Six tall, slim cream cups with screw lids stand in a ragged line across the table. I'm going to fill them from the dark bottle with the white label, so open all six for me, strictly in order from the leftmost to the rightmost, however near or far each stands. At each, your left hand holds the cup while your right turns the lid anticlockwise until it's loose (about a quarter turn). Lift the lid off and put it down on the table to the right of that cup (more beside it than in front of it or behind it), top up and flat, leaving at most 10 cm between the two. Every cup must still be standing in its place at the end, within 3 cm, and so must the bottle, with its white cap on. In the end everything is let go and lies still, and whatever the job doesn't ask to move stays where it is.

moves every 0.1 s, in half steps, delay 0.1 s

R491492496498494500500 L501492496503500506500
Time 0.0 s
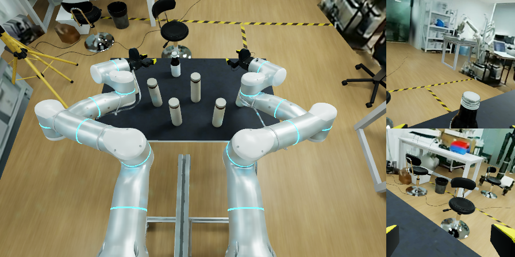C561 R560746524445530578577481561082e637705374 L437746518565531569576482437082e351699375

R484482491496488501500 L502484489507500513500
R457462486494474501500 L500474478518500529500
R432450485492462502500 L494466469525500544500
R406450488490452500500 L488468461529500555500
R387458493490448500500 L482472459533502563500
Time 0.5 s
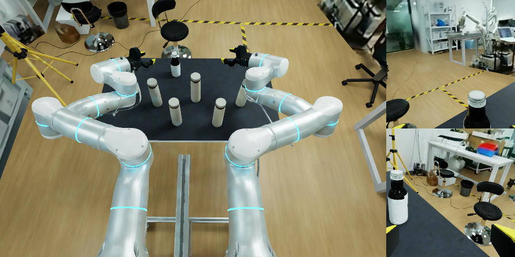C561 R547740520428533561561487578082e636693376 L435740515556535575577511438082e351692374

R367474497490444500500 L477480456533502567500
R355490498490442500500 L471482457536500568500
R351504500494442499500 L471484457536502568500
R347512499496440499500 L471486457536506570500
R347520497497442496500 L466488460534506571500
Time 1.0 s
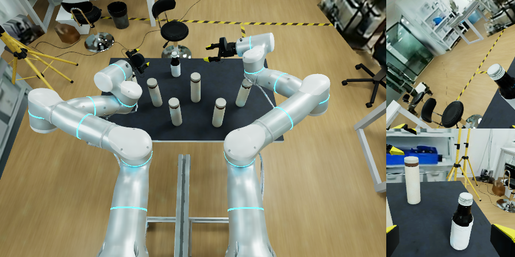C561 R513737515407535514513496599082e622680394 L427731506533534588550573453082e353679374

R347524499499444494500 L462490461534506571500
R344524494502448489500 L460492461533510573500
R342524492506450487500 L454496464533510573500
R337516487509452486500 L446496466531512574500
R335512487513454483500 L443500466527512574500
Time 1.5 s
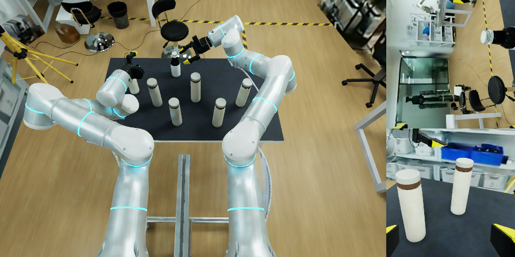C561 R478742511414542470466497594082e593680420 L420726495525521595488598482082e355671373

R333506481515460481500 L435498470525512575500
R333498481519466480500 L439500471523516575500
R341488476520472476500 L436502474520516573500
R346476475519478474500 L426502478518514570500
R359464476522486475500 L428504475515516564500
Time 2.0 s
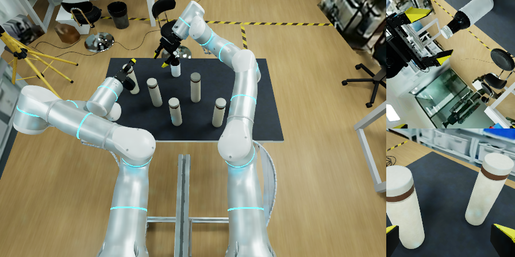C561 R443746504439565454438498578082e558684433 L412726487530518594430571509082e356664365

R370456478522494475500 L426504476511518559500
R390450477521500473500 L424506478507520556500
R400446477519504474500 L430510477502524553500
R412444476521506473500 L440522475496528552500
R416442476522510475500 L446528474491530551500
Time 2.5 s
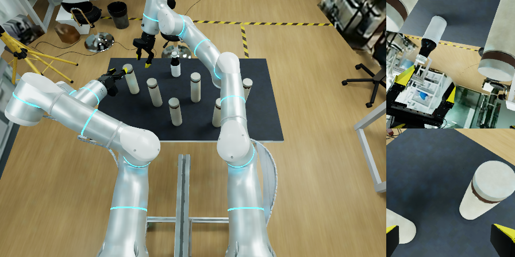C561 R422743501466589468438504578082e535690435 L398729478539528588410532530082e366646365

R426446474525510473500 L450530475486528545500
R434454474527510470500 L453530477484528542500
R439458471525510473500 L460528481483526538500
R445464470523508473500 L464526484484522534500
R461476475517504480500 L478520490490514522500
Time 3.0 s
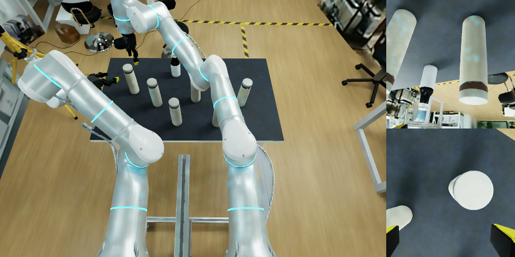C561 R412734499492600494450502586082e516690432 L388734470545552573414506550082e381636379

R467484478508502490500 L487514494492508514500
R488494490503502495500 L493508497495504507500
R497500496 L496502501
hold
hold
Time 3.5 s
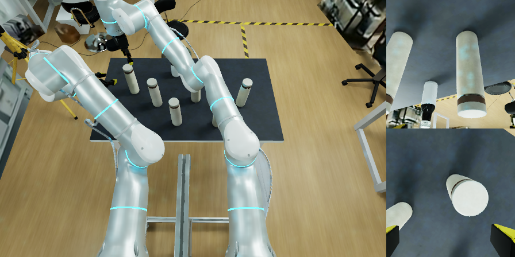C561 R407731496499600500451500587082e507688428 L385736469544559568416500554082e386635384

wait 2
R496504503 L499512506
R491506508 L501520516
R482510512 L506540533
R476512513 L511554545
R472520514 L515568556
R470526514 L518576564
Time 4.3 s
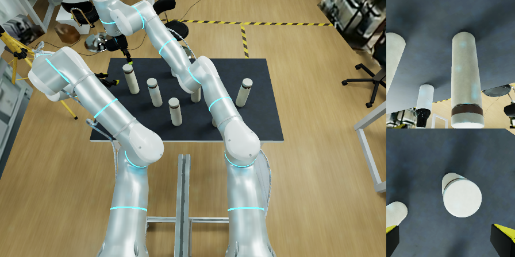C561 R405734500500600501452499587082e503687426 L386744475544559568416500554082e384641388

R473536509 L524580571
R473540507 L527582574
R479550508 L533582575
R482556501 L535580577
R492568500 L543570573
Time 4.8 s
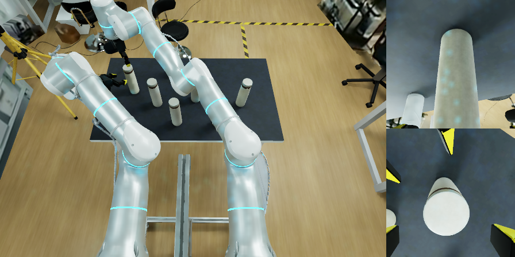C561 R399743503499600500452499588082e495686422 L391763492544559568416500554082e381656400

R498576500 L546560570
R507562507502500498491 L541546555502502500491
R510544508502500498491 L533536543502502500491
R503516506502500500460 L514518522500502500460
R503502504502500500460 L503506507500500502460
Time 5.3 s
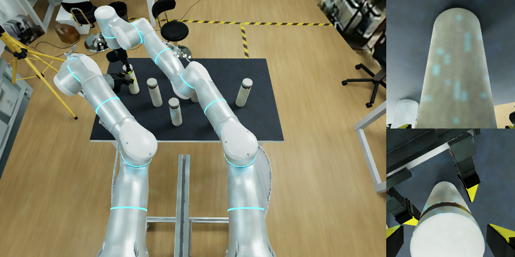C561 R398757503500600499451500587068e496693423 L399775505545558568416501554070e382668409

R501496504502500500460 L498500502500500502460
R500496502500500500460 L496500501500498500460
R500494502500494500460 L496500501500498500460
R500494500500488502460 L496500501500498500460
R500494500500478502490 L494500501
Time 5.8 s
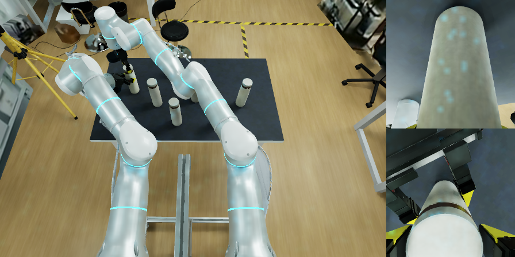C561 R398758503500600500449500586059e496693424 L400775505545558568416501555063e383669410

R502492502500470500490 L494500501
R500492502500460500490 L494500501
R500492502500452502490 L494500501
R500492502500442502490 L494500501
R500492502500434500490 L494500501
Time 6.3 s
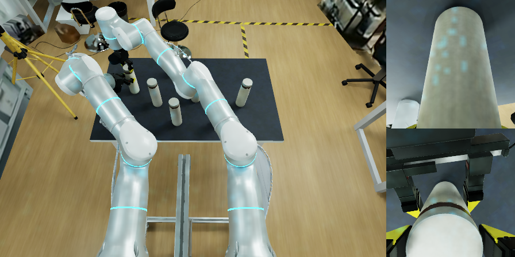C561 R399758503500600500421500562059e498694425 L400775505545558568416501555063e383669410

R500492502500428500490 L494500501
R500492502500424502490 L494500501
R500492502500422502490 L496500501
R500492502500422502490 L496500501
R500492502500430502490 L496500501
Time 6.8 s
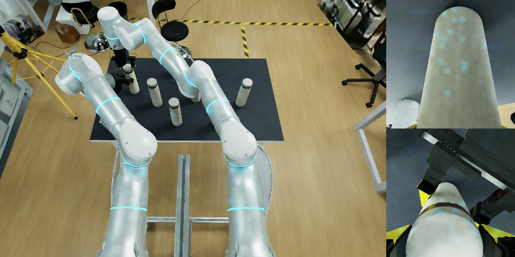C561 R399757503501600500400501496059e502694427 L400775505545558568416501555063e383669410

R500492502500434502490 L496500501
R500488502500448502490
R500482502500460500490
R500462502500474500490
R500448500500486500490
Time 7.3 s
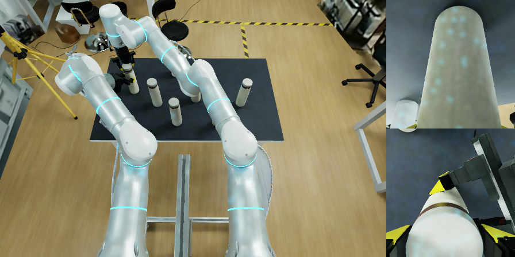C561 R399754503500600500415500448059e503693427 L400775506544558568416500554063e383669409

R498452498500492502490
R498462498
R500482500
R498492498
hold
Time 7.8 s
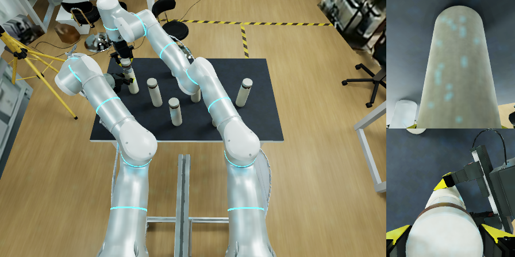C561 R399745503499600500417500444059e502689426 L399775506544559568416500554063e383669409

hold
R516492509500506500490 L502500500500502500520
R532486520500510500490 L502500500500502500520
R561486541500518500490 L500500500500500500517
R582490555500526500490
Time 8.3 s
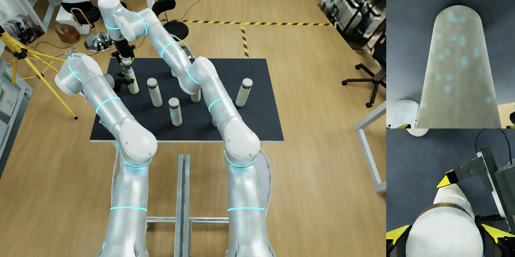C561 R402744505500600500415500448059e505689427 L399775505544558568416500555078e383668409

R596508563500532500490 L497496493
R600526564500534500490 L491488485
R589558558502534498490 L480474471
R575578549502534498490 L475466464
R557606532501530496490 L467460455
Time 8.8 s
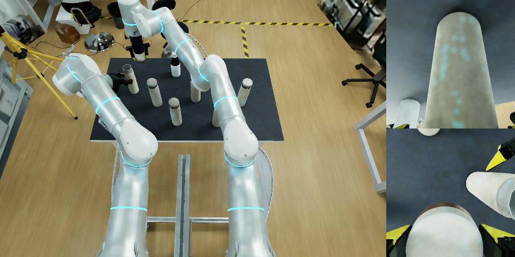C561 R420750517498600499403498475059e518691432 L397772502545559568416500555079e382665407

R545620522501528496490 L466456450
R534636510501524496490 L472460452
R527644503501520496490 L483466454
R524646497501516494490 L497474462
R519642494501512494490 L503478465500502498500
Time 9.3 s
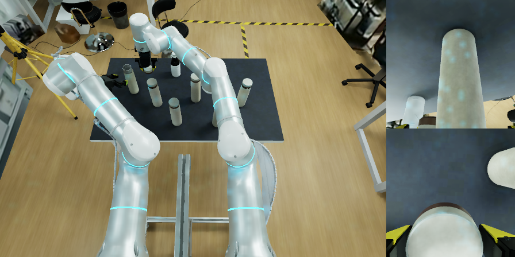C561 R426780520497600500400497498059e523698434 L391764491544559568416500555079e380657400

R511622492501506496490 L507484472
R509608494 L506488480
R504566499 L506494489
R504538499 L503496495
R496512501500500500514 L502498502
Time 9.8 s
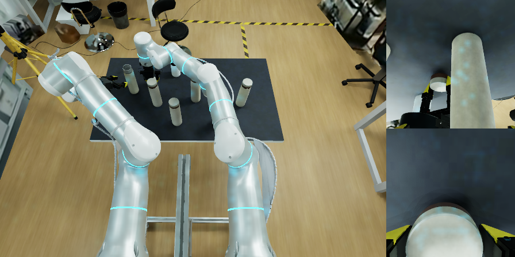C561 R428804519500600500400500502059e520705433 L392761485545559567417500556079e380653397

R500506502500500500514
R498502500500500500512
hold
hold
hold
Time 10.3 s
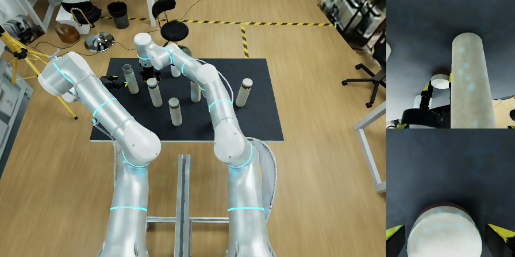C561 R428806519500600500400500502071e520705433 L392761485545559567417500556080e380653397

hold
R500478500500500500510 L507500497
R500456500500500500510 L513502493502502500500
R502426498500508502506 L524504485
R509410496500516502500 L529504480
R514394487500522502500 L539504472500502498500
R519386480500528502500 L545504469500504498500
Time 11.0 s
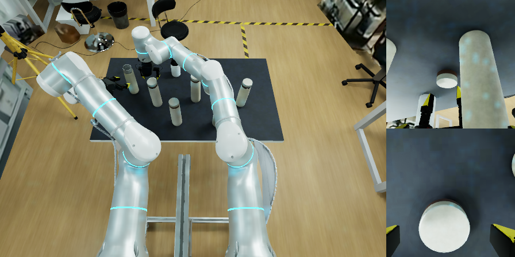C561 R429792517500600499401500510081e524699434 L397761483546558567418499557080e380652395

R522378467500532502500 L552504463
R525376461502536502500 L556502463499502496500
R525376450502538502500 L561502458499504496500
R525378442500538502500 L561502458
R526386434500540502500 L561500458
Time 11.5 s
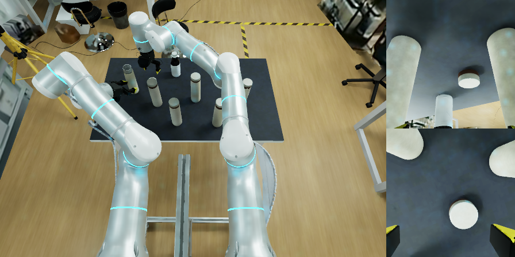C561 R435764507501600499410501544081e539690436 L409762476548558566420499559080e378649391

R525392430503542504500 L563498457497502496500
R519412421502542502500 L559496458
R514428416502540502500 L558498460498504498500
R508450417502536502500 L552498463
R504462418502534502500 L547496469
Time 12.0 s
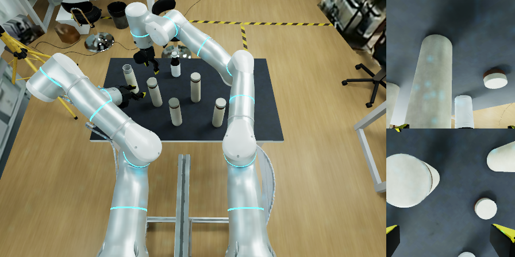C561 R440744488500600500435500576081e551686435 L423763467549558564421500561080e377646386

R503476430500528500500 L539496472498502498500
R501484441500520500500 L532496475
R502492469500510500500 L518498488
R502496489 L507498495
hold
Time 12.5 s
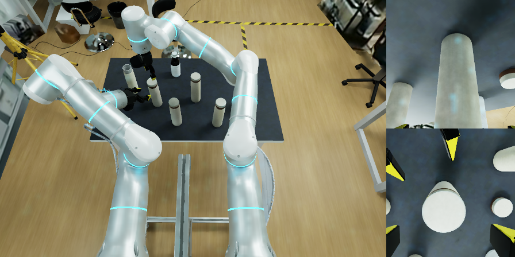C561 R439739475500600500451500587081e555685435 L430762462550559563422501562080e375646383

hold
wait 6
R495528497 L516520517
R493558493 L531542535
R501584494 L549552552
R507590495 L554554559
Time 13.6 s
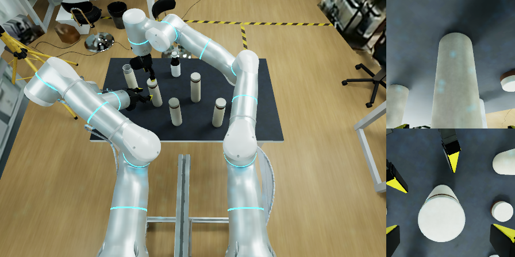C561 R438745474498600500451499587081e555685435 L433767466550559564421500561080e372651385

R508572498501500496492 L546544550502502500494
R508554500502500498492 L536534538502502500494
R504528497500500498460 L518516521500502500460e504518522
R506512499500500498460 L506504509500502500460e511500514
R502502500500500500460 L500500502500502502460
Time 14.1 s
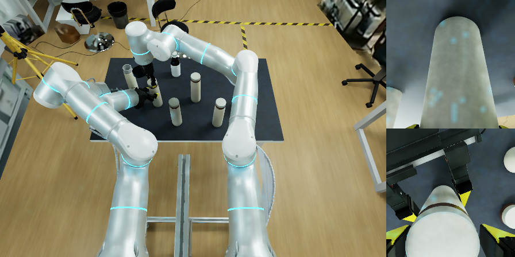C561 R439757474500600500451500587060e557686435 L440775475550559564421500562063e369662391

R500500500500500500460 L502500500500500500460
R500500500500494500460 L502500500500500500460
R500500500500488500460 L502500500500500500460
R500500500500478500490
R500498498500470500490
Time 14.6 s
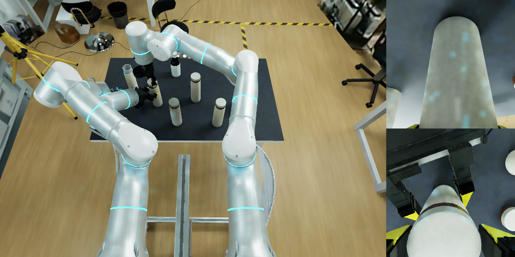C561 R439757474500600500447500585059e557686435 L440775475550559564421500562062e370662391

R500498498500460500490
R500498498500452500490
R500498500500442500490
R498498500500434502490
R498498500500430502490
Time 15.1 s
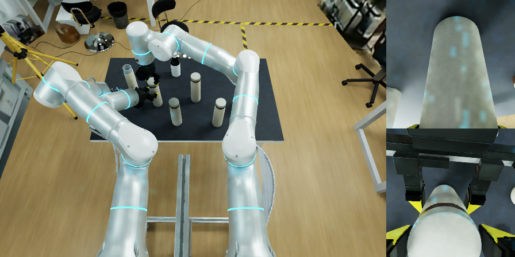C561 R439757474501600499414501551059e558685434 L440775475550559564421500562062e370662391

R498498500500426502490
R498498500500424502490
R496498501500424502490
R496498501500430502490
R496496501500436502490
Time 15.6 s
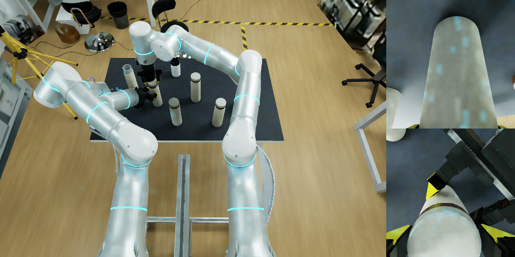C561 R440757474501600499402500482059e561685434 L440775475550559564421500562062e370662391

R496488501500448502490
R494482501500460502490
R494462501500474502490
R494444501500484502490
R492444502500492502490
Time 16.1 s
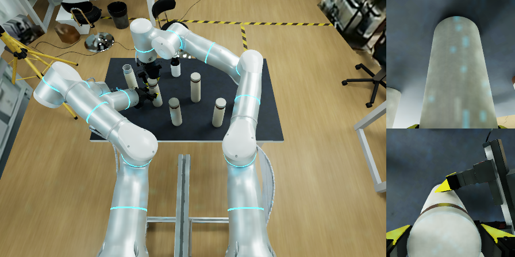C561 R440752474501600499416500446059e561685434 L440775475550559564421500562062e370662391

R492454502
R494476499
R492490500
R496500499
R498502498
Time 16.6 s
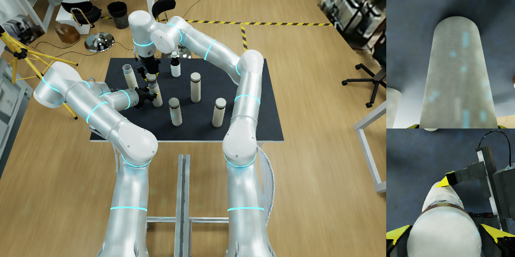C561 R439745474500600499417500444059e561684434 L440775475550559564421500562062e370662391

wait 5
R509494504502506500490 L500500500500500500521
R520486508502514500490 L500500500500500500521
R540482519500528502490 L500500500500500500518
R554478528500538502490
R572488535500546500490 L493492493
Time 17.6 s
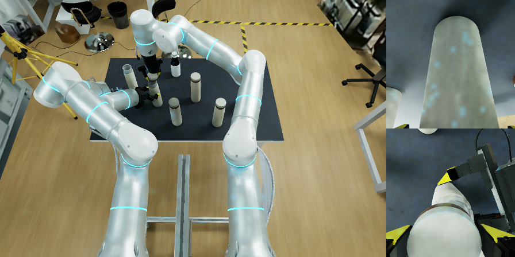C561 R443743476500600500410500456059e564684433 L441775475550559564421500562080e370661391

R578498534500550500490 L487486486
R579514529500554500490 L477476474
R580528525500558500490 L468468463
R574554514500558498490 L459462455
R566574505500558498490 L454458452
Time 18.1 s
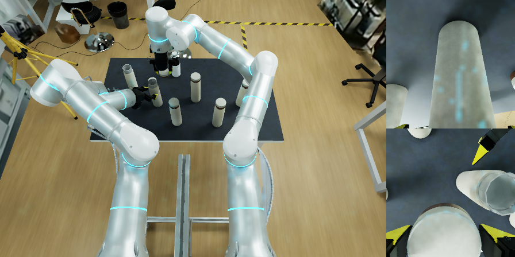C561 R459745482499600500400499504059e576682430 L438770470551558563422500563080e372655389

R556596493497554496490 L462462452498500502500
R548610485497552496490 L472468452498502502500
R540622476497548496490 L487474454498506502500
R537630468497544496490 L495478454498506502500
R534632465497540496490 L502484459498508502500
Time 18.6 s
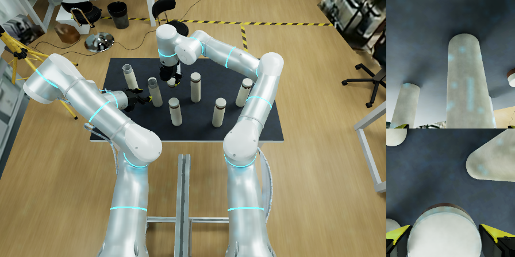C561 R468768480498600501414498551059e583683427 L432762459553559561424500565080e376644383

R532632463497534496490 L508486460498510500500
R526624464497526496490 L510490468498508500500
R520616466497520494490 L511494471500508500500
R514596477497510494490 L513496475500508500500
R510582490 L510496480500506500500
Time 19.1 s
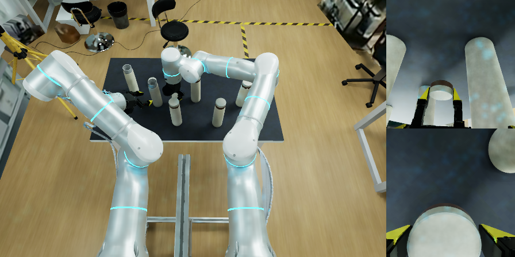C561 R472795474499600500430499571059e582684427 L435759450557560556430500571080e380640383

R506554499 L506496489
R508536500 L501498496e509494502
R504516501500500500514
R502508502500502500514 L498502498
R504504501500502500512
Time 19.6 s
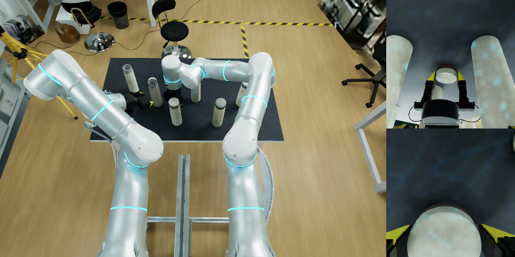C561 R473805473500600500430500572064e578684429 L436758449559559555432500573080e381640383

hold
hold
hold
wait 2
R500478500500500500511 L504502497498502500500
R500456500500500500511 L507502495500504500500
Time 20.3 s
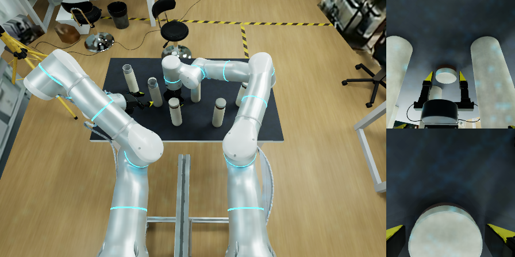C561 R473805473500600500430500572073e579684428 L436758448559560555432500573080e381639383

R500422500502502502506 L516504489500508502500
R502400498 L523504483500510500500
R504376491501504504500 L532504477500514500500
R506364489501506504500 L538506474500516500500
R508356478503508504500 L542506474500518498500
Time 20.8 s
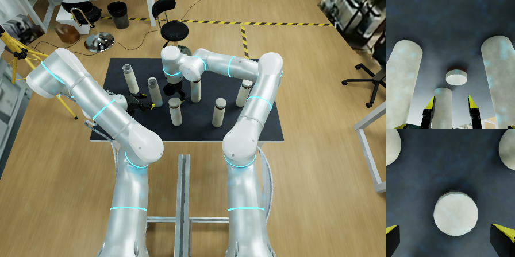C561 R476786470501600499432502573081e586681425 L440759445562560550437500578080e383640386

R508354470503508504500 L543506471500520498500
R506358456503508504500 L543506471500520500500
R504362448503510504500 L543506471500520500500
R497382433505512503500 L543506471500520498500
R489398425505512503500 L541506472502518498500
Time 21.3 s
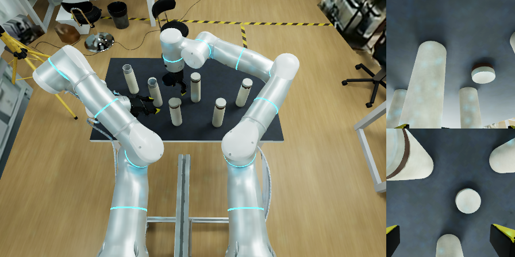C561 R479754459501600499440501580081e595676419 L450761438569560540450500587080e386641391

R482426416502510502500 L538506474502518498500
R475444415502512502500 L536504475500516498500
R475464423502510500500 L531504482500512498500
R476476431502508500500 L525502483500510498500
R484488460 L514502489500506498500
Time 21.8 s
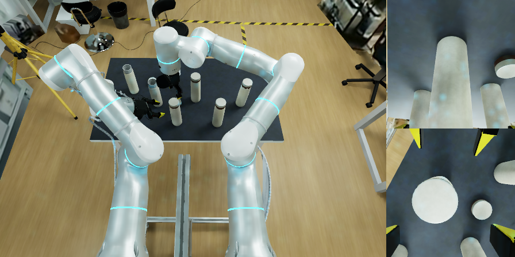C561 R475740441500600500451500587081e596673418 L457762432574559531461500592080e388643395

R493496483 L507500497
hold
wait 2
R498528498 L528520509
R495558497 L552542518
R501580496 L572552523
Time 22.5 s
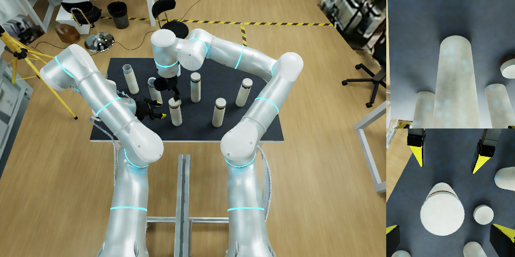C561 R472741437499600501452499588081e595672418 L461765432575559530463500593080e387645397

R505586495 L576554524
R507568495498500498492 L561542521500502498493
R507554495498500498492 L548530517500502500493
R504528497500500498460 L523516512500500500460
R504510497500500498460 L511504504500500500460
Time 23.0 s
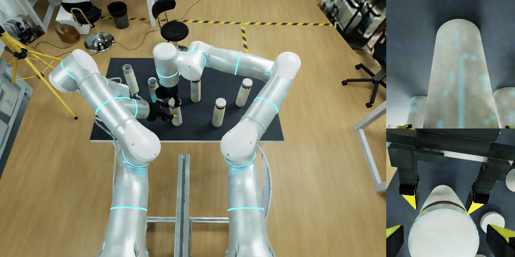C561 R473756437499600500452499588068e595673419 L474775437575559530463500593069e384657404

R500500498500498500460 L500500502500500500460
R500498500500498500460 L498500500500500500460
R500498500500494500460 L498500500500500500460
R500496500500488500460 L498500500500500500460
R500496500500478500490
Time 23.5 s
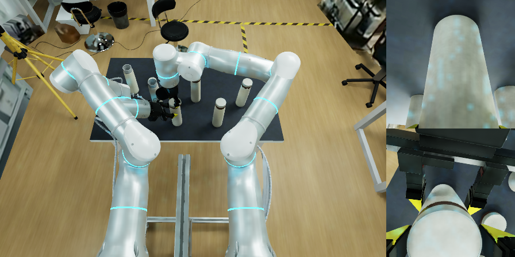C561 R473757437500600500449500586060e595673419 L475775437575559530463500593062e384658404

R500496500500470500490
R500496500500460502490
R500496502500452502490
R500496502500444502490
R500496502500436500490
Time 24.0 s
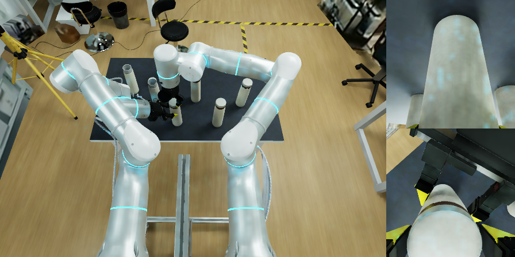C561 R473757437500600500421500561060e596674418 L475775437576558530463500593062e384658404

R500496502500428502490
R500496502500424502490
R500498502500426502490
R498498502500424502490
R498496502500430502490
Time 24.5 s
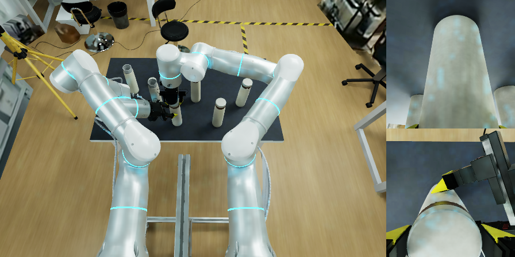C561 R473757437500600500400500495060e598675417 L475775437575559530463500593062e384658404

R500496502500436502490
R498490500500450500490
R498482500500462500490
R498462500498474502490
R498446502498484502490
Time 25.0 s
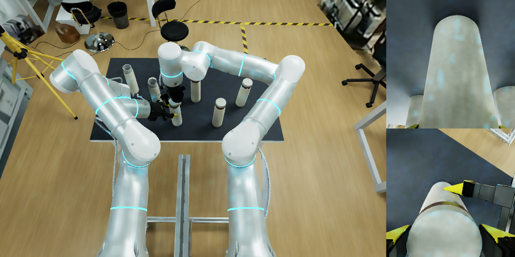C561 R473755437501600500414501448060e599676416 L475775437575559530463500593062e384658404

R498446502500492502490
R496456503
R499476504
R501488504
R503496504
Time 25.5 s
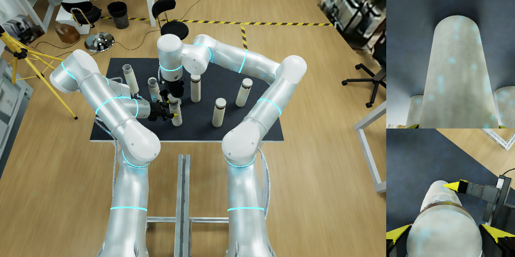C561 R473746436500600500417500444060e600675416 L475775437575559530464500593062e384658404

hold
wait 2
R512492510500508500490 L500500500500500500521
R521486516500516500490 L500500500500500500521
R538484527500530500490 L500500500500500500518
R550484535500538500490
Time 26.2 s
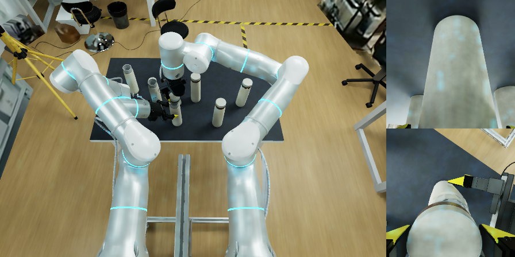C561 R475744438500600499413500451060e602674414 L475775437575559530463500593078e384658404

R563494541500548500490 L491494496
R572502543502554500490 L484486493
R574524537500556500490 L467476488
R575538528500558500490 L456466482
R569564511500558498490 L445460480
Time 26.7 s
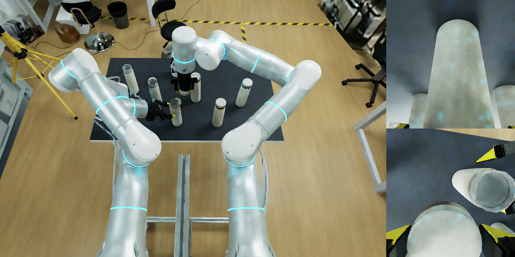C561 R490744447499600500400499494060e611672406 L471772436576558529464501593080e385654402

R561582500500556498490 L441458479
R553602481498552498490 L454454482502492500500
R548612472498552498490 L466450484502486500500
R539622460496548499490 L485444485501478496500
R534626455496542499490 L495442487503476495500
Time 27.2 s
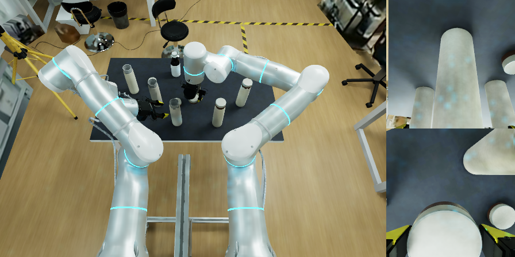C561 R502764447499600502410498544060e618672399 L462762432574558534458500591080e385644393

R527626450495536497490 L506440487505474493500
R520622447495534497490 L510440490505474493500
R511612451496526499490 L517440493502476491500
R510606457496518499490 L518442497503478493500
R507590472498510498490 L518452501503482495500
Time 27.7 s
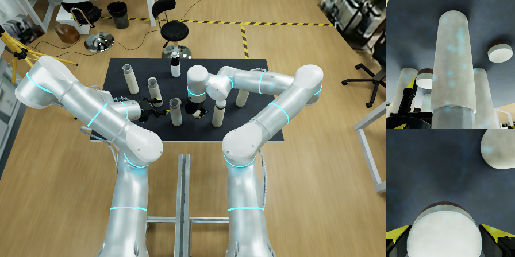C561 R506791439499600501429498570060e617675400 L463750431567555550440500580080e375640373

R505578485 L516458501503486495500
R502552491 L510472500503494495500
R503534493 L504484497
R499516496498498498514 L500494500
R497510496498498500513
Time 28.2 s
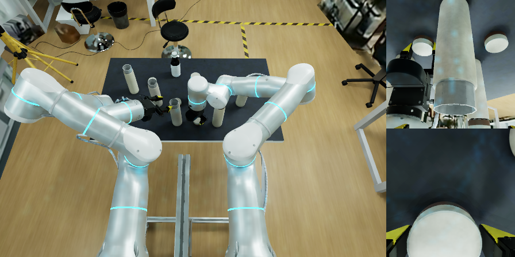C561 R507805436500600501431499572060e614678405 L466744431564553556434500575080e369641362

R498506498500500500512
R500504498
hold
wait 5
R500478498500500500510 L505498505498496500500
R500456498500500500510 L508496511498494502500
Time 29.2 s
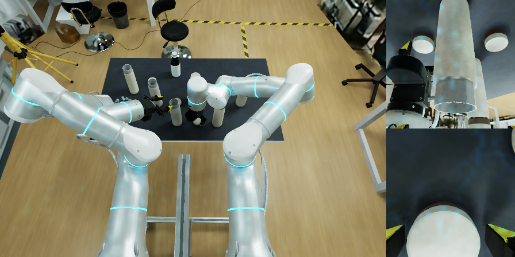C561 R507805436500600500431500572074e614678405 L466744431564553556434500575080e368641362

R498428513500500502506 L520490519496494503500
R501414526 L525486526494492503500e488508480
R506398542 L533488532493492507500
R507388548 L537484536491492508500
R507380556 L540482539490492510500e499500496
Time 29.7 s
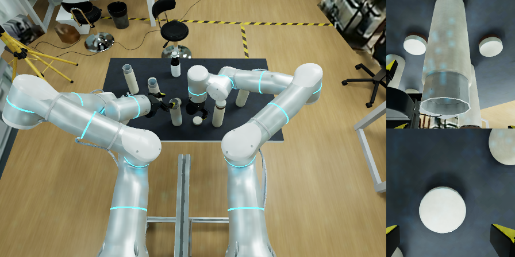C561 R509788439501600498430502571081e617672399 L470745438556561557428500570080e366643358

R507378558 L542490539488492512500
R504380562504504501500 L548490540490488510500
R500382563504506501500 L555492540492486510500
R494388562504506501500 L566494544494486509500
R491396561505508503500 L572498545496484509500
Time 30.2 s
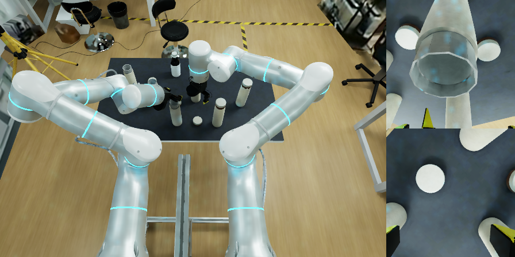C561 R510761451501600498432502573081e617663394 L478745448541572555418502558080e369640362

R488410563502510502500 L580502544497482507500
R489422567502510502500 L588504542499480504500
R485440572502512502500 L587512540502478502500
R483452571502514502500 L586516536504478499500
R485466570502514500500 L577524532506480499500
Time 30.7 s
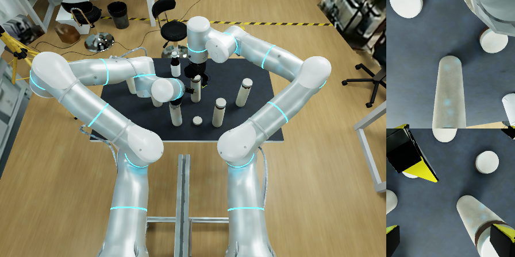C561 R508743465500600500439500579081e611657397 L492748460523575562406500535080e382636381

R485476570500514500500 L569530531508480498500
R488486563500514502500 L554540526510484498500
R489490561500514502500 L545546522509488496500
R491494549500512500500 L525548513508492498500
R492498540500510500500 L512546512506494501500
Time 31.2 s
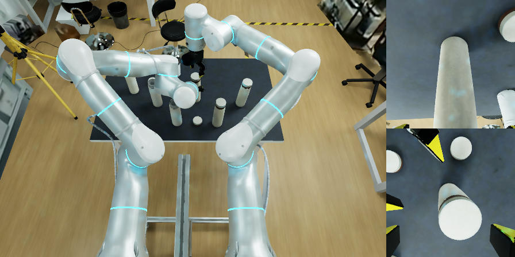C561 R505739481500600500449500586081e603655403 L501756469512568572401501516080e396638398

R494500520 L507530503
R495498507 L507514497
L506504497
L504502499
L502504500
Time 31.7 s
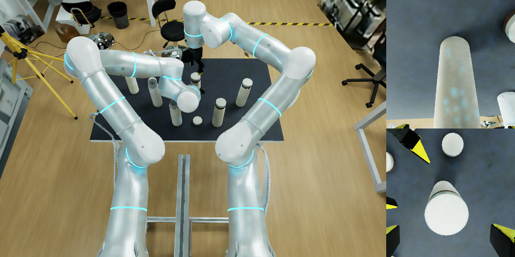C561 R504739484500600500451500587081e600654405 L502760470511567573401500515080e400640403

L502504500
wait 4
R500530502 L505526526
R501558504 L511548555
R506582497 L509568569
R505588493 L509572569
R504572491498500498492 L506562554498500500493
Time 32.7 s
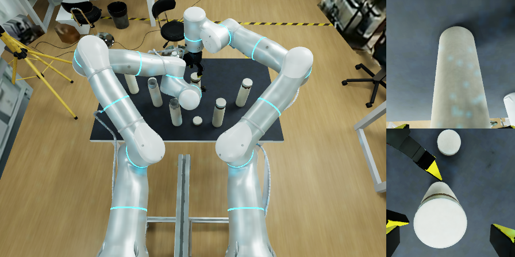C561 R504749486499600501452498588081e600656407 L504768480511566574401500515080e405645410

R505554493498500498492 L506550542498500500493
R503528495498500498460 L504528520500500500460
R504510497500500498460 L501512506500500500460
R502502500500500500460 L500502498500500500460
R502500500500500500460 L501502496498500500460
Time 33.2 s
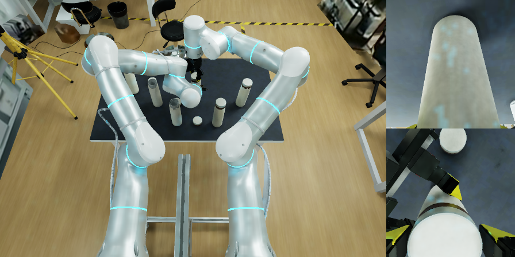C561 R504757485500600500452500588060e599658408 L505775487511566574401500515063e409650416

R502498500500494500460 L501502496498500500460
R502498500500488500460 L501502496
R502498500500476500490 L501502496e492508502
R502498500500468500490 L501502496e492508502
R502498500500460500490 L501502496
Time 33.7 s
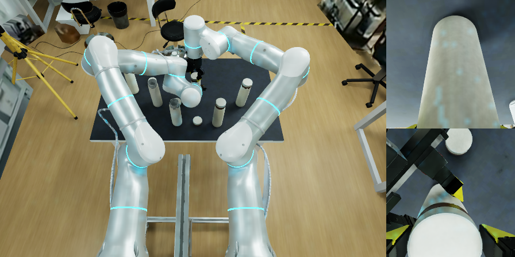C561 R504757485500600500441500580060e600659408 L505775487510567574401500514063e409650416

R502498500500454500490 L501502496
R504496499500444500490 L501502496
R502496500500434502490 L501502496
R502496500500428502490 L501502496
R502496502500424502490 L501502496
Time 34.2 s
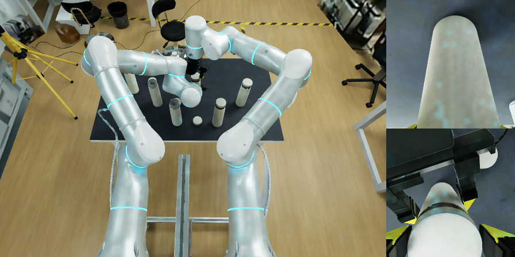C561 R504757485500600499408500538060e602661408 L505775487510567574401500514063e408651416

R500496502500424502490 L501502496
R500498500500424502490 L501502496
R500498502500430502490 L501502496
R498496500500436502490 L503502495
R498488500500450500490 L503502495
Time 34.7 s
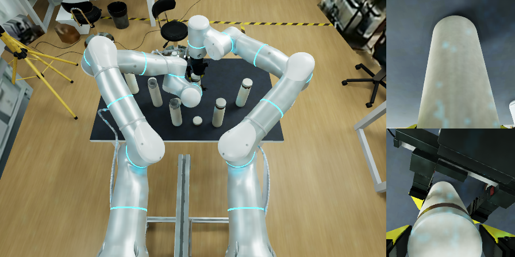C561 R505757485500600499405500469060e605664407 L505775487510567574401500514063e408651416

R498482500500460500490 L501502496
R496462503500472502490 L501502496
R496446501500484502490 L501502496
R496444503502494502490 L501502496
R496452503 L501502496
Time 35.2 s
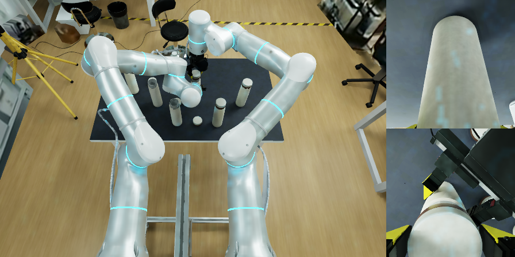C561 R505750485500600499417500445060e605664407 L505775487510567574401500514063e408651416

R500474500 L502502498
R502490500 L502502498
R504498499 L501502496
R504500499 L502502498
hold
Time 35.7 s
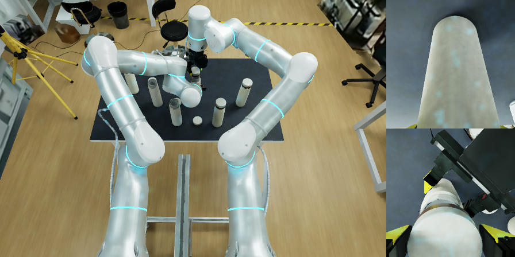C561 R504745485500600500417500444060e605662406 L505775487511567574401500514063e408651416

L502502498
L502502498
L502502498
R513492504500506500490 L502502498500500500520
R524486508500514500490 L502502498500500500520
R544482518500528500490 L502502498500500500517
R558482525500536500490
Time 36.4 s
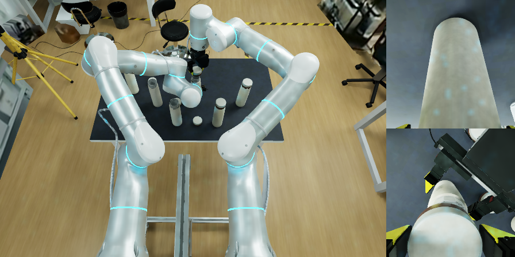C561 R507744485500600500413500450060e607661404 L505776487511567573401500515078e408651416

R573490531500546500490 L498490492
R583502531500552500490 L497484482
R587520526500556500490 L496468468
R586534522500560500490 L493456463
R575558510500558498490 L493444454
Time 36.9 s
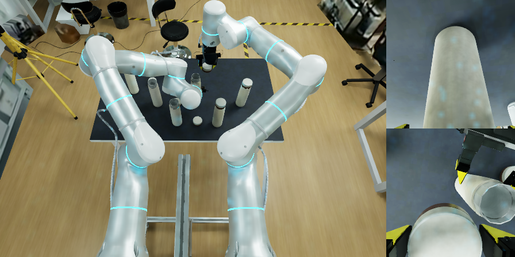C561 R523744492499600500400499493060e611658398 L505773482510567573401500514080e406649413

R565576502500558498490 L490440449
R549600490498554498490 L495444444502504498500
R539614482498552498490 L501450441502508498500
R529624472498548498490 L503458440500512500500
R520630466496544499490 L505464440500514500500
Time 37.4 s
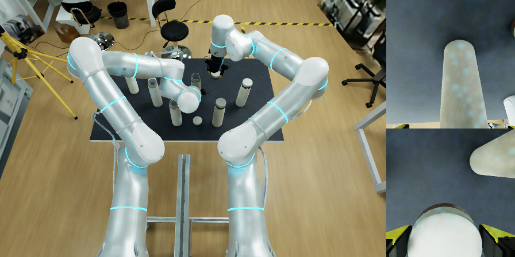C561 R536763493499600502410498544060e614660395 L504763468514568572402500518080e399643405

R513632463496538499490 L503470444500514500500
R511630463496534499490 L504476446500516500500
R505620462496526499490 L503480453500514500500
R504612467496520499490 L502484457500514500500
R502594479498510498490 L503488465500512500500
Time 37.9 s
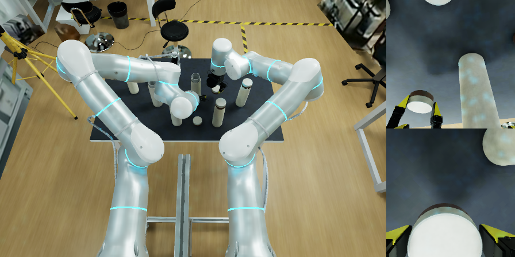C561 R538791486499600501429498570060e613666400 L507758455523568569405500532080e394640398

R504580489 L501492471500508500500
R503554495 L497494486
R502534498 L497496496
R500518500500500500514 L496496503
R498510500500500500513 L498496502
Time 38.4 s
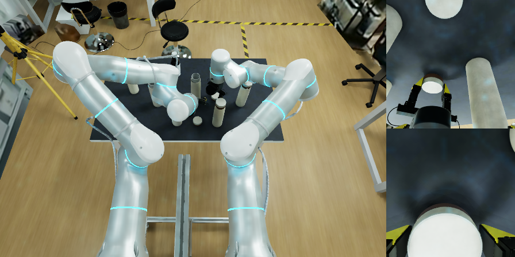C561 R539805484500600500431500572060e612671404 L507757450527569568407500536080e392639396

R498506500500500500511 L498496502
R498504502 L498496502
L498496502
L498498502
L498498500
hold
R498480500500500500511 L501500496500504500500
R500456500500500500511 L502502491500506500500
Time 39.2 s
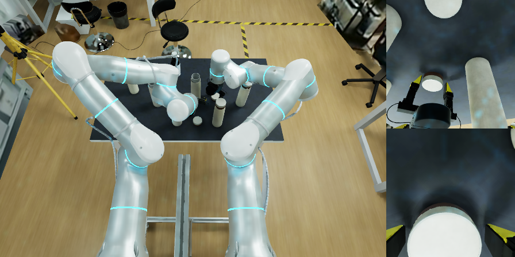C561 R539805484500600500431500572073e612671404 L507756450527568568407500537080e391639395

R503428493500500500506 L503508483500510500500
R508414486 L505510475500512500500
R513398473502504502500 L508514466500514500500
R516390464502506502500 L511516461502518500500
R518382454502506502500 L514520459502520500500
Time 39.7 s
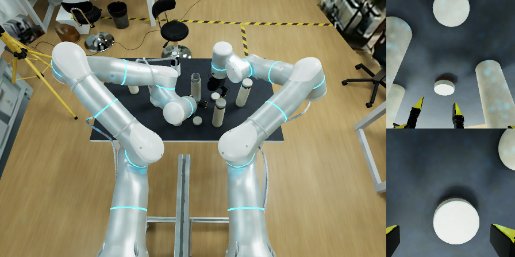C561 R541788479500600499432501573081e614661395 L509758445534568565411500546080e391640395

R516378448502506502500 L518522454500522500500
R517378440502508500500 L525520452500522498500
R516380434504510499500 L526520456502520498500
R508386427504510501500 L533516459502520498500
R503392420502510502500 L539514458502518498500
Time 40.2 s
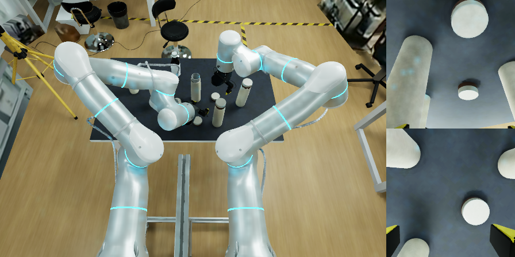C561 R544761465500600499437501578081e618646374 L515761435546565560421500561080e391642398

R496408415502512500500 L542510463503516495500
R490420414504514499500 L544506463503516495500
R481440414502512500500 L542502465505512495500
R478454417502512500500 L541500470505508493500
R478470431502510498500 L534498467503508493500
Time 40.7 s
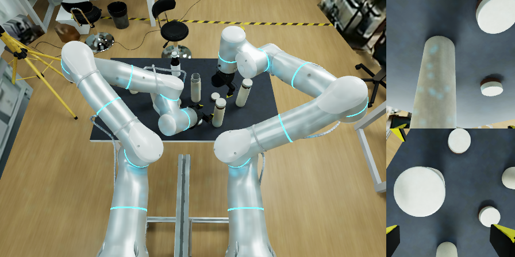C561 R542743445499600500447500585081e619636352 L523762429555561557428499569080e393647404

R480478441502508498500 L526498468503506495500
R487488466 L517498480e496520513
R495494487 L511500486e495514507
L503502495
hold
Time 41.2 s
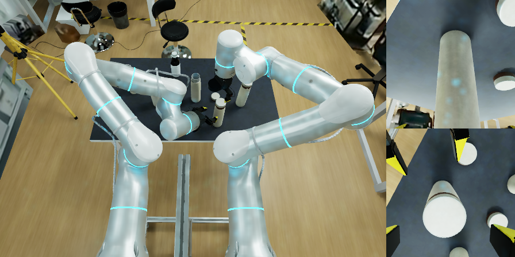C561 R538739436500600500451500587081e617633344 L527762424558558557430500572080e394651408

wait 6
R502530502 L525522522
R507560503 L549542543
R505582495 L562558555
R500586492 L563562553
R497568493496500501492 L548552540498500500494
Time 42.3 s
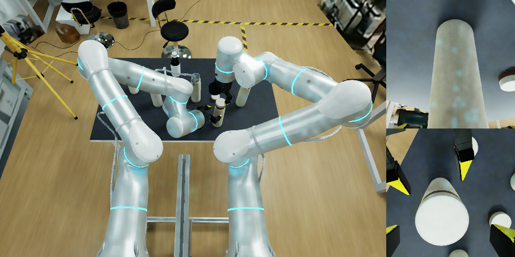C561 R540749437500600502452498588081e618635348 L535769432558558557430500572080e402656416

R497552493496500501492 L538542529498500500494
R497528496498498500460 L521524512498500500460
R499512496498498500460 L507510505498500500460
R500502500498500500460 L500502500498500500460
R500500500500500500460 L500502498498500500460
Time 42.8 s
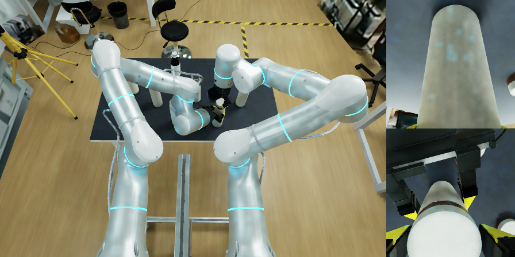C561 R539757436500600500452500588059e619637353 L541775437558558557430500572063e410660422

R498498500500494500460 L498502498500500500460
R498498500500488500460 L498502500500500500460
R498498500500476500490
R498498502500468502490
R498496502500460502490
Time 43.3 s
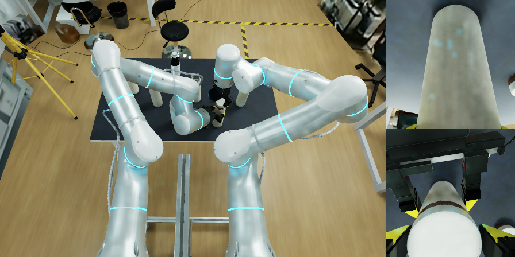C561 R540757436500600500441500581059e620638353 L542775437559558556431500572063e410660422

R498496502500452502490
R498496502500442502490
R499496504502434502490
R499496504502428502490
R497496505500424502490
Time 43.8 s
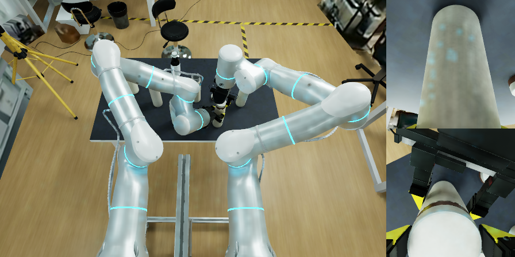C561 R540757435500600499408500538059e625644352 L542775437559558556431500572063e410660422

R497496505500424502490
R497496505502424502490
R497496505502430502490
R497496505500436502490
R497488505500448502490
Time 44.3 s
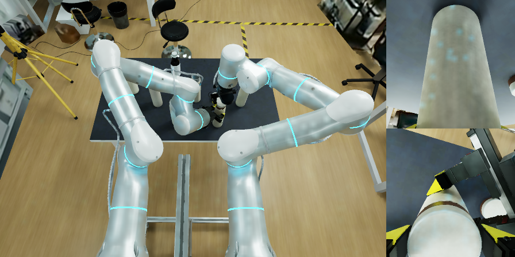C561 R540757435500600499405500470059e630652351 L542775437559558556431500572063e410660422

R497480505500460502490
R497462505502474502490
R495446505502484502490
R497448505502492500490
R495456505
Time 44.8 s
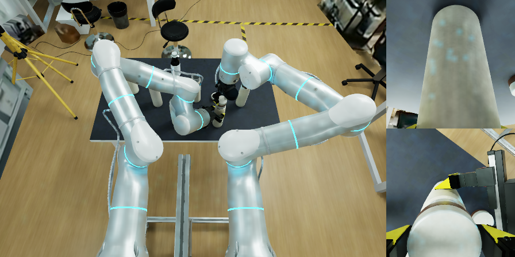C561 R540749435500600499417499445059e631653349 L542775437559558556431500572063e410660422

R499476504
R501490506
hold
hold
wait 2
R513494493 L498502500500500500520
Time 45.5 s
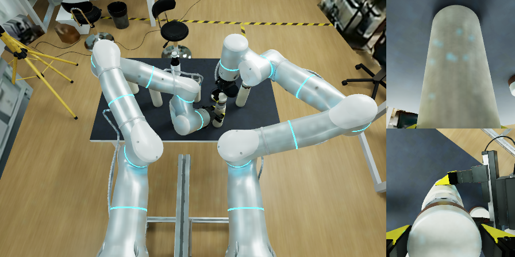C561 R539745436500600500417500444059e631652347 L542775437559558556431500572063e410660422

R524486489500498500490 L498502500500500500520
R543486481500496502490 L498502500500500502518
R557492477
R570514472500500500490 L495490493
R576532471 L489482488
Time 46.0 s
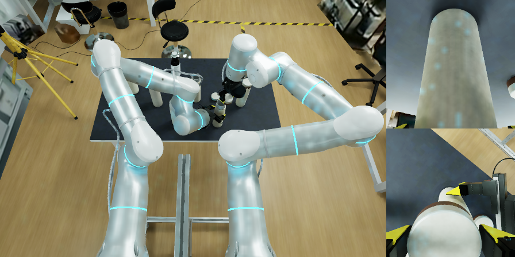C561 R548743433500600500419500441059e633654337 L541776437558559556431500572080e410660422

R568566473 L477470476
R563588478498506502490 L468460472
R549614480498508502490 L461452465
R542628484498512502490 L456448462
R530638484496512503490 L466440472
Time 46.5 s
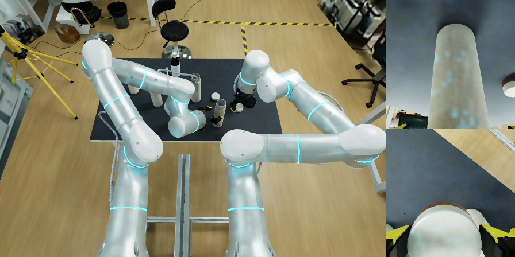C561 R564762429501600502418502443059e637665326 L534769430558560556431500572080e403656416

R524644487494512503490 L477432486
R512640489494510501490 L490426502502502498500
R508634490496508501490 L496424509
R498614492 L497434517e464484462
R496600491 L499442518e472490469
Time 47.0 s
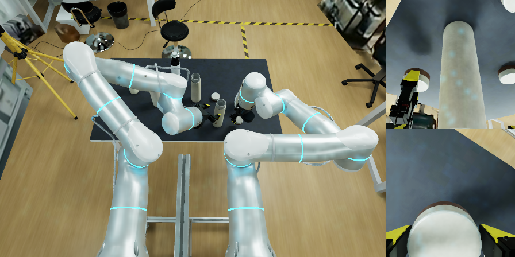C561 R570794429501600501413501451059e642679331 L531755426559560554432500573080e393649406

R495562493 L500464512
R495536495 L500480510
R496514501498500500514 L501492506
R496508501498500500514 L503494504
R496504499500500502512 L502494502
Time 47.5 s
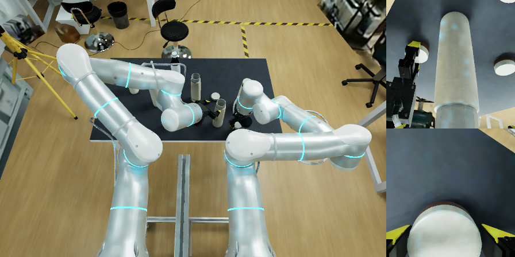C561 R570805428500600500413500451065e643686335 L530750427559560555432500573080e390648403

R496502499 L502494502
R497502496 L502494502
L502494502
L502494502
L502496502
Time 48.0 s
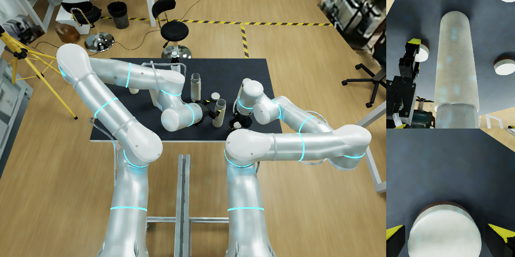C561 R570805428500600500413500451072e643686335 L531750427559559555432500573080e390648403

hold
hold
R498478500500500500510 L505492505
R500456500500500500510 L508484509502498498500
R507434515500508498506 L518476517502494498500
R511424526502516498500 L526472519500492500500
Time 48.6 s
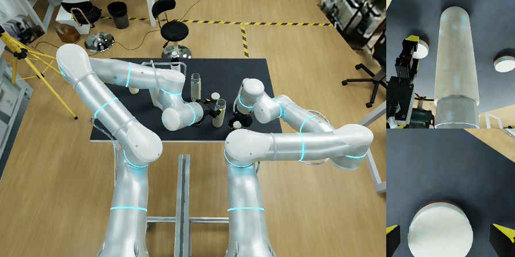C561 R569801427499600499412499452081e642682334 L532748429558559556431500572080e391648403

R516412542502524500500 L539472523498490500500
R519406547502530500500 L546476528498490500500
R524402559504538497500 L556482528498488502500
R524398563504542497500 L561488531496486503500
R521398565502544498500 L570494527494488501500
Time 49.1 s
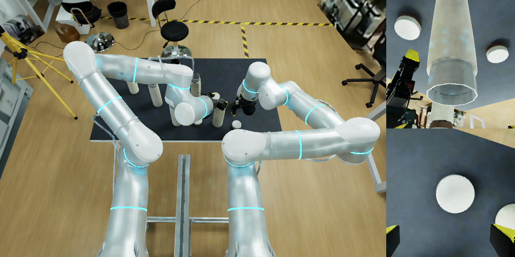C561 R573780436499600499402499478081e639669334 L540743437550561562422499563080e397650409

R517398568502546498500 L571502529494486501500
R514404571502548498500 L575510528494484503500
R511408569502550498500 L578514524492484502500
R509418568502552498500 L581520521492486502500
R507424566502554498500 L581526521492484502500
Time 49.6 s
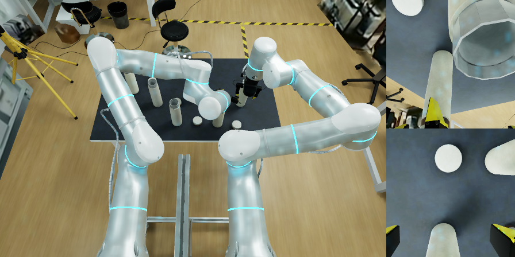C561 R577757451499600499403499524081e632654340 L554744446537565567413499550080e414656421

R506436562502554500500 L579532519492484500500
R506444562502552500500 L579534517494486499500
R509456557500552498500 L569540521496486499500
R509464555500550498500 L565546520496486499500
R510474549500544498500 L555548520498488498500
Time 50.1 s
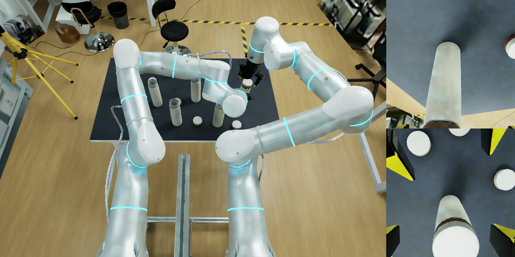C561 R579743465499600500427499568081e625643349 L568751454526567569407499536080e433667431

R508480543500540500500 L549546519498488498500
R509488535500532500500 L536542516498490500500e542562518
R510494529500526498500 L531536512500494498500e533556514
R505498515500514498500 L520528498
R500500508 L505522493
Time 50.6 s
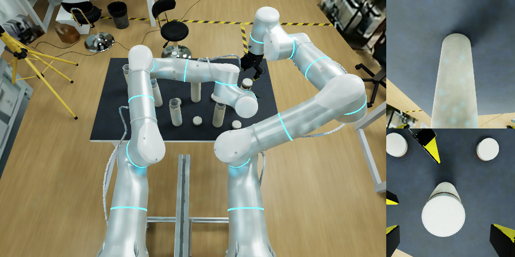C561 R581739473500600500451500587081e620639355 L577758460521566572404501528080e444679435

L501508496
hold
hold
L502504498
hold
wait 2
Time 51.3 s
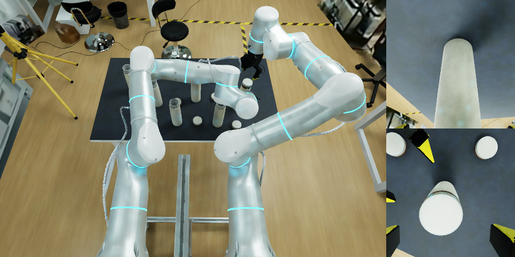C561 R581739474500600500451500587081e619639356 L577760459521567571404500528080e445681436

hold
R503528495 L507526523
R507558493 L513548546
R506582487 L511570567
R500586488 L512574571
R496568491498500500492 L509560557498498502493
R497550493498500500492 L506546544498498502493
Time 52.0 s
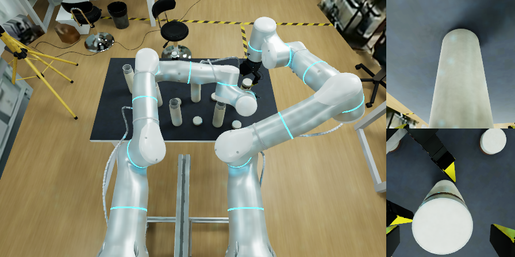C561 R582753473500600501452499588080e622642359 L581771471522566572404501528079e448684436

R497526494498498500460 L504524522500498502460
R499510496498498500460 L502510508500498500460
R500500498500500500460 L501504496498500500460
R500500498500500500460 L501502496498502500460
R500498498500494500460 L500502498500500500460
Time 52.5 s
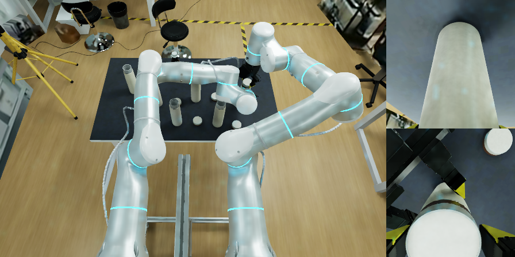C561 R582757473500600501452499587060e623644361 L582775475521567572404501527062e450687436

R500496498498488500460 Le496510501
R500496498498478500490 Le496510501
R502498498500470500490 L499506496
R502498500500460500490 L500504498
R500496500500452500490
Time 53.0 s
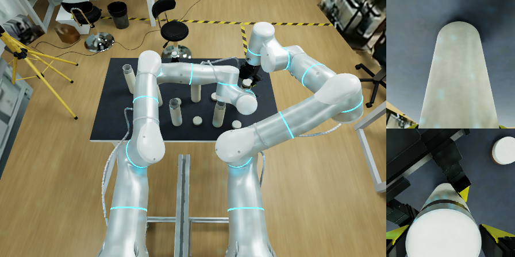C561 R582757473500600500435500576060e624645360 L582775475521566572404501527062e450688436

R500496500500442500490
R500496500502434502490
R500494500500428502490
R500494500500424502490
R500494500500424500490
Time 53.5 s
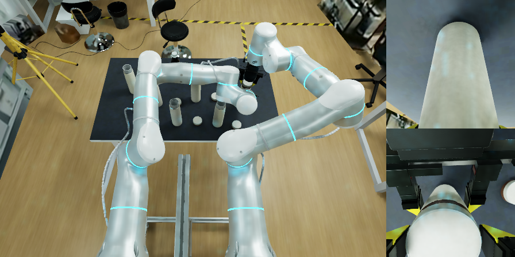C561 R582757473500600499403500525060e628650358 L582775475521567572404501527062e450688436

R500494500502424502490
R500494502500428502490
R500496500500436502490
R500488500500450500490
R500482500500460500490
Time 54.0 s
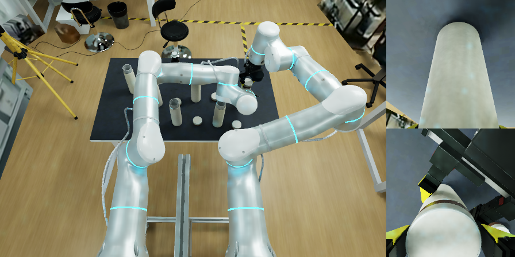C561 R582756473500600499408499460060e631655357 L582775474521567572404501527062e450688436

R500460502500472500490
R500446502500484500490
R500446502502492500490
R500456502
R502476500
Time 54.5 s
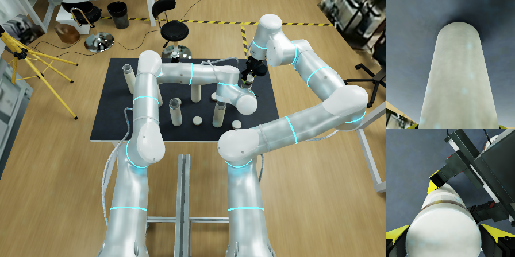C561 R582748473500600499417499444060e630654357 L582775474521567572404501527062e450688436

R502488500
R502496498
hold
hold
hold
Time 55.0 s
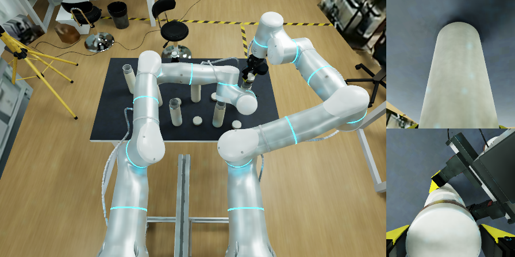C561 R582745473500600500417500444060e630653355 L582775474521567572404501527062e450688436

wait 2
R518492497500498500490 L498502500500500500521
R537486493500494500490 L498502500500500500521
R568492491500492500490 L498502500500500500518
R588500489500490500490 L502496500
R598534489500490500490 L500488492
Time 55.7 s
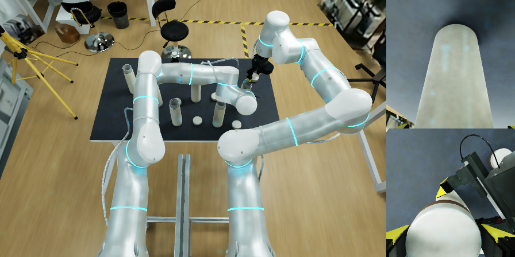C561 R589744471500600500422500437060e631654352 L581776475520567572404500527080e450688436

R598562491500492500490 L499480484
R581602497498494500490 L494466469
R565626502498496500490 L494452458
R544648504498496500490 L492442451
R527658505 L492440447
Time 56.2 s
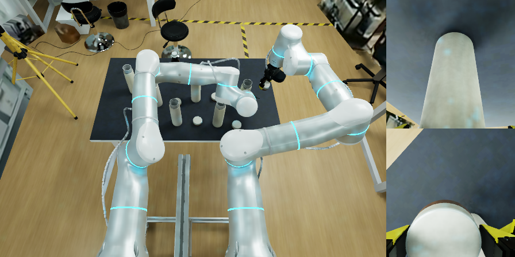C561 R609763471500600501427501431060e636664349 L579771468519567572404500526080e448686436

R513660504 L490442451
R506656501 L493444454
R500638498 L494454467
R499620496 L497460472
R499578496 L497474486
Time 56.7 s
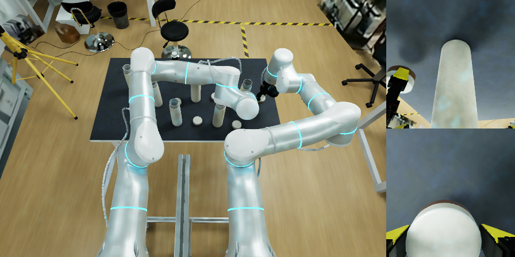C561 R612797473500600501428500431060e640681357 L577761458520567572404500527080e445683436

R500542498 L501484494
R502516502500498500514 L500492500
R500510502500498500513 L500494502
R500506500500500500511 L500494502
R500504502 L502494500
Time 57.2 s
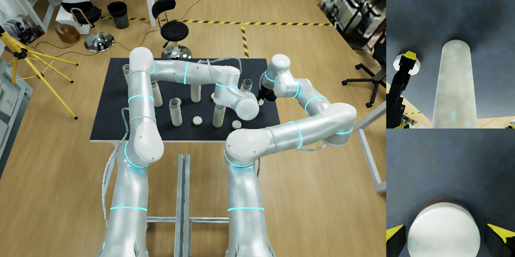C561 R612805472500600500428500430071e641685359 L576759457520567572404500527080e444682436

R500504502 L502494500
R500504502 L502496500
R498504500 L502496500
R498504500 L502496500
L502496500
L502496500
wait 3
R500478500500500500511 L500494498
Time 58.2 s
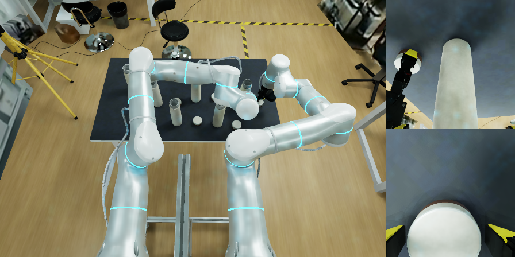C561 R612805472500600500428500430071e641685359 L577758457521567572404501527080e444682436

R500456500500500500511 L499488494
R503418504500500500506 L498478488
R503392507 L497470486
R506366511 L497462482
R504354509 L496456480
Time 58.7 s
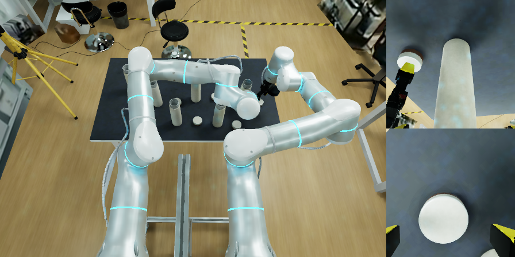C561 R612790472500600498428499431081e639675357 L576754455520567572404500527080e443682436

R503346507 L496454478
R501342506 L496454478
R501350504 L496456478
R500356502 L496458480
R500382500 L497466482
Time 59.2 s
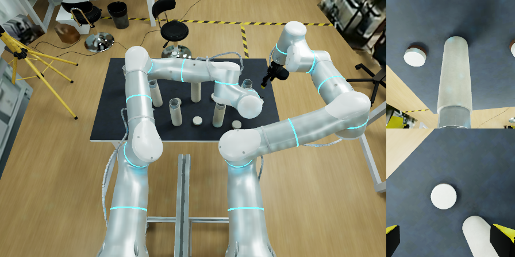C561 R612755473499600498428498431081e633657351 L575744450520567572404500527080e442681436

R500400500 L497472486
R500444500 L497484493
R502476502 L500492498
R502496498
R502498498
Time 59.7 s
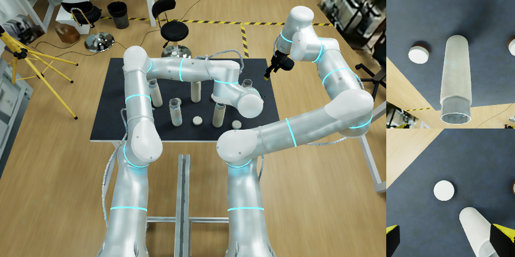C561 R612739473500600500428500431081e629649348 L574739448521567572404501527080e441680436

hold
hold
hold
hold
hold
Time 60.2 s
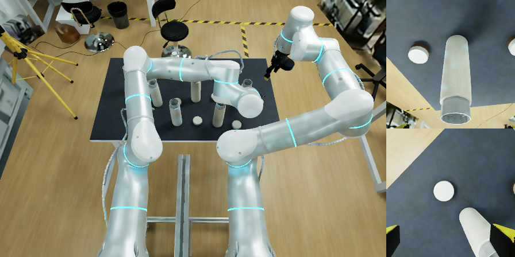C561 R612739473500600500428500430081e629649348 L574739448521567572404501527080e441680436

hold
hold
hold
hold
hold
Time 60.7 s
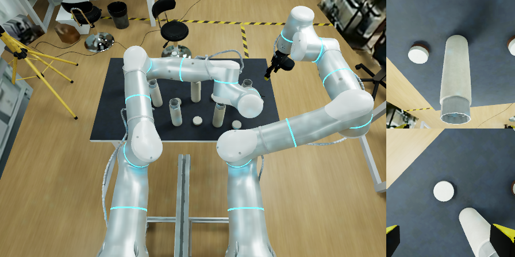C561 R612739473500600500428500431081e629649348 L574739448521567572404501527080e441680436

done
